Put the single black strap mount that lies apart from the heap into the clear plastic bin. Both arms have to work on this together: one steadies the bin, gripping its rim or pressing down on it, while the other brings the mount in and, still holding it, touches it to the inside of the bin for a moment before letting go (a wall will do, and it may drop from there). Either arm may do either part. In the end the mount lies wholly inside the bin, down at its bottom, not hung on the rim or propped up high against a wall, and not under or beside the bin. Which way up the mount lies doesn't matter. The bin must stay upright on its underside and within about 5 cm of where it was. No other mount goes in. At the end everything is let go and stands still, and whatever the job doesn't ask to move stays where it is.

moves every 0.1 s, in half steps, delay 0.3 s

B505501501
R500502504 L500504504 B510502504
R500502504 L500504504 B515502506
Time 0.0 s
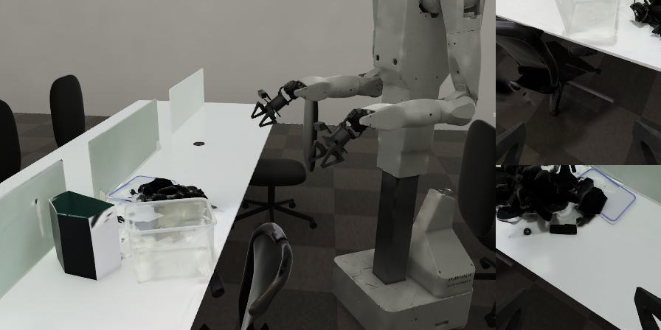C520 R511645779423561479463485592089e655612827 L561647647430563465466513593089e699612707 E500551

L500504504 B518503506
L500504504 B520503507
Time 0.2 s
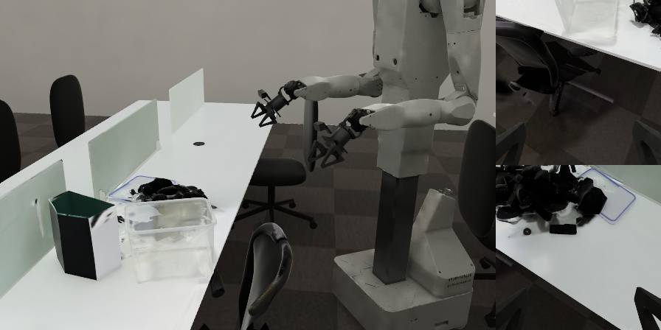C520 R511645780423561479463485592089e655612827 L561647647430563465466514593089e699612707 E500551

B520504508
B520504508
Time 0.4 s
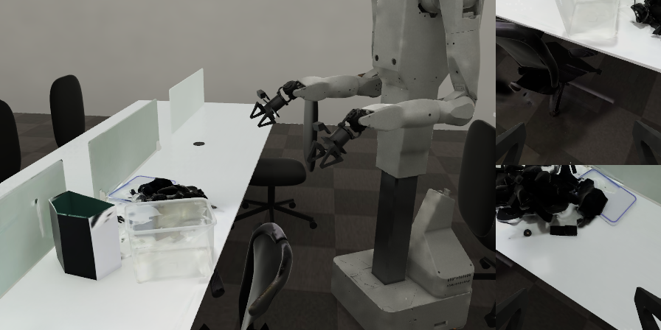C520 R509645778423561479463485592089e653612826 L560647645430563465466514593089e698612707 E500551

B520504508
B520504508
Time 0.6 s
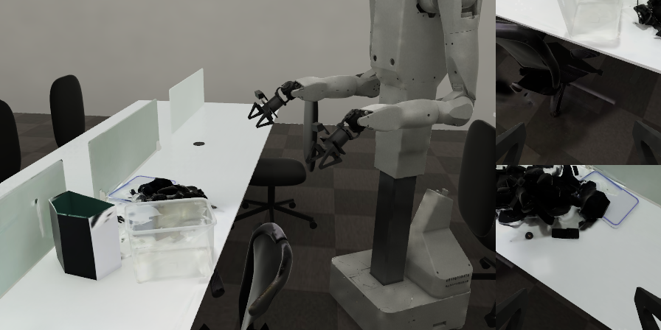C520 R507645776424561479462485591089e650612825 L558647643431563465465514593089e696612706 E500551

B520504508
B520504508
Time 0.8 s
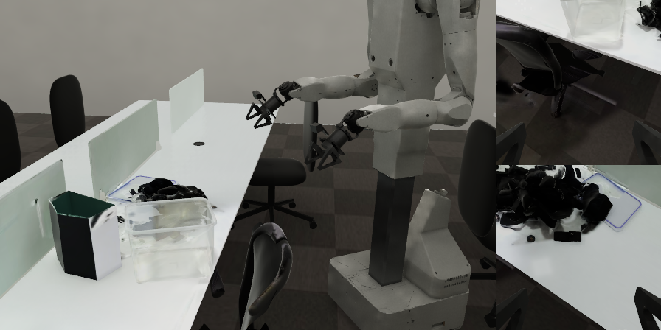C520 R505645773424561478461485591089e648612823 L557647641431563464464514592089e694612705 E500551

B520504507
B520503507
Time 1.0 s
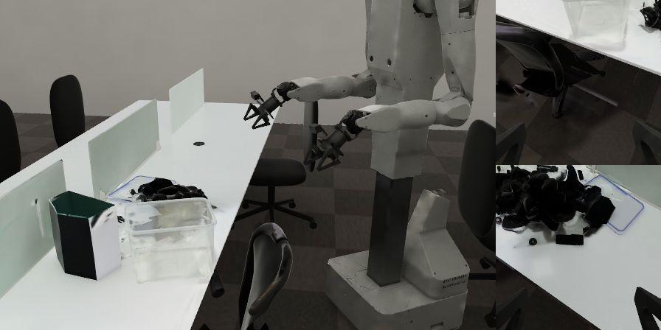C520 R502645770424561477461485591089e645612822 L556647639431563463463514592089e693612704 E500551

B520503507
B520503508
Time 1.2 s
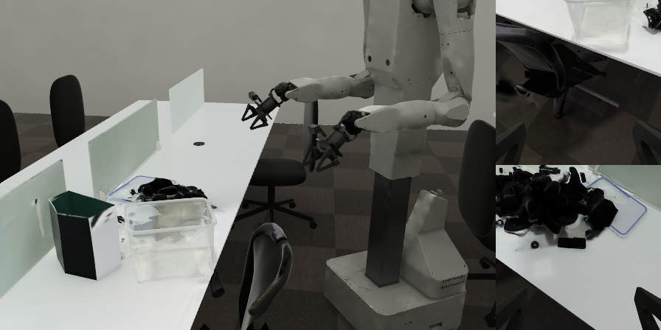C520 R500645768424561477460485590089e642612821 L555647637432563463463514592089e691612703 E500551

B520504508
B519504508
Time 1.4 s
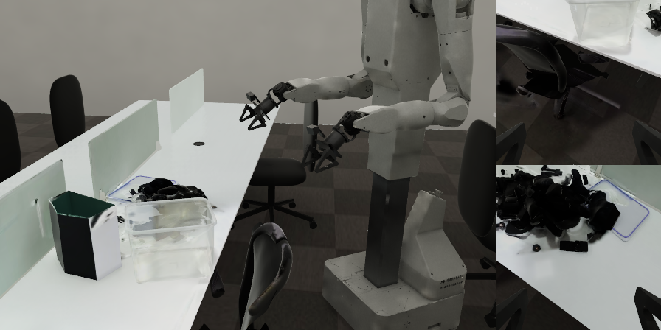C520 R498645765424561476459485590089e640612819 L554647635432563462462514591089e689612702 E500551

B519504508
B519504508
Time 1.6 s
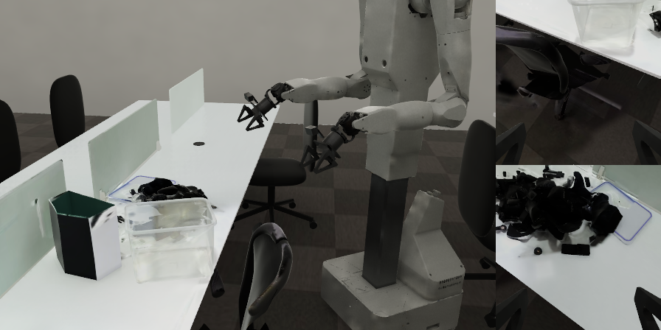C520 R496645763425561475459485590089e637612818 L553647633432563462461514591089e688612701 E500551

B520504508
B520504508
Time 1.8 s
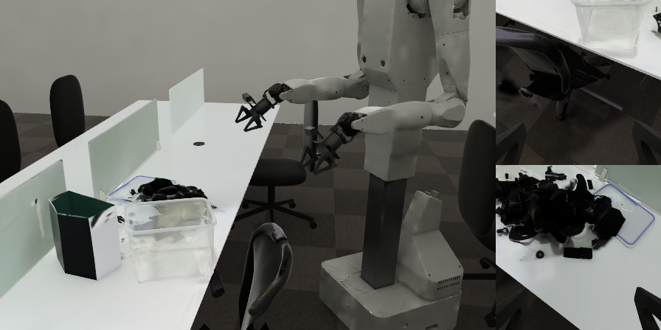C520 R493645760425561475458485589089e634612816 L552647630432563461460514591089e686612700 E500551

B520504508
B520504507
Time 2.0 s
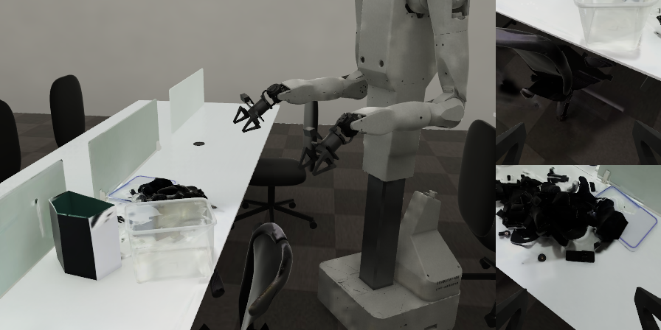C520 R491645757425561474457485589089e632612815 L551647628433563461460514590089e684612698 E500551

B520503507
B520503508
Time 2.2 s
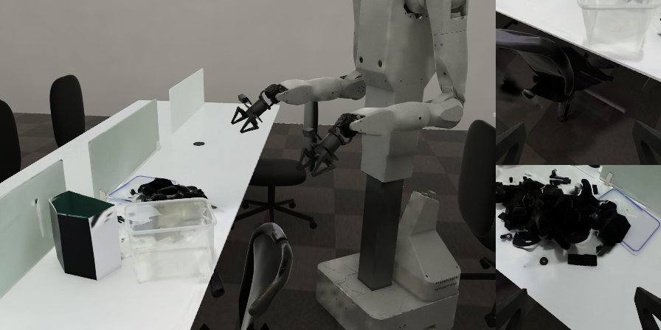C520 R489645754425561473456485589089e629612813 L550647626433563460459514590089e683612697 E500551

B520503508
B520504508
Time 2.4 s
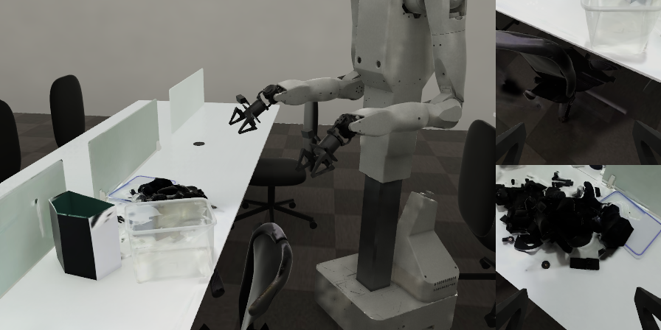C520 R487645752425561473456485588089e627612811 L549647624433563459458514590089e681612696 E500551

B520504508
B520504508
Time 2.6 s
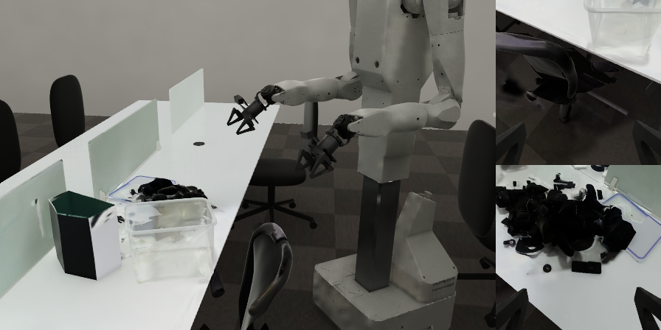C520 R485645749426561472455485588089e624612810 L548647621434563459457514589089e680612695 E500551

B520504508
B520504507
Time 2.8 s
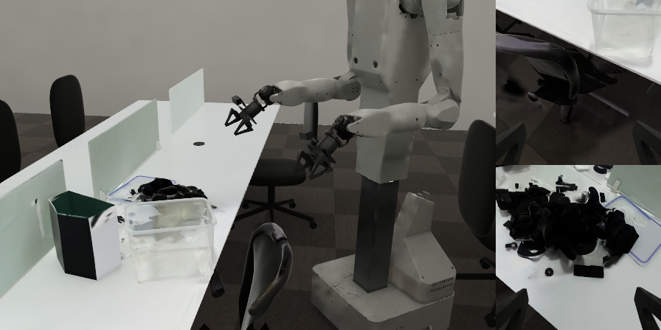C520 R483645746426561472454485588089e621612808 L547647619434563458457514589089e678612694 E500551

B520504507
B520504508
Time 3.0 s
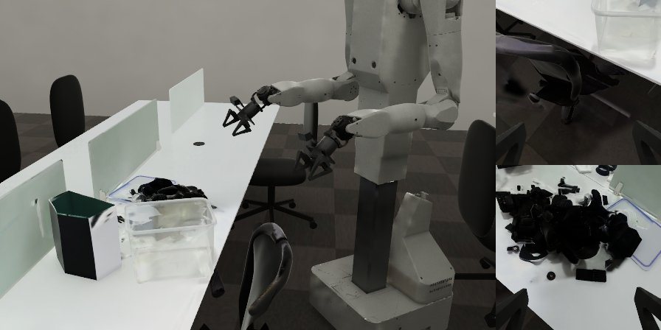C520 R481645743426561471453485587089e619612807 L546647617434563458456514589089e676612693 E500551

B520503508
B520503508
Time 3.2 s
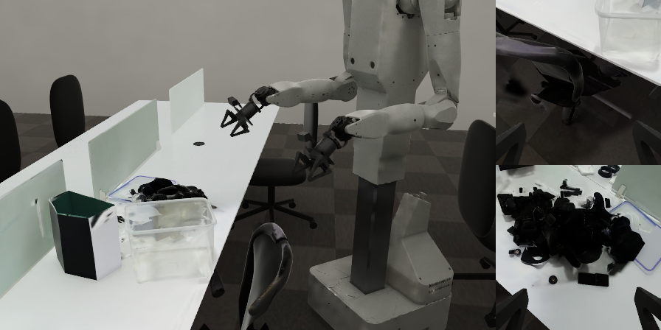C520 R479645740426561470453485587089e616612805 L545647615435563457455514588089e675612692 E500551

B520503508
B520504507
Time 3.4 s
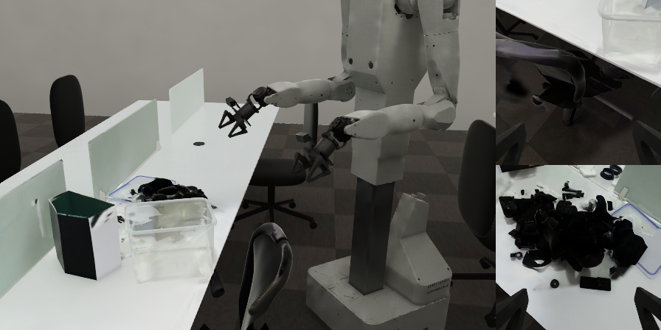C520 R477645738427561470452485586089e614612803 L544647612435563457454514588089e673612690 E500551

B520504507
B520504508
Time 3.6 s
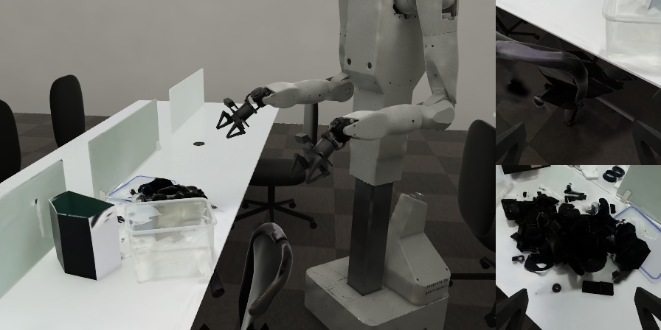C520 R475645735427561469451485586089e611612802 L543647610436563456454514588089e672612689 E500551

B520504508
B520503508
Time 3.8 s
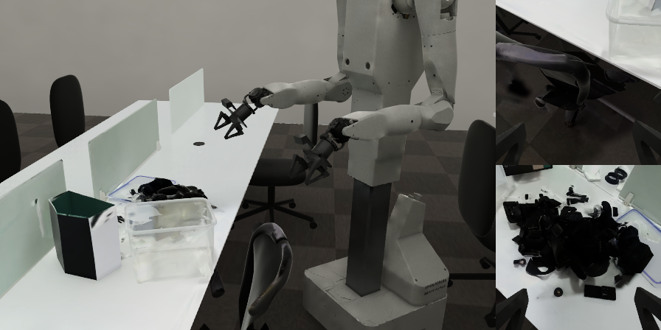C520 R473645732427561469450485586089e609612800 L542647608436563456453514587089e670612688 E500551

B520503508
B520503507
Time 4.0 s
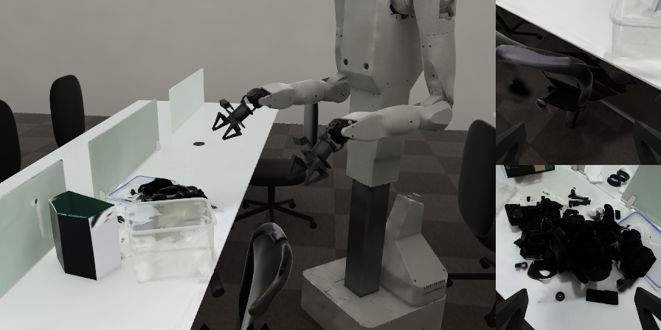C520 R471645729427561468450485585089e607612798 L541647606436563455452514587089e669612687 E500551

B520504508
B520504508
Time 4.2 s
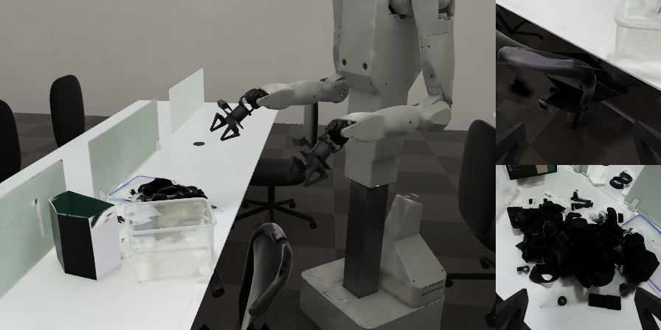C520 R470645726428561467449485585089e604612796 L540647603437563455451514586089e667612686 E500551

B520504508
B520504508
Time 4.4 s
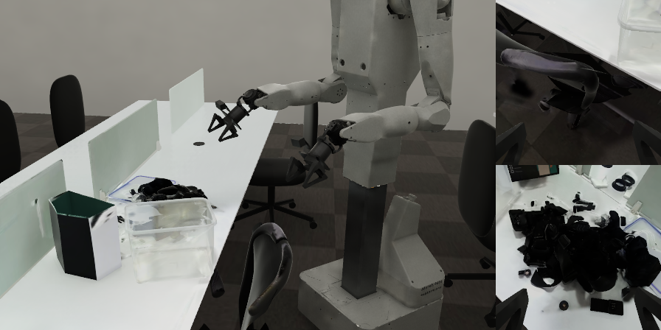C520 R468645723428561467448485584089e602612795 L539647601437563454451514586089e665612684 E500551

B520504507
B520504507
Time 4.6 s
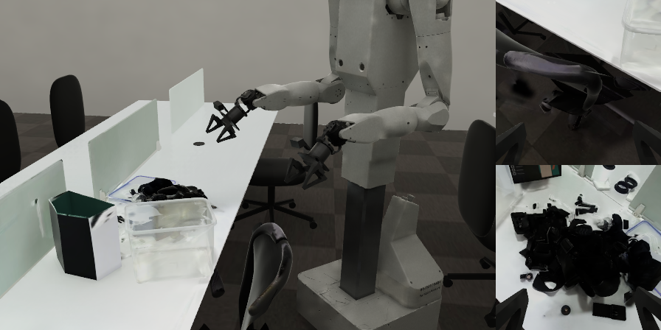C520 R466645720428561466448485584089e599612793 L539647599437563453450514586089e664612683 E500551

B520503508
B520503508
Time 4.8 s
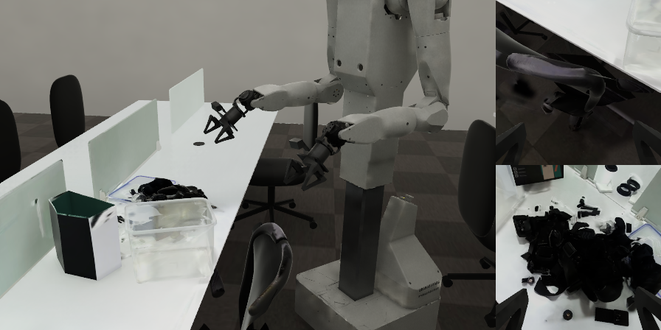C520 R464645717429561466447485583089e597612791 L538647596438563453449514585089e662612682 E500551

B520503508
B520503508
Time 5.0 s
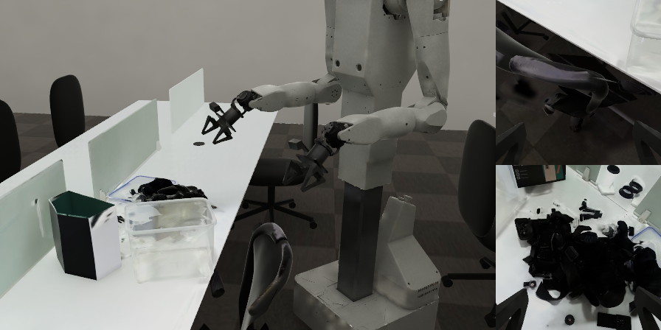C520 R462645715429561465446485583089e594612789 L537647594438563453449514585089e661612680 E500551

B520504507
B520504507
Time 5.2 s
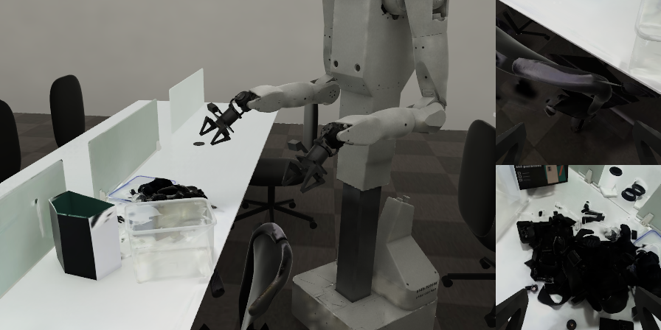C520 R460645712429561464446485583089e592612787 L536647592439563452448514584089e660612679 E500551

B520504508
B520504508
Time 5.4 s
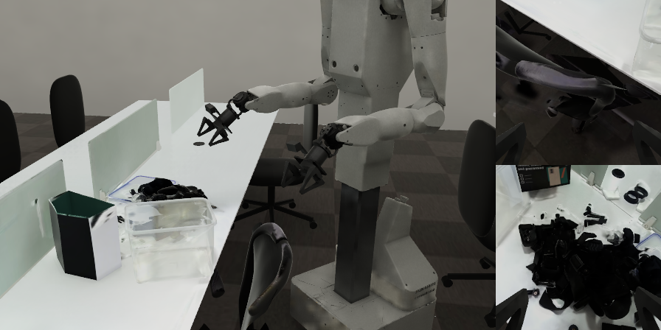C520 R459645709429561464445485582089e590612785 L536647589439563451447514584089e658612678 E500551

B520503508
B520503508
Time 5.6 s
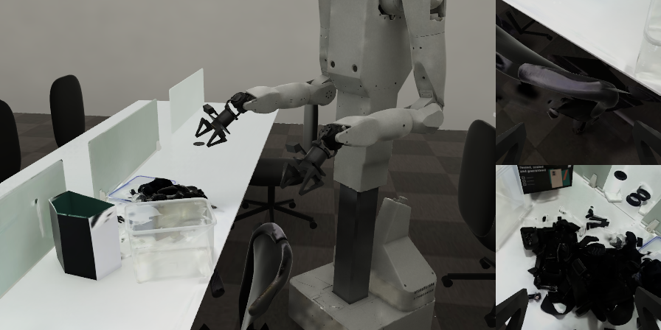C520 R457645706430561463444485582089e587612784 L535647587439563451447514583089e657612677 E500551

B520503508
B520504508
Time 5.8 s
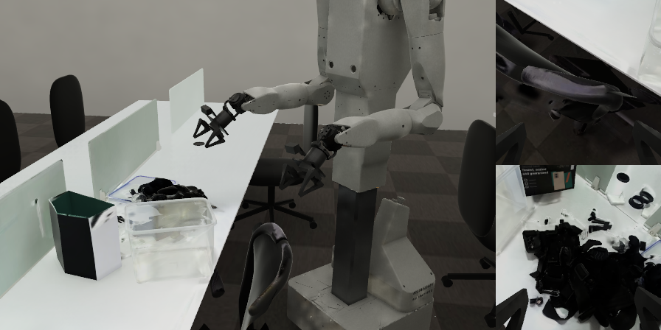C520 R455645703430561463444485581089e585612782 L534647585440563450446514583089e655612675 E500551

B520504508
B520504507
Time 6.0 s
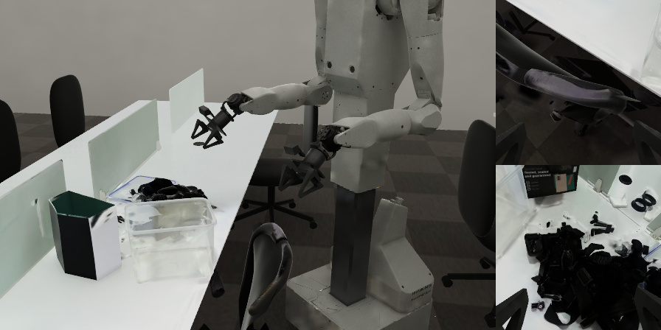C520 R454645700430561462443485581089e583612780 L533647582440563450445514582089e654612674 E500551

B520504507
B520503507
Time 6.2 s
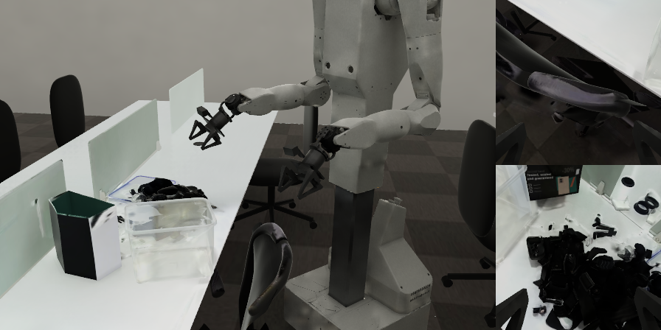C520 R452645697431561461442485580089e580612778 L533647580441563449444514582089e652612673 E500551

B520503508
B520503508
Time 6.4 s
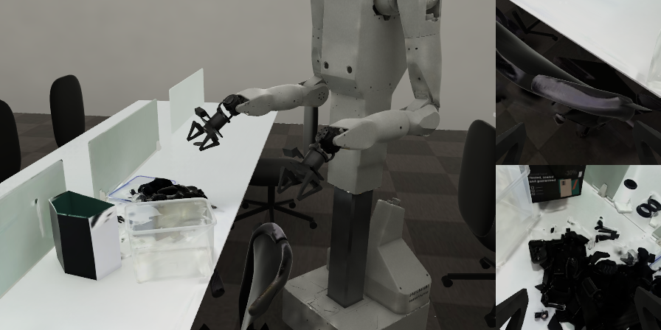C520 R451645694431561461441485580089e578612776 L532647578441563449444514582089e651612671 E500551

B520503508
B520504508
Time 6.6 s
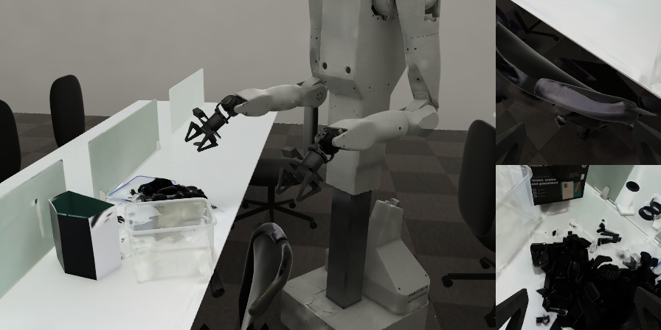C520 R449645691431561460441485579089e576612774 L532647575441563449443514581089e650612670 E500551

B520504508
B520504508
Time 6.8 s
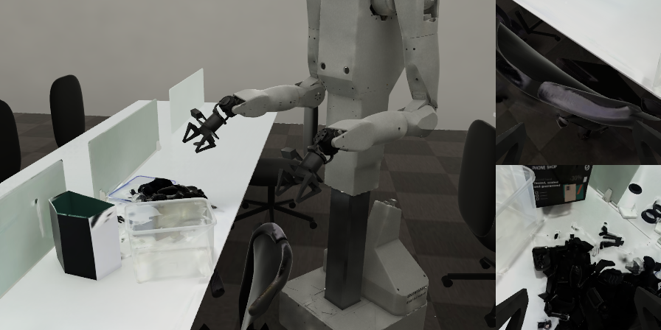C520 R447645688432561460440485579089e574612772 L531647573442563448442514581089e648612668 E500551

B520504507
B520503507
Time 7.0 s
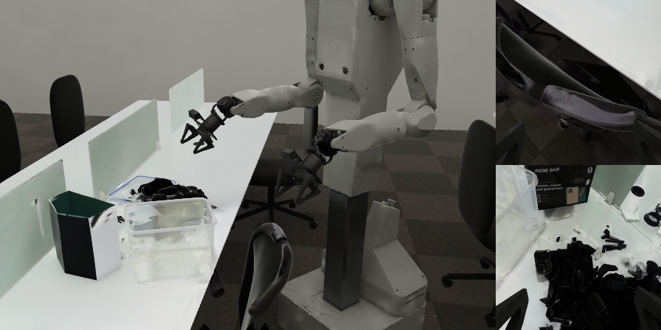C520 R446645685432561459440485578089e571612770 L530647571442563447442514580089e647612667 E500551

B520503508
B520503508
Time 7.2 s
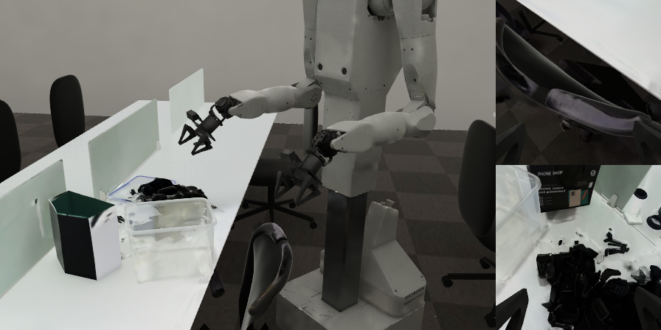C520 R444645681432561459439485578089e569612768 L530647568443563447441514580089e645612666 E500551

B520503508
B520504508
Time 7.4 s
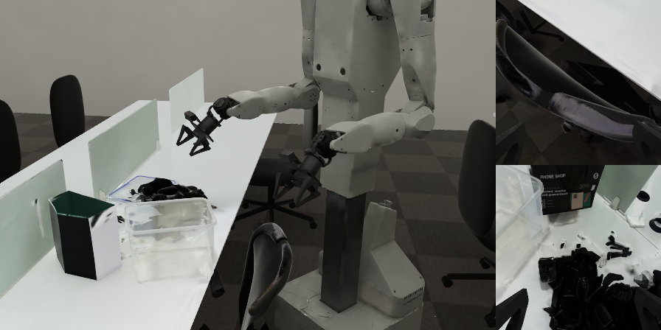C520 R443645678433561458438485577089e567612766 L529647566443563447440514579089e644612664 E500551

B520504507
B520504507
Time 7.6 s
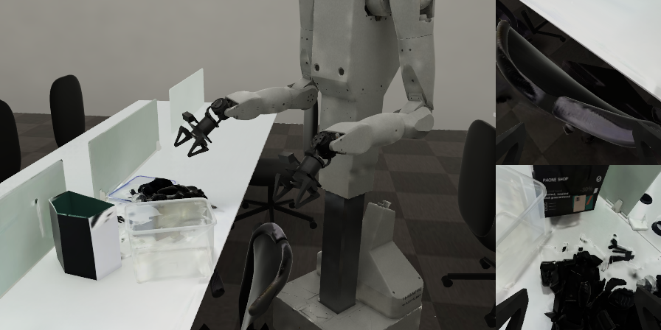C520 R441645675433561457438485577089e565612764 L529647563444563446440514579089e643612663 E500551

B520503508
B520503508
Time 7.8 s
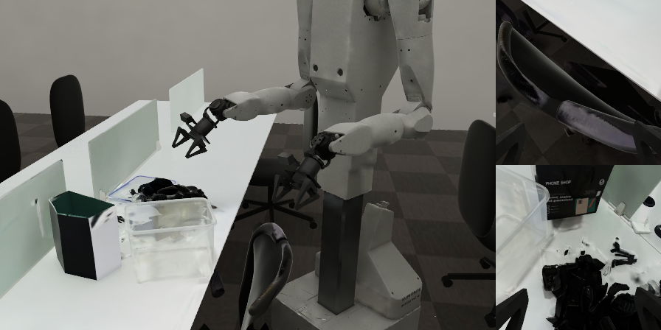C520 R440645672433561457437485576089e563612762 L528647561444563446439514578089e641612661 E500551

B520503508
B520503508
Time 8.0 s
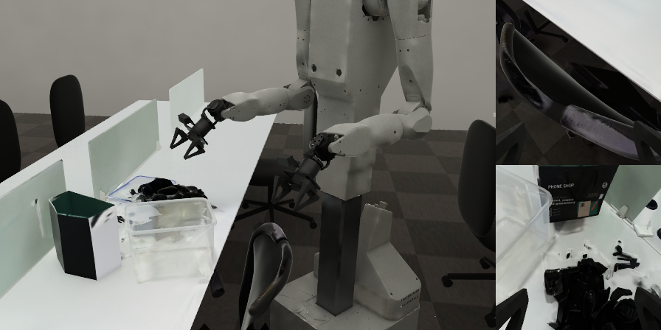C520 R439645669434561456436485576089e560612759 L528647559445563445438514578089e640612660 E500551

B520504508
B520504508
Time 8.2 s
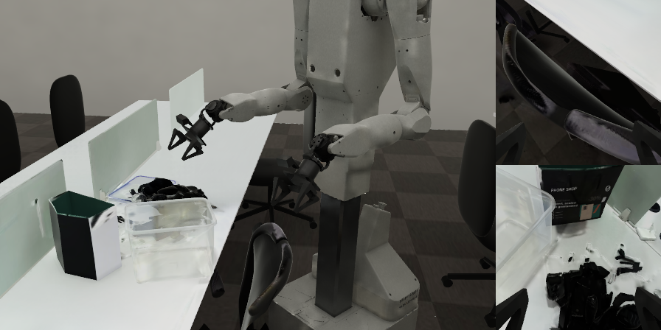C520 R437645666434561456436485575089e558612757 L527647556445563445438514577089e639612658 E500551

B520504508
B520503507
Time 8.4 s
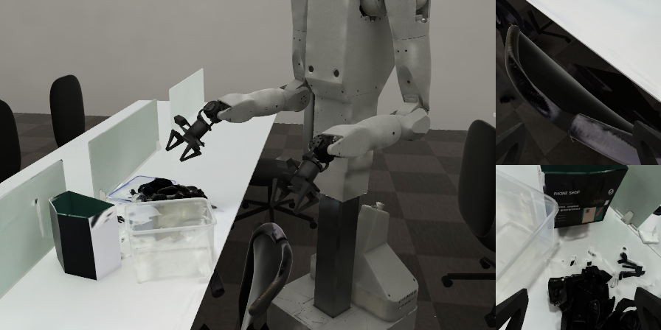C520 R436645663435561455435485575089e556612755 L527647554445563444437514577089e637612657 E500551

B520503507
B520503507
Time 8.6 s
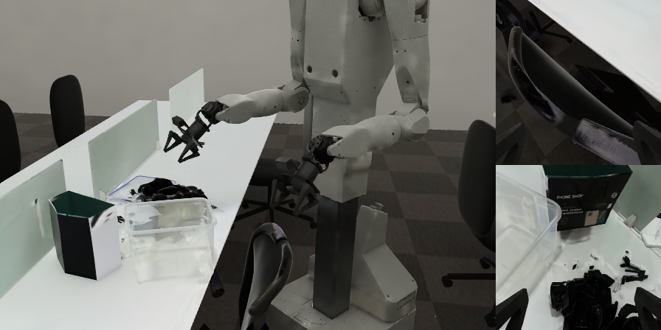C520 R435645659435561455434485574089e554612753 L527647551446563444436514576089e636612655 E500551

B520503508
B520503508
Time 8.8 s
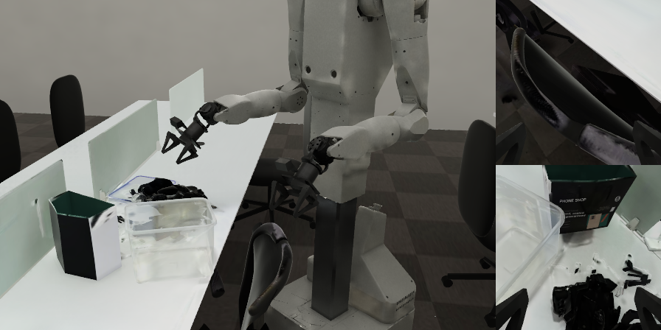C520 R433645656435561454434485573089e552612751 L526647549446563443436514576089e635612654 E500551

B520503508
B520504508
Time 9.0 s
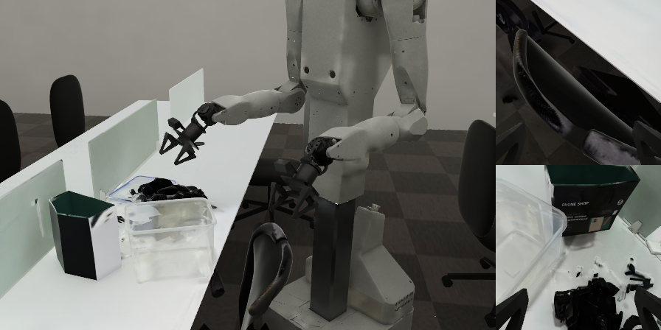C520 R432645653436561454433485573089e550612749 L526647547447563443435514575089e634612653 E500551

B520504508
B520504508
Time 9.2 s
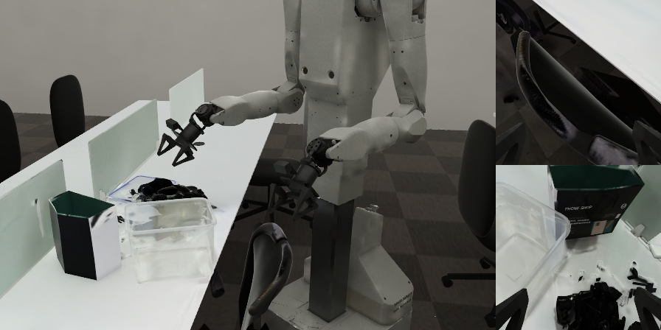C520 R431645650436561453433485572089e548612746 L525647544447563442435514574089e632612651 E500551

B521503508
B521503507
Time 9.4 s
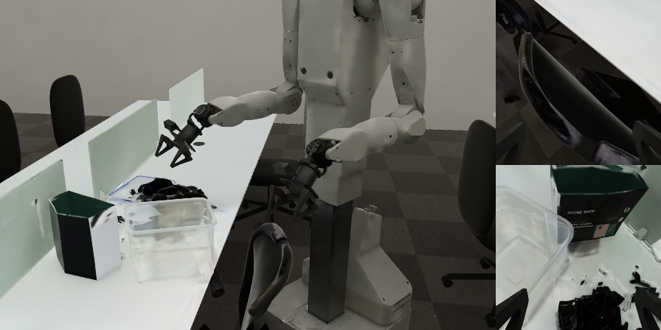C520 R430645647436561453432485572089e546612744 L525647542448563442434514574089e631612650 E500551

B521503507
B520503508
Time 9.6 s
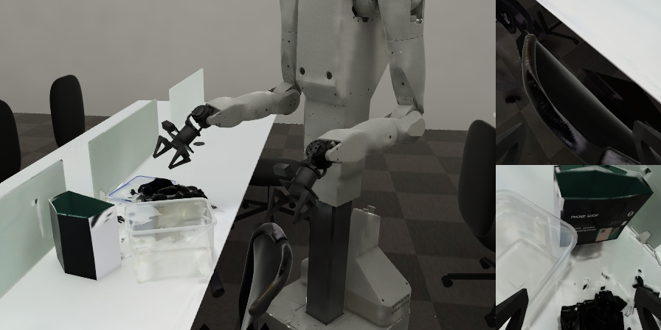C520 R428645644437561452431485571089e544612742 L525647539448563442433514573089e630612648 E500551

B520503508
B520503508
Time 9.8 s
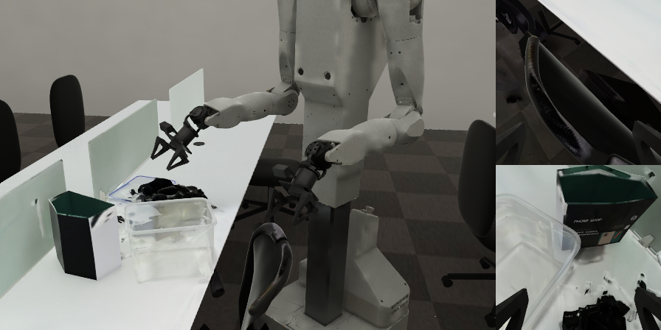C520 R427645640437561452431485571089e542612740 L524647537449563441433514573089e629612646 E500551

B520504508
B520504507
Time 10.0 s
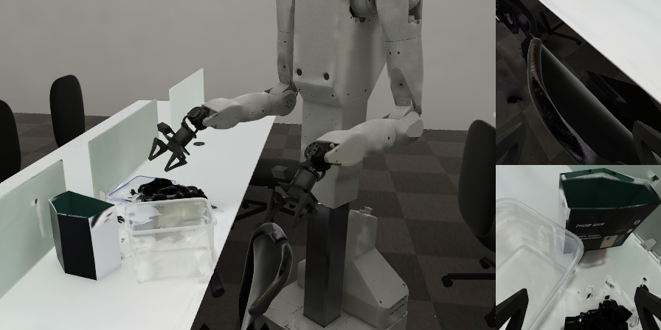C520 R426645637438561451430485570089e540612737 L524647535449563441432514572089e627612645 E500551

B515503505
B510502503
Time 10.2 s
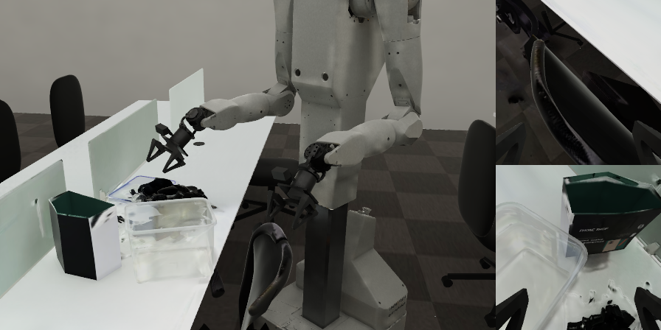C520 R425645634438561450430485569089e538612735 L524647532450563440432514572089e626612643 E500551

B506501501
hold
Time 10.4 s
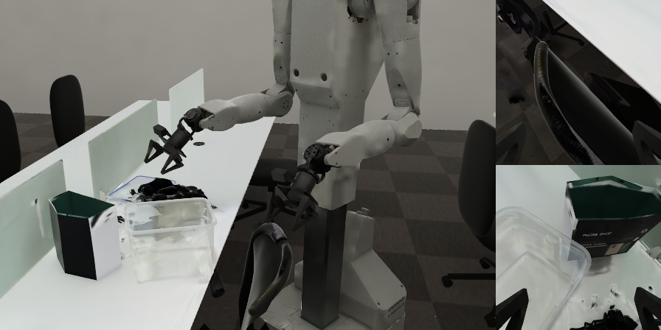C520 R424645631438561450429485569089e536612733 L524647530450563440431514571089e625612642 E500551

hold
hold
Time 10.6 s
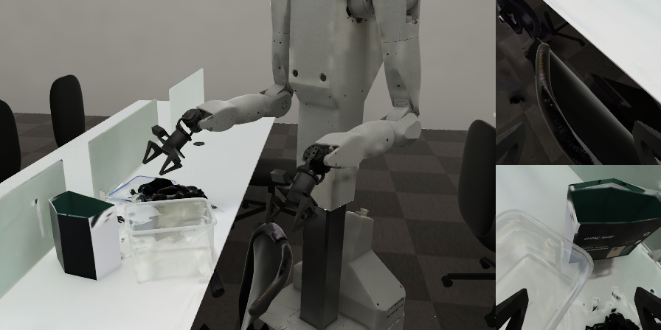C520 R423645629439561450429485569089e535612732 L523647528450563440431514571089e624612641 E500551

hold
R500502503 L499500501
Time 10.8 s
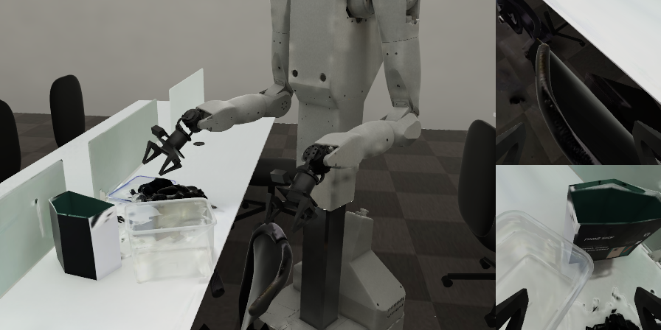C520 R423645629439561450429485569089e535612732 L523647528450563440431513571089e624612641 E500551

R501504507 L497500503
R504510521503494500500 L489502509501502499500
R507518535506490497500 L483504514503504500500
R509534573510484496500 L475508526503508500500
R512544599513478496500 L469514531504508499500
R512558627516474496500 L456518541506512497495
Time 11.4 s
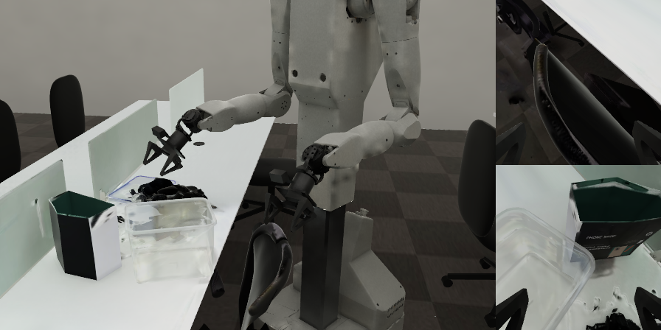C520 R424646630440562449427485567089e534612734 L522647529450563440431513572089e624612641 E500551

R514564640518472496500 L449518546506512497495
R516564640518472496493 L442516550506514497493
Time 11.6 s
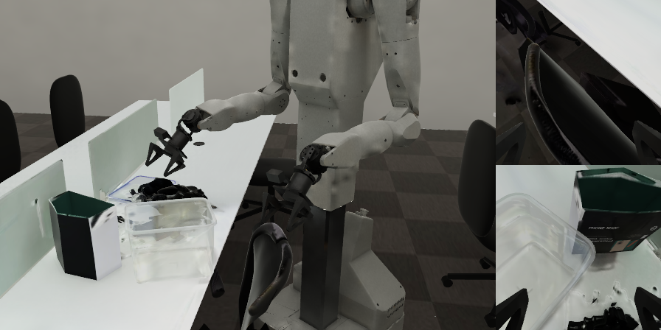C520 R426649636445564446422485561089e533611741 L520648532449563442433513573089e624612641 E500551

R519562637517470494493 L440518553508514497500
R519564637517470494494 L438518554508516497494
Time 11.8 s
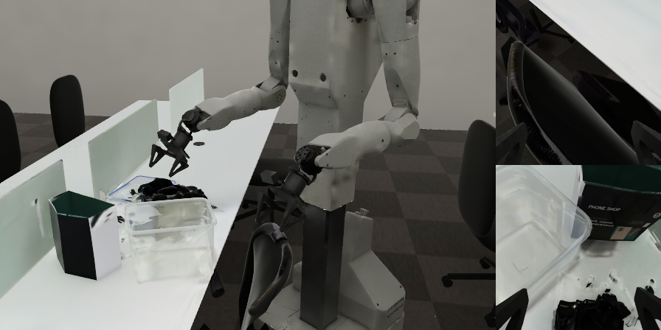C520 R427654647452567444417484553089e530608754 L515650537447565446436512576086e623612641 E500551

R518564638520472494500 L438516551507514499500
R518562636520472494500 L438516551506514497495
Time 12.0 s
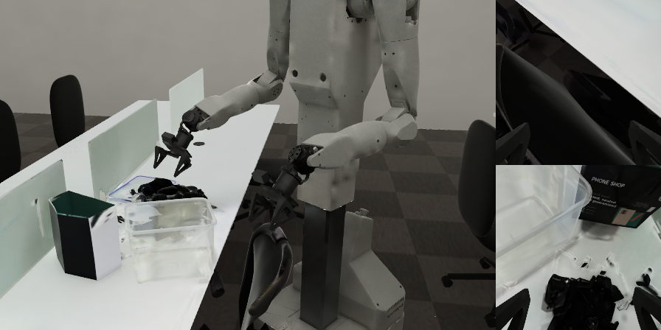C520 R429659659459571443411483543084e527603766 L510652542445567450440511580081e621613641 E500551

R518562633517470494500 L438518554507514496500
R515560636517470494495 L437518556508516497494
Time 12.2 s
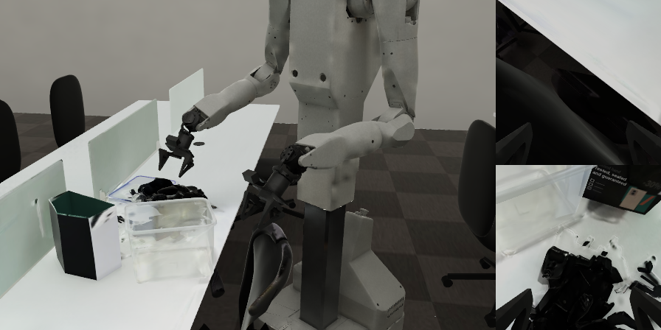C520 R431666672466575442407483532081e525597776 L503654548443568455445509583078e619613641 E500551

R515560639518470493495 L438518551507516499500
R516560637517470494494 L439518550506514497495
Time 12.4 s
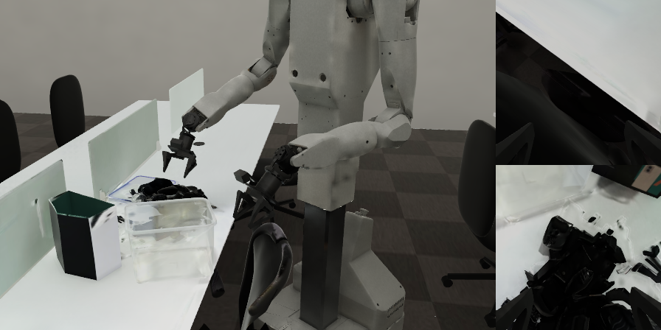C520 R433671684474578443404484522081e522591785 L497656553441570459449508586075e616613640 E500551

R516560634517470494500 L438518551506514497500
R521560633517472494500 L435516554508516497494
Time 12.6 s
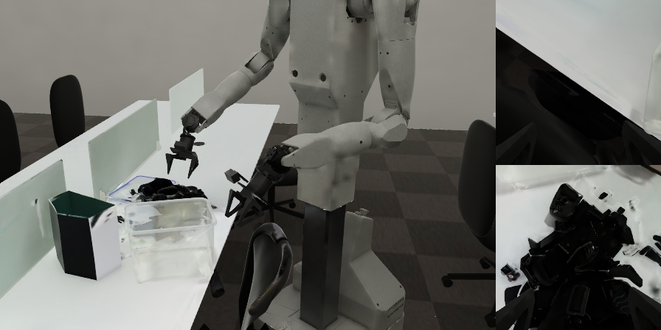C520 R435677696482581445402486511077e519586791 L491658559440571465454505589071e614613639 E500551

R523562633518470493500 L435516554508516497500
R521560633518470493495 L439516547506514497494
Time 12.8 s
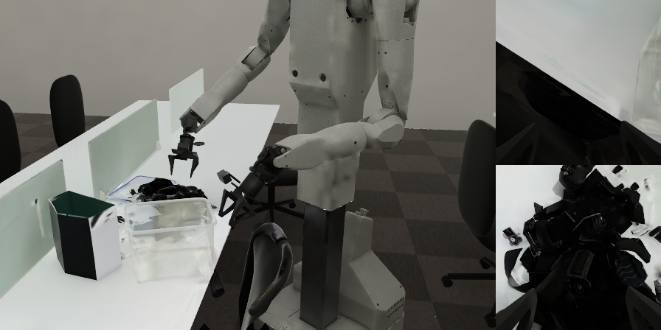C520 R436682709489584447401487500074e515581795 L485660565439573469459504591068e611612639 E500551

R516558631517470494495 L441516548506514497500
R511552626514474494495 L448514544506512497500
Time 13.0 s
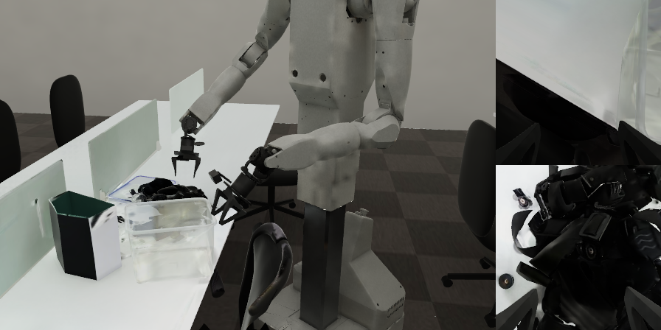C520 R438689721496587451401489489073e513577798 L479662571438574475464501593064e607612638 E500551

R512550619514474494500 L455510537504510499500
R508538589513480496500 L465506524503508500500
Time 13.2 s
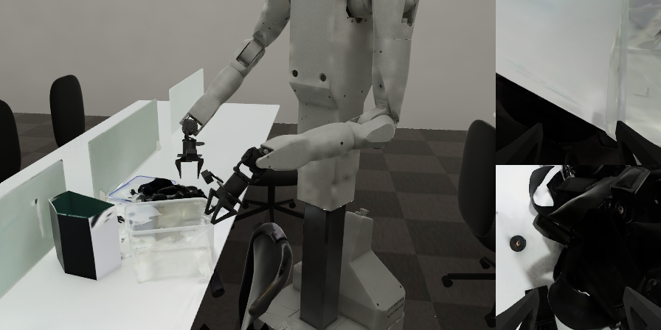C520 R441695734503590456403493477069e510574799 L473664576437575480469500595060e603612637 E500551

R499526561508486497500 L473506519503506500500
R493510527503492500500 L486504509
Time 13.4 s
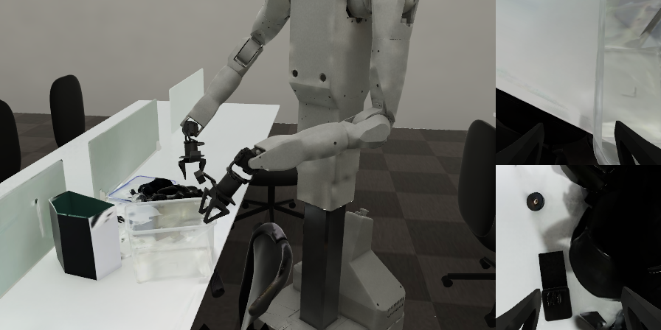C520 R444701747510592462405497468067e508573800 L468665581437576484473498596059e600611637 E500551

R493504510 L492500503e498498482
R497500506 L496500501e503498480
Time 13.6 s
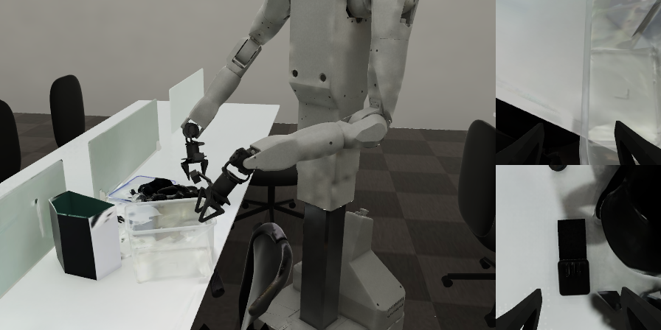C520 R446705756514593467408500462066e506573799 L465666583437576486475497597059e597611636 E500551

R500502503 L496500499
R501502504 L506502486
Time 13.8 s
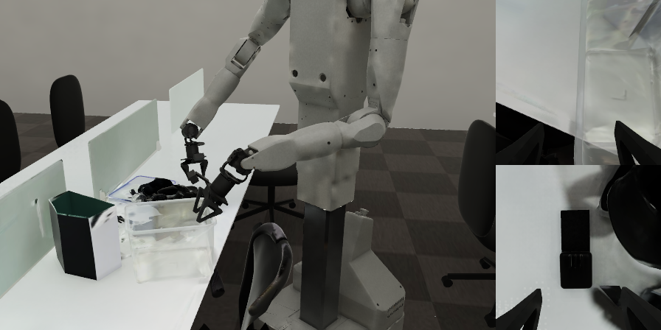C520 R445706758515593467408500460066e506573799 L463666585437576487476496597059e596610636 E500551

L506502486
L504502490
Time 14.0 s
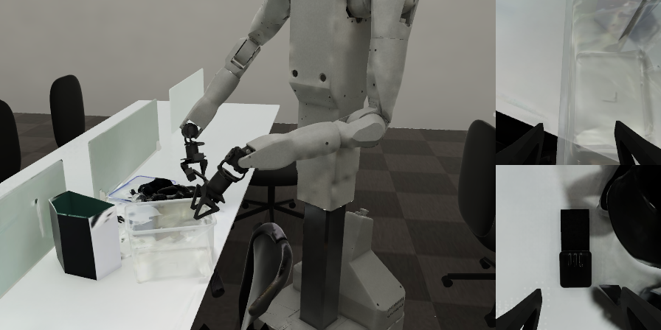C520 R445706758515593467409500460066e506573799 L461666588436576489478495597059e596610635 E500551

L504500490
L503500491
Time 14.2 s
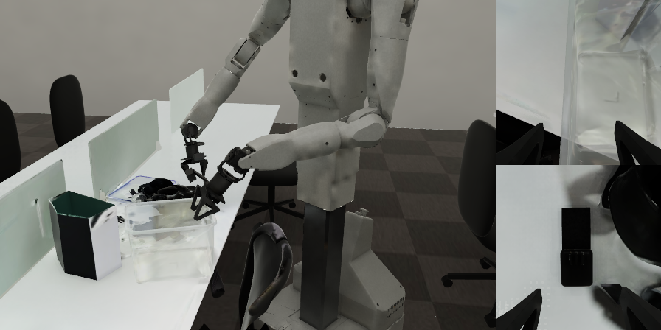C520 R445706759515593468409500460066e506573799 L462666587436576489477495597059e596610635 E500551

L503500491
L501500496
hold
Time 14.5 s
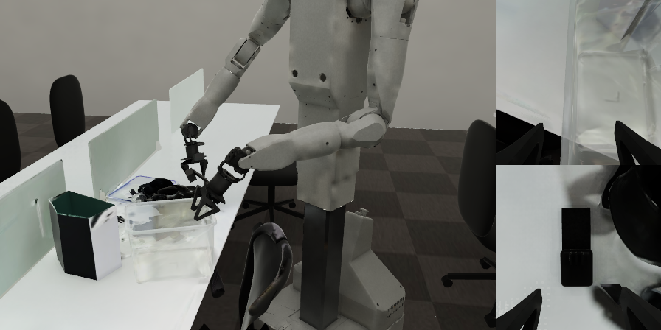C520 R445706759515593468409500459066e506573799 L462666587436576489477495597059e596610635 E500551

hold
hold
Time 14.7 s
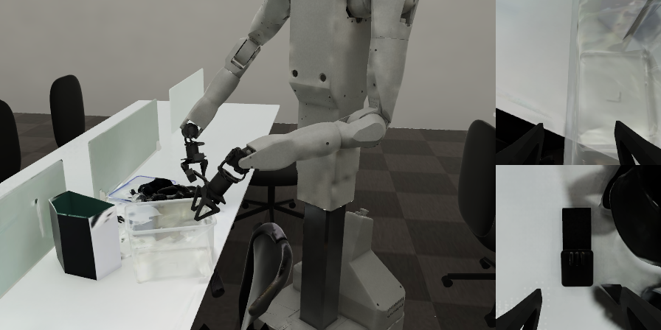C520 R445706759515593468409500459066e506573799 L462666586436576488477496597059e596610634 E500551

R503514494501498499494 L501510501501502499491
R506526489501498499494 L503518503501504499491
R504546479499498499492 L503534503501504499487
R510562473 L501544504501504499492
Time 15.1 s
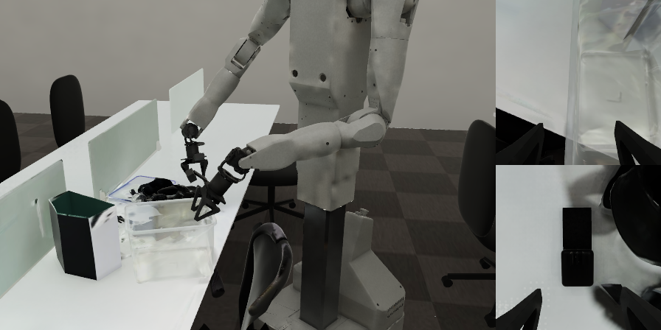C520 R445706759515594468409501459065e505574798 L462666586436576488477496597057e596610634 E500551

R507558476 L500546508501504499491
R503544477 L499538507
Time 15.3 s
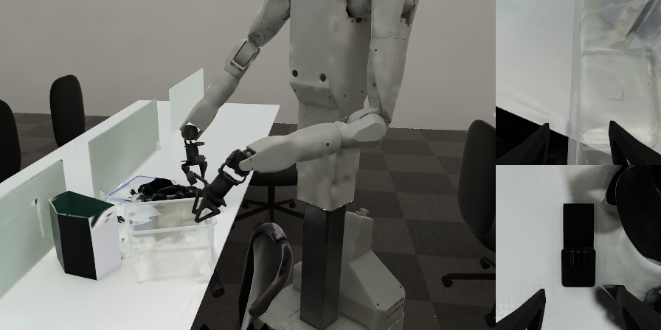C520 R445709759516594469409501458059e505576796 L463668585437577488477496597048e596610633 E500551

R499530487 L496526504500502500495
R493522496 L496518504
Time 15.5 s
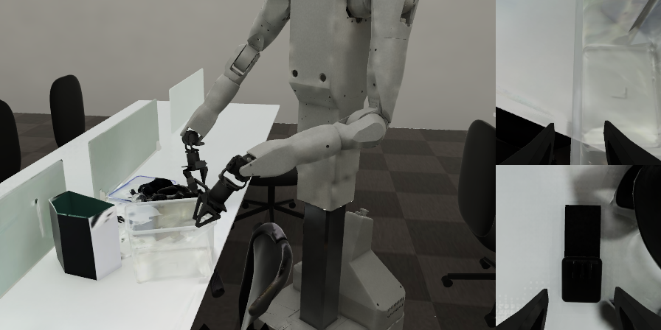C520 R447715758517594469410502457055e505580791 L463673585437577489478496597040e595610633 E500551

R493512496499500501460 L494508506501500501465
R496504496499500501460 L496502507501500501466
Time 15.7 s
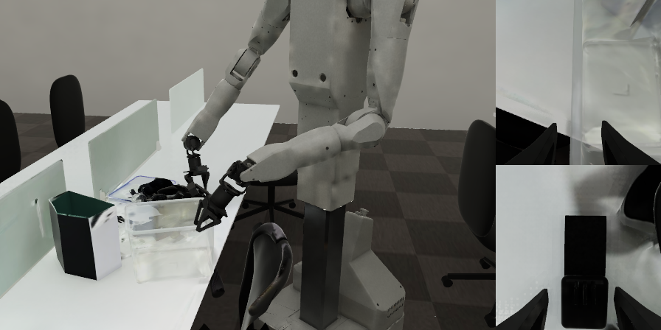C520 R448720756517593468410502457055e505584788 L464677585437577489479496598036e595610632 E500551

R500500494500502500460 L497500506500500500480e503500491
R503500497500502500467 L500502506e504500490
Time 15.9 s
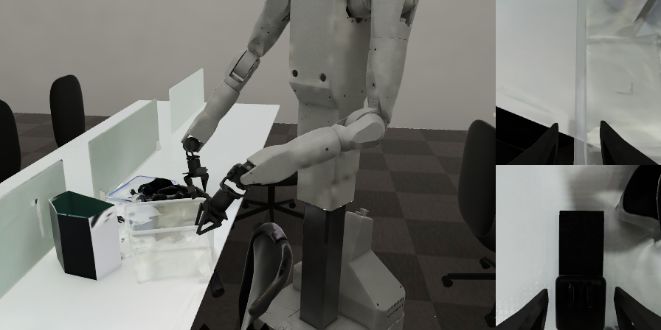C520 R447721756517593469410502457048e505585786 L464679584437577489479496598027e595610632 E500551

R501502499500500500467 L497500506
R501502499500500500467 L499500504
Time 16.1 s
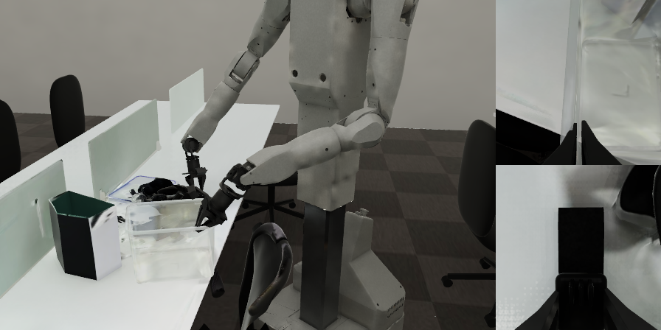C520 R447721756516593468410501457034e505586785 L463679585437577490479496598004e595610632 E500551

L497500506
L499500504
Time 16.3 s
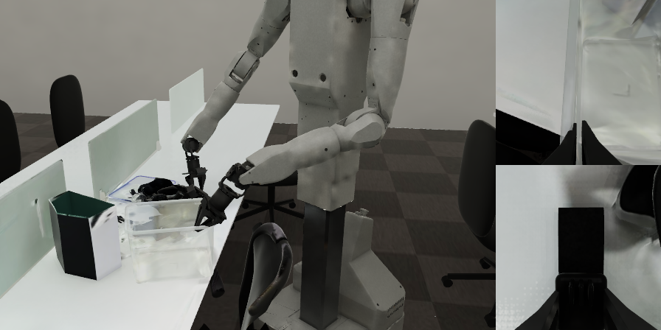C520 R447721756516593468410501457034e505586785 L463679586437577489479497598004e595609631 E500551

hold
hold
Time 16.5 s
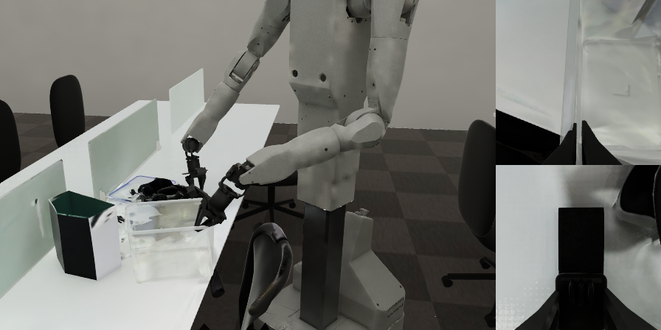C520 R447721756516593468410501457034e505586785 L463679586437577489479497598004e595609631 E500551

R500486500
R500470500
R500442497
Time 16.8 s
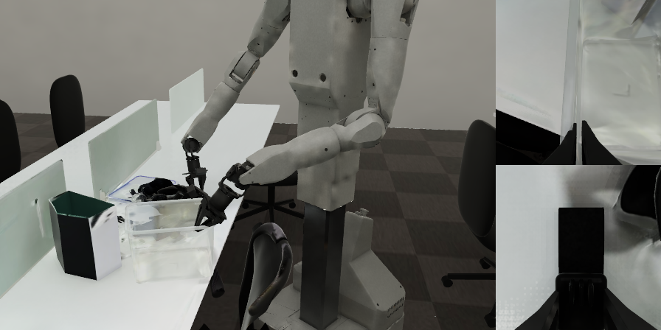C520 R447722756517593468410501457034e505586785 L463679585437577489479497598004e595609631 E500551

R497450511
R496436513
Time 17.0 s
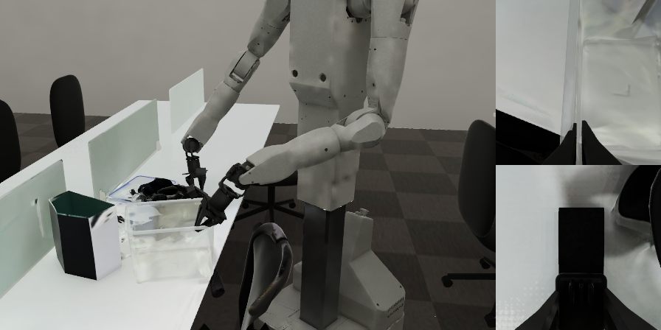C520 R447721753516593467410501457034e505585786 L463679585437577489479497598004e595609631 E500551

R500456508
R497430466499502501490
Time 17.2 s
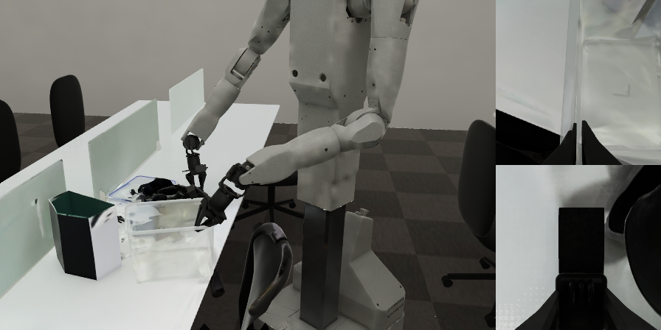C520 R447715752516593467410500457034e506582790 L463679585437577489479496598004e595609631 E500551

R494410452
R495400408497502500490
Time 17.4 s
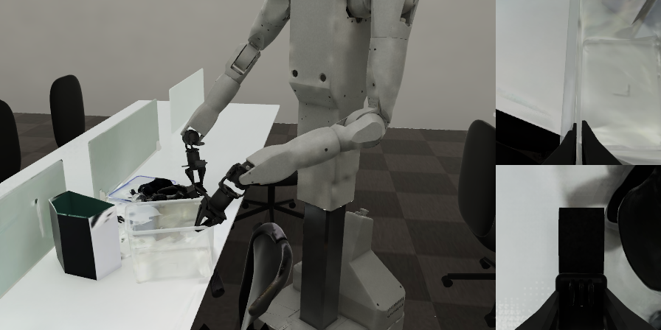C520 R447710753516593468409501458034e506578795 L463679585437577489479496598004e595609631 E500551

R488414401499502501490
R485424387499504501490
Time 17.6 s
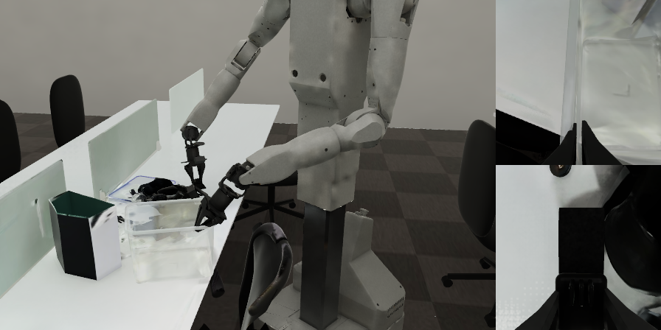C520 R447704750515593468408501460034e506573798 L463679585437577489479496598004e595609631 E500551

R492424380499504501490
R487424383500506500490
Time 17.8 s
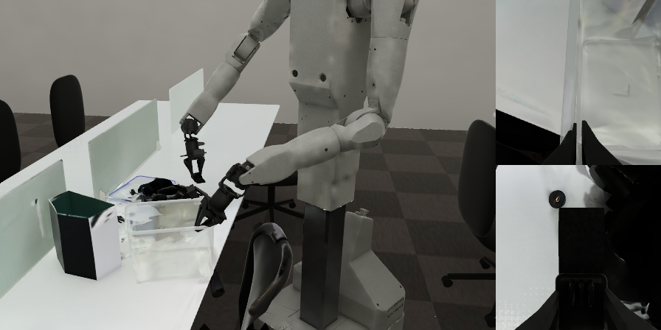C520 R446695742515593468408501461034e505569802 L463679585437577489479496598004e595609631 E500551

R482422378
R474424376497504503490
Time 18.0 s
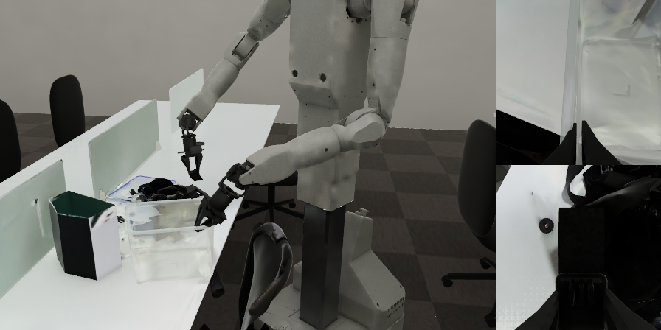C520 R446688731514593467407501463034e503568802 L463679585437577489479496598004e595609631 E500551

R475428371497506503490
R484440371497506503490
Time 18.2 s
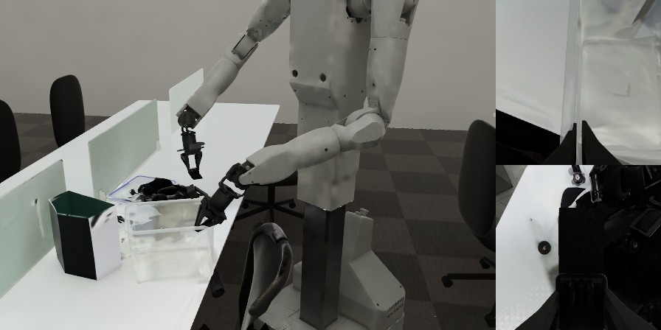C520 R446682720514594468406502465034e502569800 L463679585437577489479496598004e595609631 E500551

R490464414
R490468414497502500490
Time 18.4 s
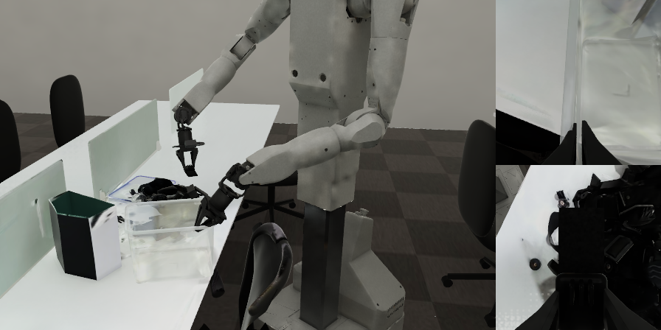C520 R443674709513594467406501467034e499571798 L463679585437577489479496598004e595609631 E500551

R493478445
R490478425499502501490
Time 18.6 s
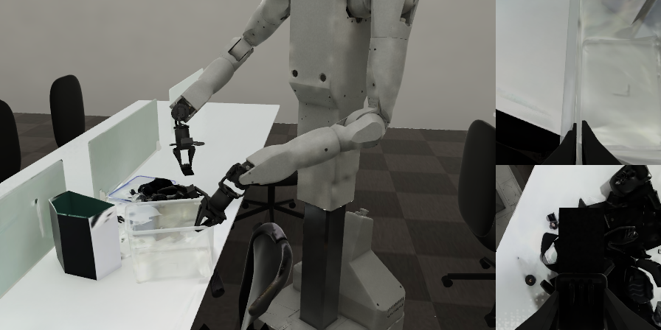C520 R442669697511593466405500469034e497573794 L463679585437577489479496598004e595609631 E500551

R488478435
R484474414497504503490
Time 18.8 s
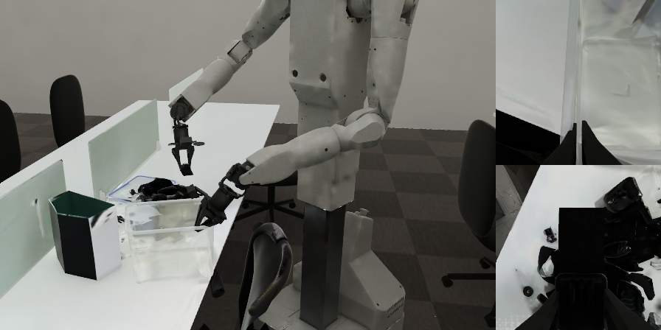C520 R442668691512593467405501469034e496576791 L463679585437577489479496598005e595609631 E500551

R488480435
R488484418500504500490
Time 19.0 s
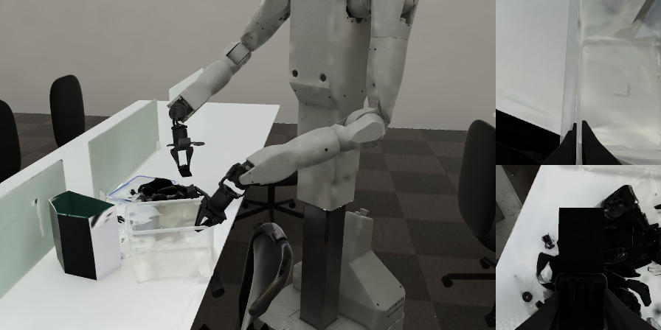C520 R441666685511593466405501470034e494578787 L463679585437577489479496598005e595609631 E500551

R490488434
R481482403497504503490
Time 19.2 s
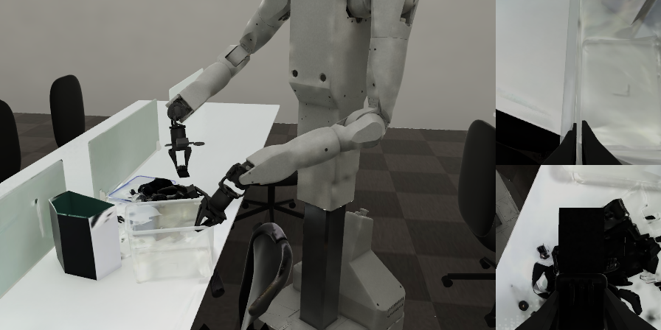C520 R441665679511594466404500471034e493581783 L463679585437577489479496598005e595609631 E500551

R484488380499506501490
R481492354499506501490
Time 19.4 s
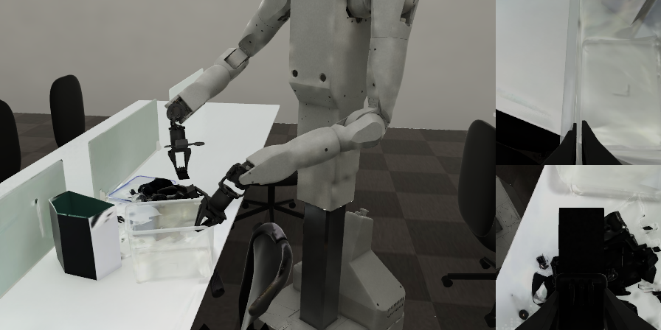C520 R441664672511593466404501472034e492583778 L463679585437577489479496598005e595609631 E500551

R481492337497506500490e478548363
R478492332496508501490e481544352
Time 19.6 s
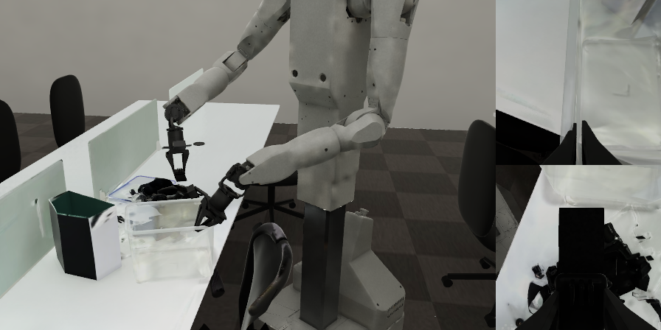C520 R440663665510594466404501474034e490586772 L463679585437577489479496598005e595609631 E500551

R478492323496508501490e482538342
R480494321497508500490e485530336
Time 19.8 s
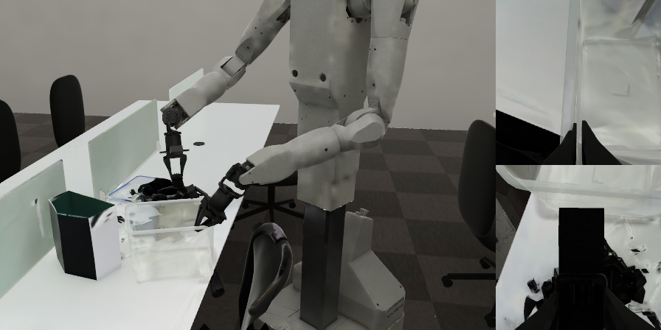C520 R439664654509594467403501475034e489590763 L463679585437577489479496598005e595609631 E500551

R482492330497506500490e488520342
R482492342497506500490e492510349
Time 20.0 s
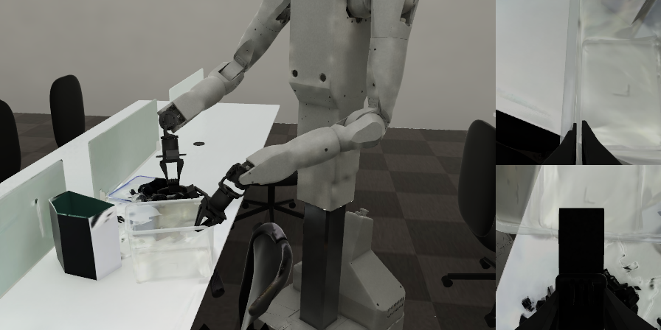C520 R438664641508594466403501477034e487594752 L463679585437577489479496598005e595609631 E500551

R486488380e495504385
R492488419497504500490
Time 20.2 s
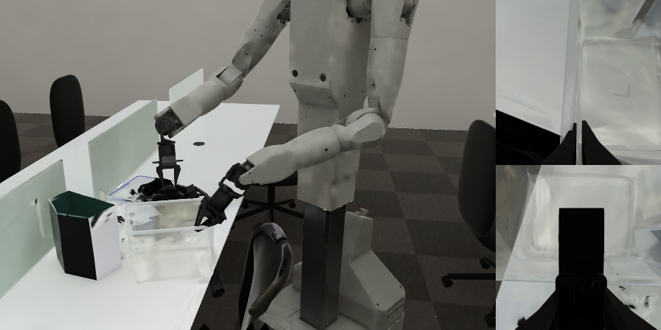C520 R437665628508594466402501479034e486597739 L463679585437577489479496598005e595609631 E500551

R491492466
R490504496
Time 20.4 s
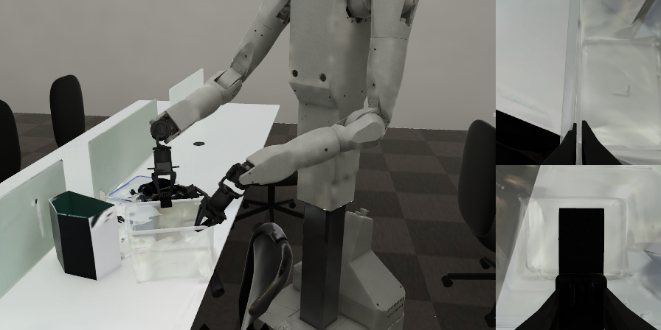C520 R436665614508593465402501481034e486598726 L463679585437577489479496598005e595609631 E500551

R494504506
R496502504
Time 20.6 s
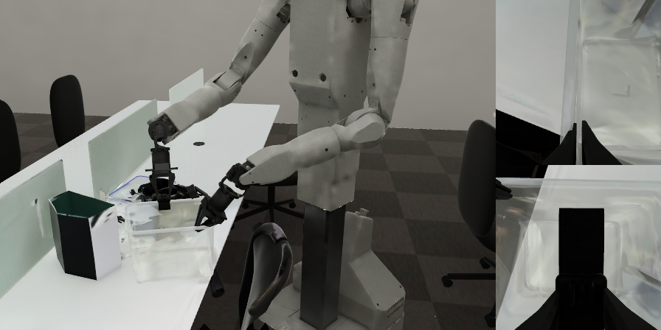C520 R436662605508593463402501481034e486598719 L463679585437577489479496598005e595609631 E500551

R496502504
R494500503
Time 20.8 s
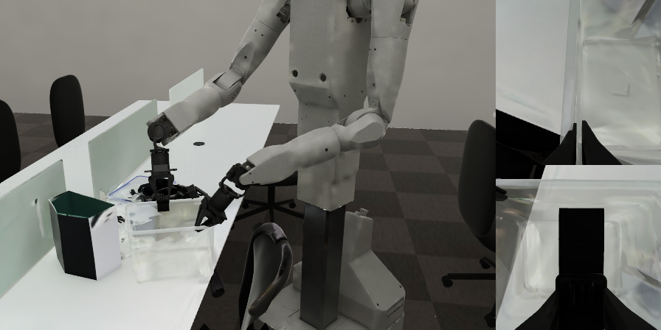C520 R436663605508593464402501481034e486598718 L463679585437577489479496598005e595609631 E500551

R494500503
R497500503
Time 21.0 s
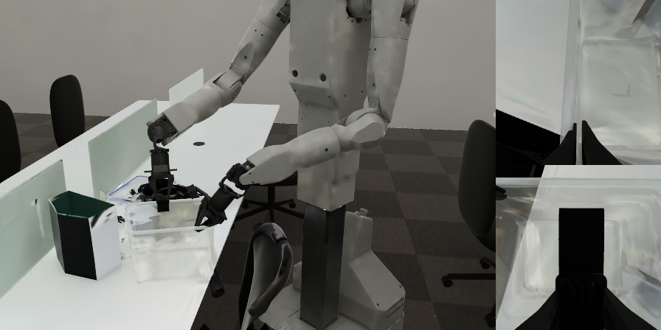C520 R435663605508593464402501482034e486598718 L463679585437577489479496598005e595609631 E500551

hold
hold
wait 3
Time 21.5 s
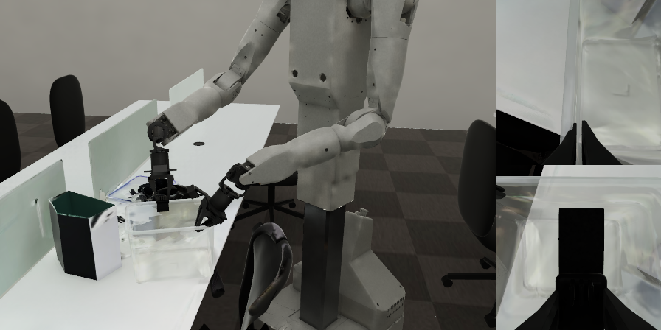C520 R435663606507593464402501482034e486598718 L463679585437577489479496598005e595609631 E500551

R500514500
R500526497
R500556492
R503580483
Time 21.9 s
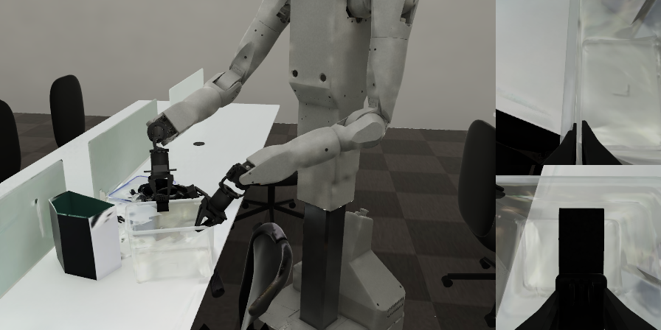C520 R435664606507593464402501482034e486598718 L463679585437577489479496598005e595609631 E500551

R507596479
R506596475
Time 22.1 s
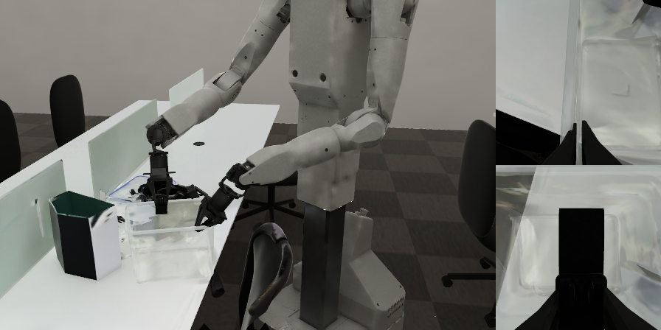C520 R434668607506594465401500483034e486598717 L463679585437577489479496598005e595609631 E500551

R507566465
R510538456
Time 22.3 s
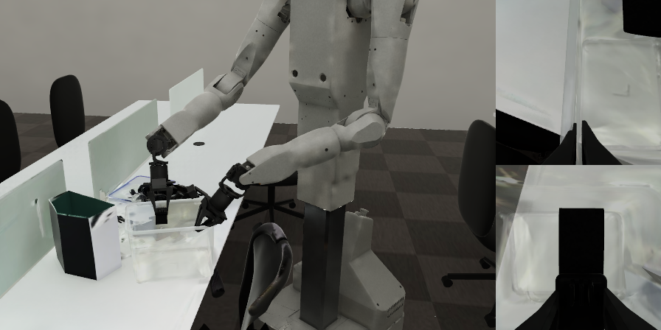C520 R433677607506594465401500483034e488599713 L463679585437577489479496598005e595609631 E500551

R508508455
R505494458
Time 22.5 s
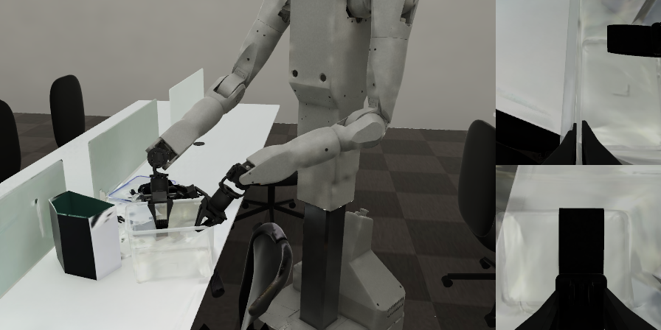C520 R434687606507594466401501483034e490599707 L463679585437577489479496598005e595609631 E500551

R504492467
R504494473
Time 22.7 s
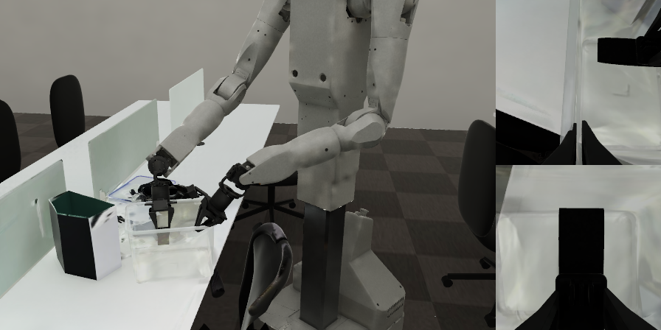C520 R435691603507594466401502483034e491598702 L463679585437577489479496598005e595609631 E500551

R504496482
R504496487
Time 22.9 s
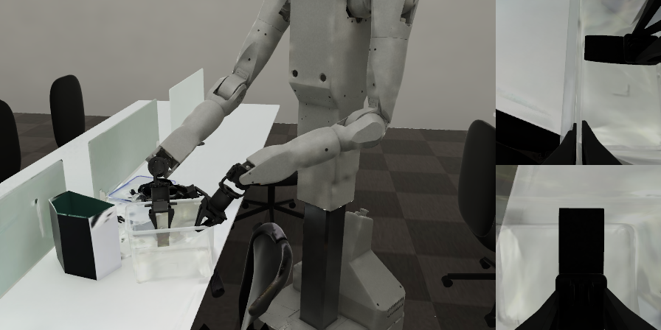C520 R435690599507594465401501483034e491597699 L463679585437577489479496598005e595609631 E500551

R504496490
R504496490
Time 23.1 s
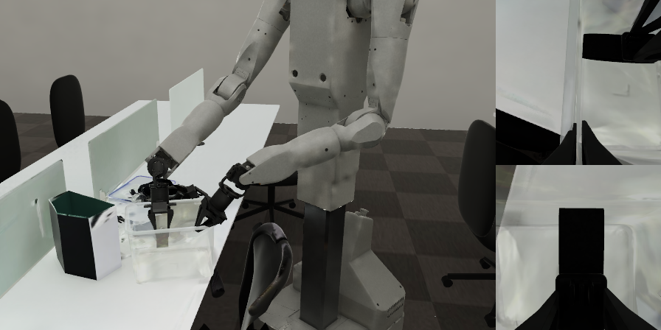C520 R435690598507594466401501483034e491597697 L463679585437577489478497598005e595609631 E500551

R504496490
R504496490
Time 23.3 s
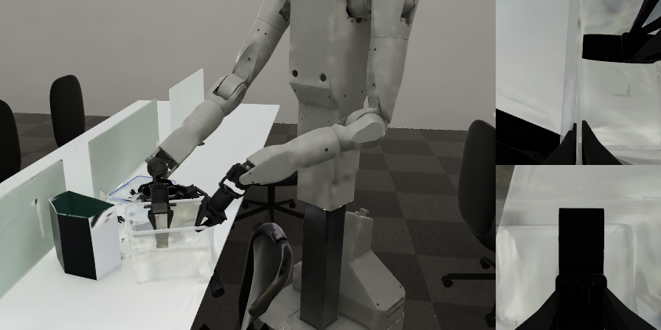C520 R435691598507594466401501483034e491597697 L463679585437577489478497598005e595609631 E500551

R504496490
R503496492
R504496493
R503496494
R501498496
R501498496
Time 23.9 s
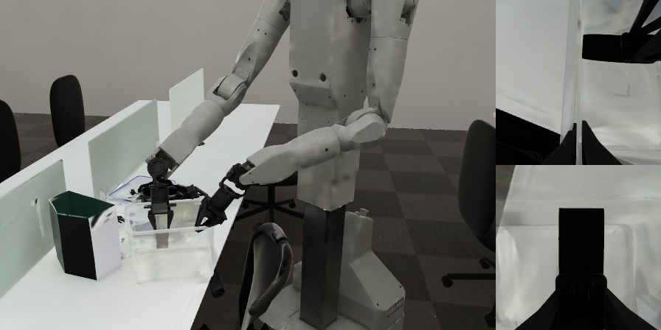C520 R435691598507594466401501483034e491597696 L463679585437577489478497598005e595609631 E500551

R501498496
hold
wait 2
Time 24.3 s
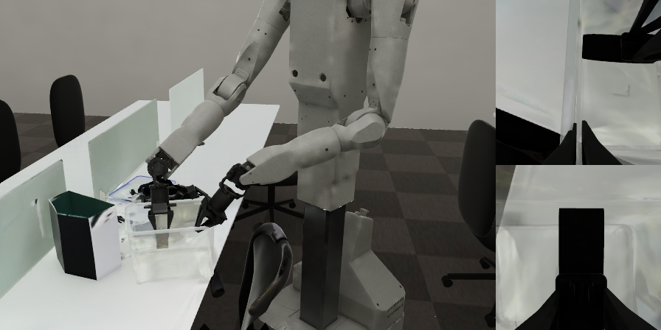C520 R435690598507594466401501483034e491597696 L463679585437577489478497598005e595609631 E500551

hold
hold
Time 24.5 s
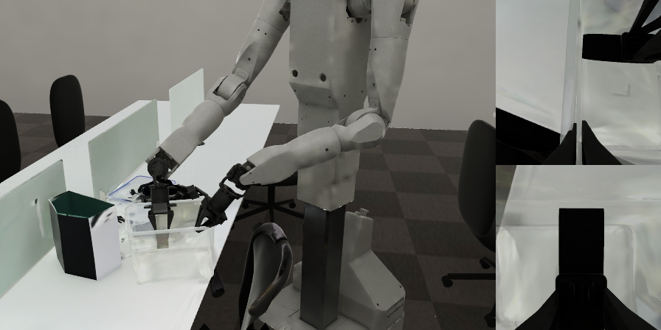C520 R435690597507594466401501483034e491597696 L464679584437577489478497598005e595609631 E500551

hold
R499500501501500501529
R499500501501500501529
R500500503500500500526
R499504507501500501507
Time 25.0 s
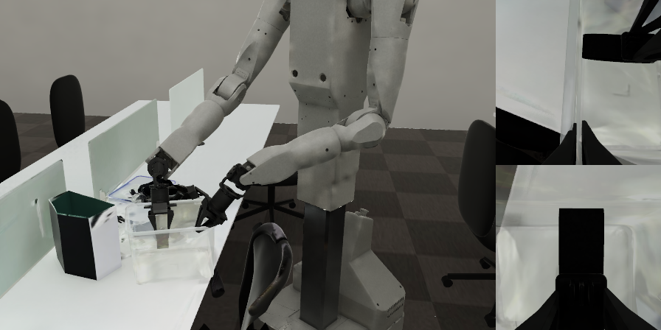C520 R435690597507594466401501483035e491597696 L464679584437577489478497598005e595609631 E500551

R499508513
R499506510
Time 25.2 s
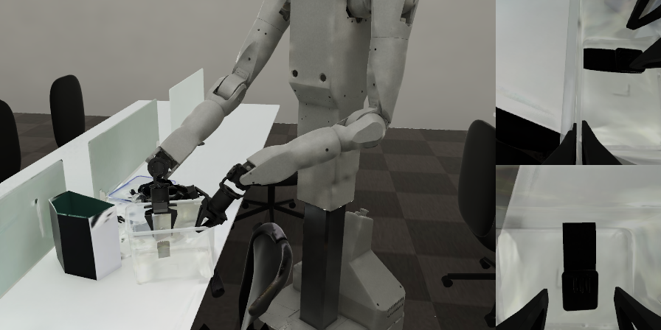C520 R435689596507593465402501482058e491597696 L464679584437577489478497598005e595609631 E500551

R497504506
R496488507 L500500500500500500538
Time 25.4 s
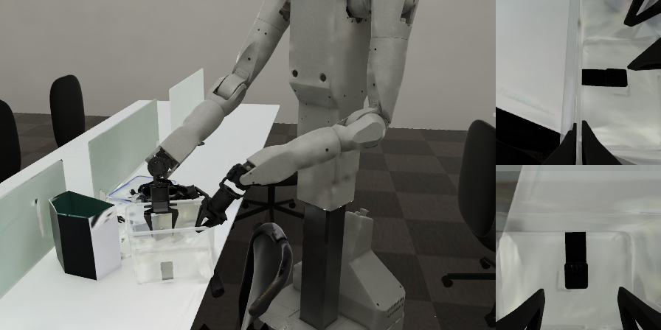C520 R436689595507593464402500482061e491597696 L464679584437577489478497598005e595609631 E500551

R497474508 L500498500500500500538
R494444514 L500500497500500500530
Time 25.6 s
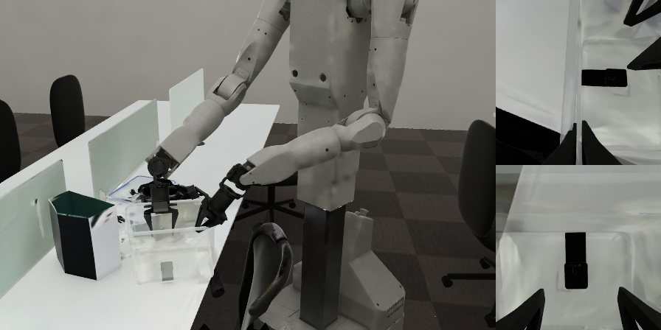C520 R436689595507593464402500482061e491597696 L464679584437577489478497598005e595609631 E500551

R496426524 L503500492500498500510
R492406542 L507488496
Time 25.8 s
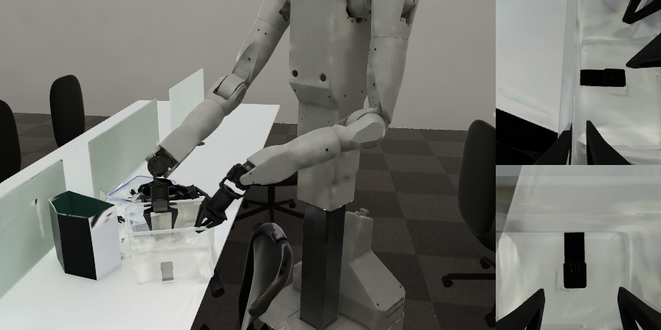C520 R435687595506593464402500482061e491597697 L463679585437577489479496598022e595609631 E500551

R486398557 L513480499
R485412561 L523454500499500501508
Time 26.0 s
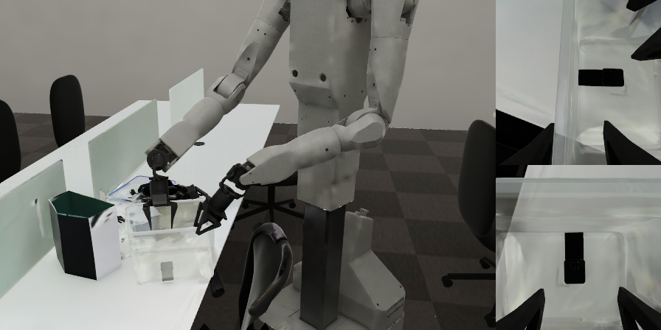C520 R435681596506593464402500482061e489597701 L463679585437577490479496598041e595609631 E500551

R483430559 L540442503499500499508
R492458542 L550440501499500499510
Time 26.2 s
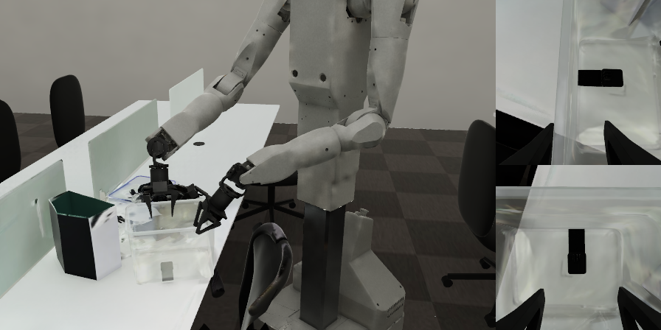C520 R435671599507593464402500481061e487598709 L463677586437577490479496598041e596610631 E500551

R499478530 L548442500499498499506
R504490510 L533458501500500500505
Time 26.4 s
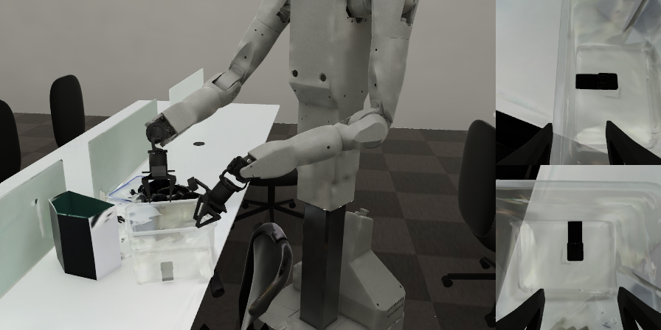C520 R433662604506593464402499482061e485597716 L464671587436576490480496598046e598610632 E500551

R506498503e514508497 L521476501e525502491
R504502501e514508494 L513494499
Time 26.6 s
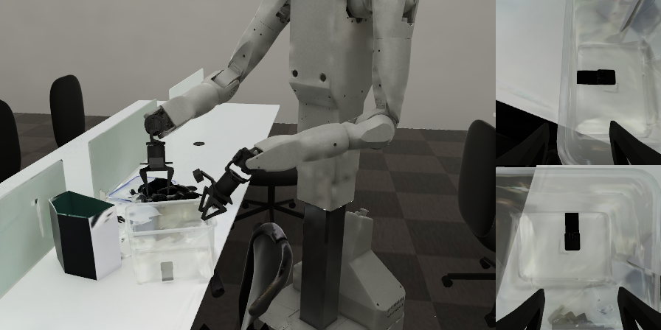C520 R431658609505593464402498482061e483596721 L468665587437577489479497598052e603611632 E500551

R507504499 L508500494
R510504499 L504500496
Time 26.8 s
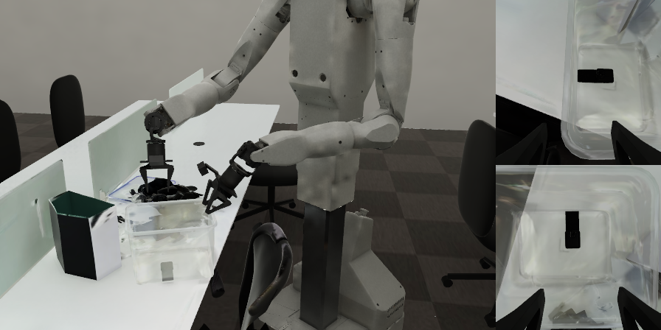C520 R431657610505593465402499482061e483596722 L471661587436576490479496598054e607611632 E500551

R506504500
R503502500
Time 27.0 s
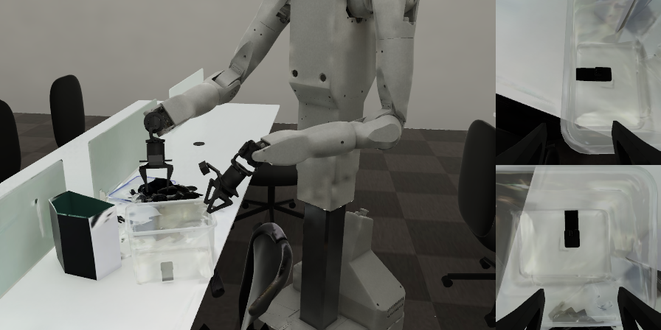C520 R431657610505593465402499483061e484597721 L472661587436576491480495598054e608611631 E500551

hold
hold
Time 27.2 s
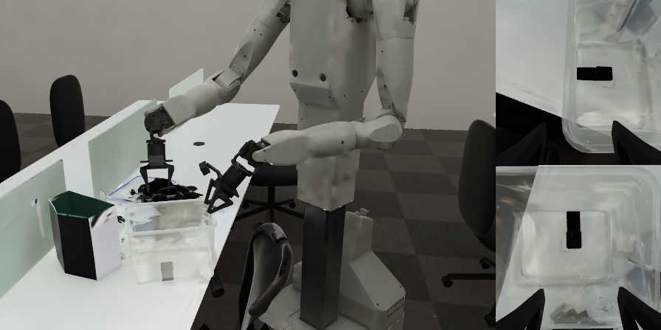C520 R432657609505593465402499483061e484597721 L472661587436576490480495598054e608611631 E500551

hold
hold
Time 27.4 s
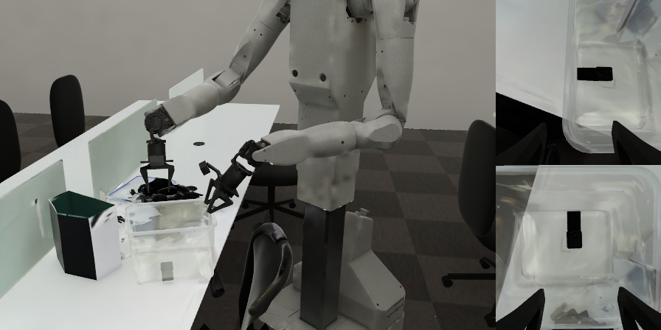C520 R432657610506593465402499483061e484597721 L472660587436576490480496598054e608611631 E500551

hold
hold
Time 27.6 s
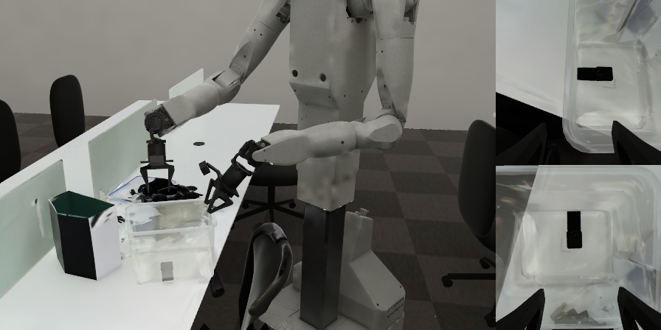C520 R432657610506593465402499483061e484597721 L472660587436576490480496598054e608611631 E500551

hold
hold
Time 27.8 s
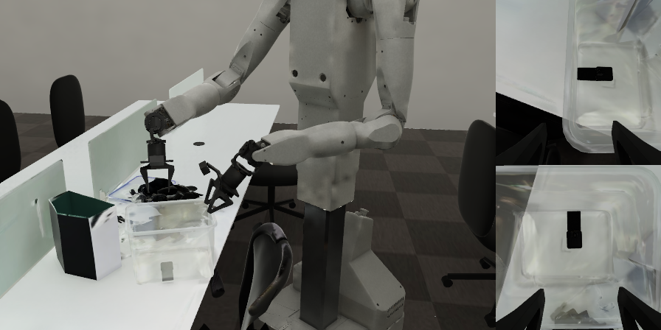C520 R432657610506593465402499483061e484597721 L472660587436576490480496598054e608611631 E500551

hold
hold
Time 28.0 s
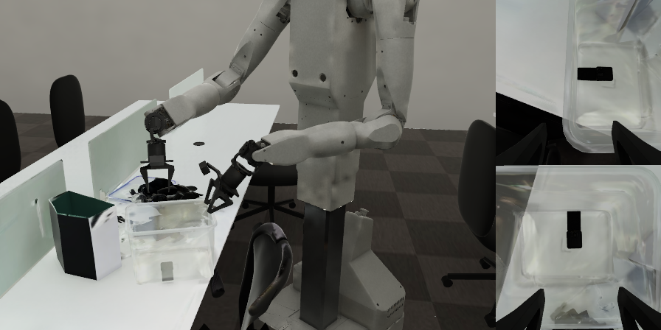C520 R432657610506593465402499483061e484597721 L472660587436576490480496598054e608611631 E500551

hold
hold
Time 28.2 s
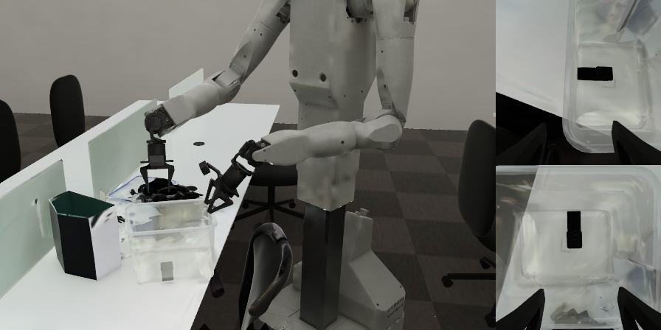C520 R432657610506593465402499483061e484597721 L472660587436576490480496598054e608611631 E500551

done
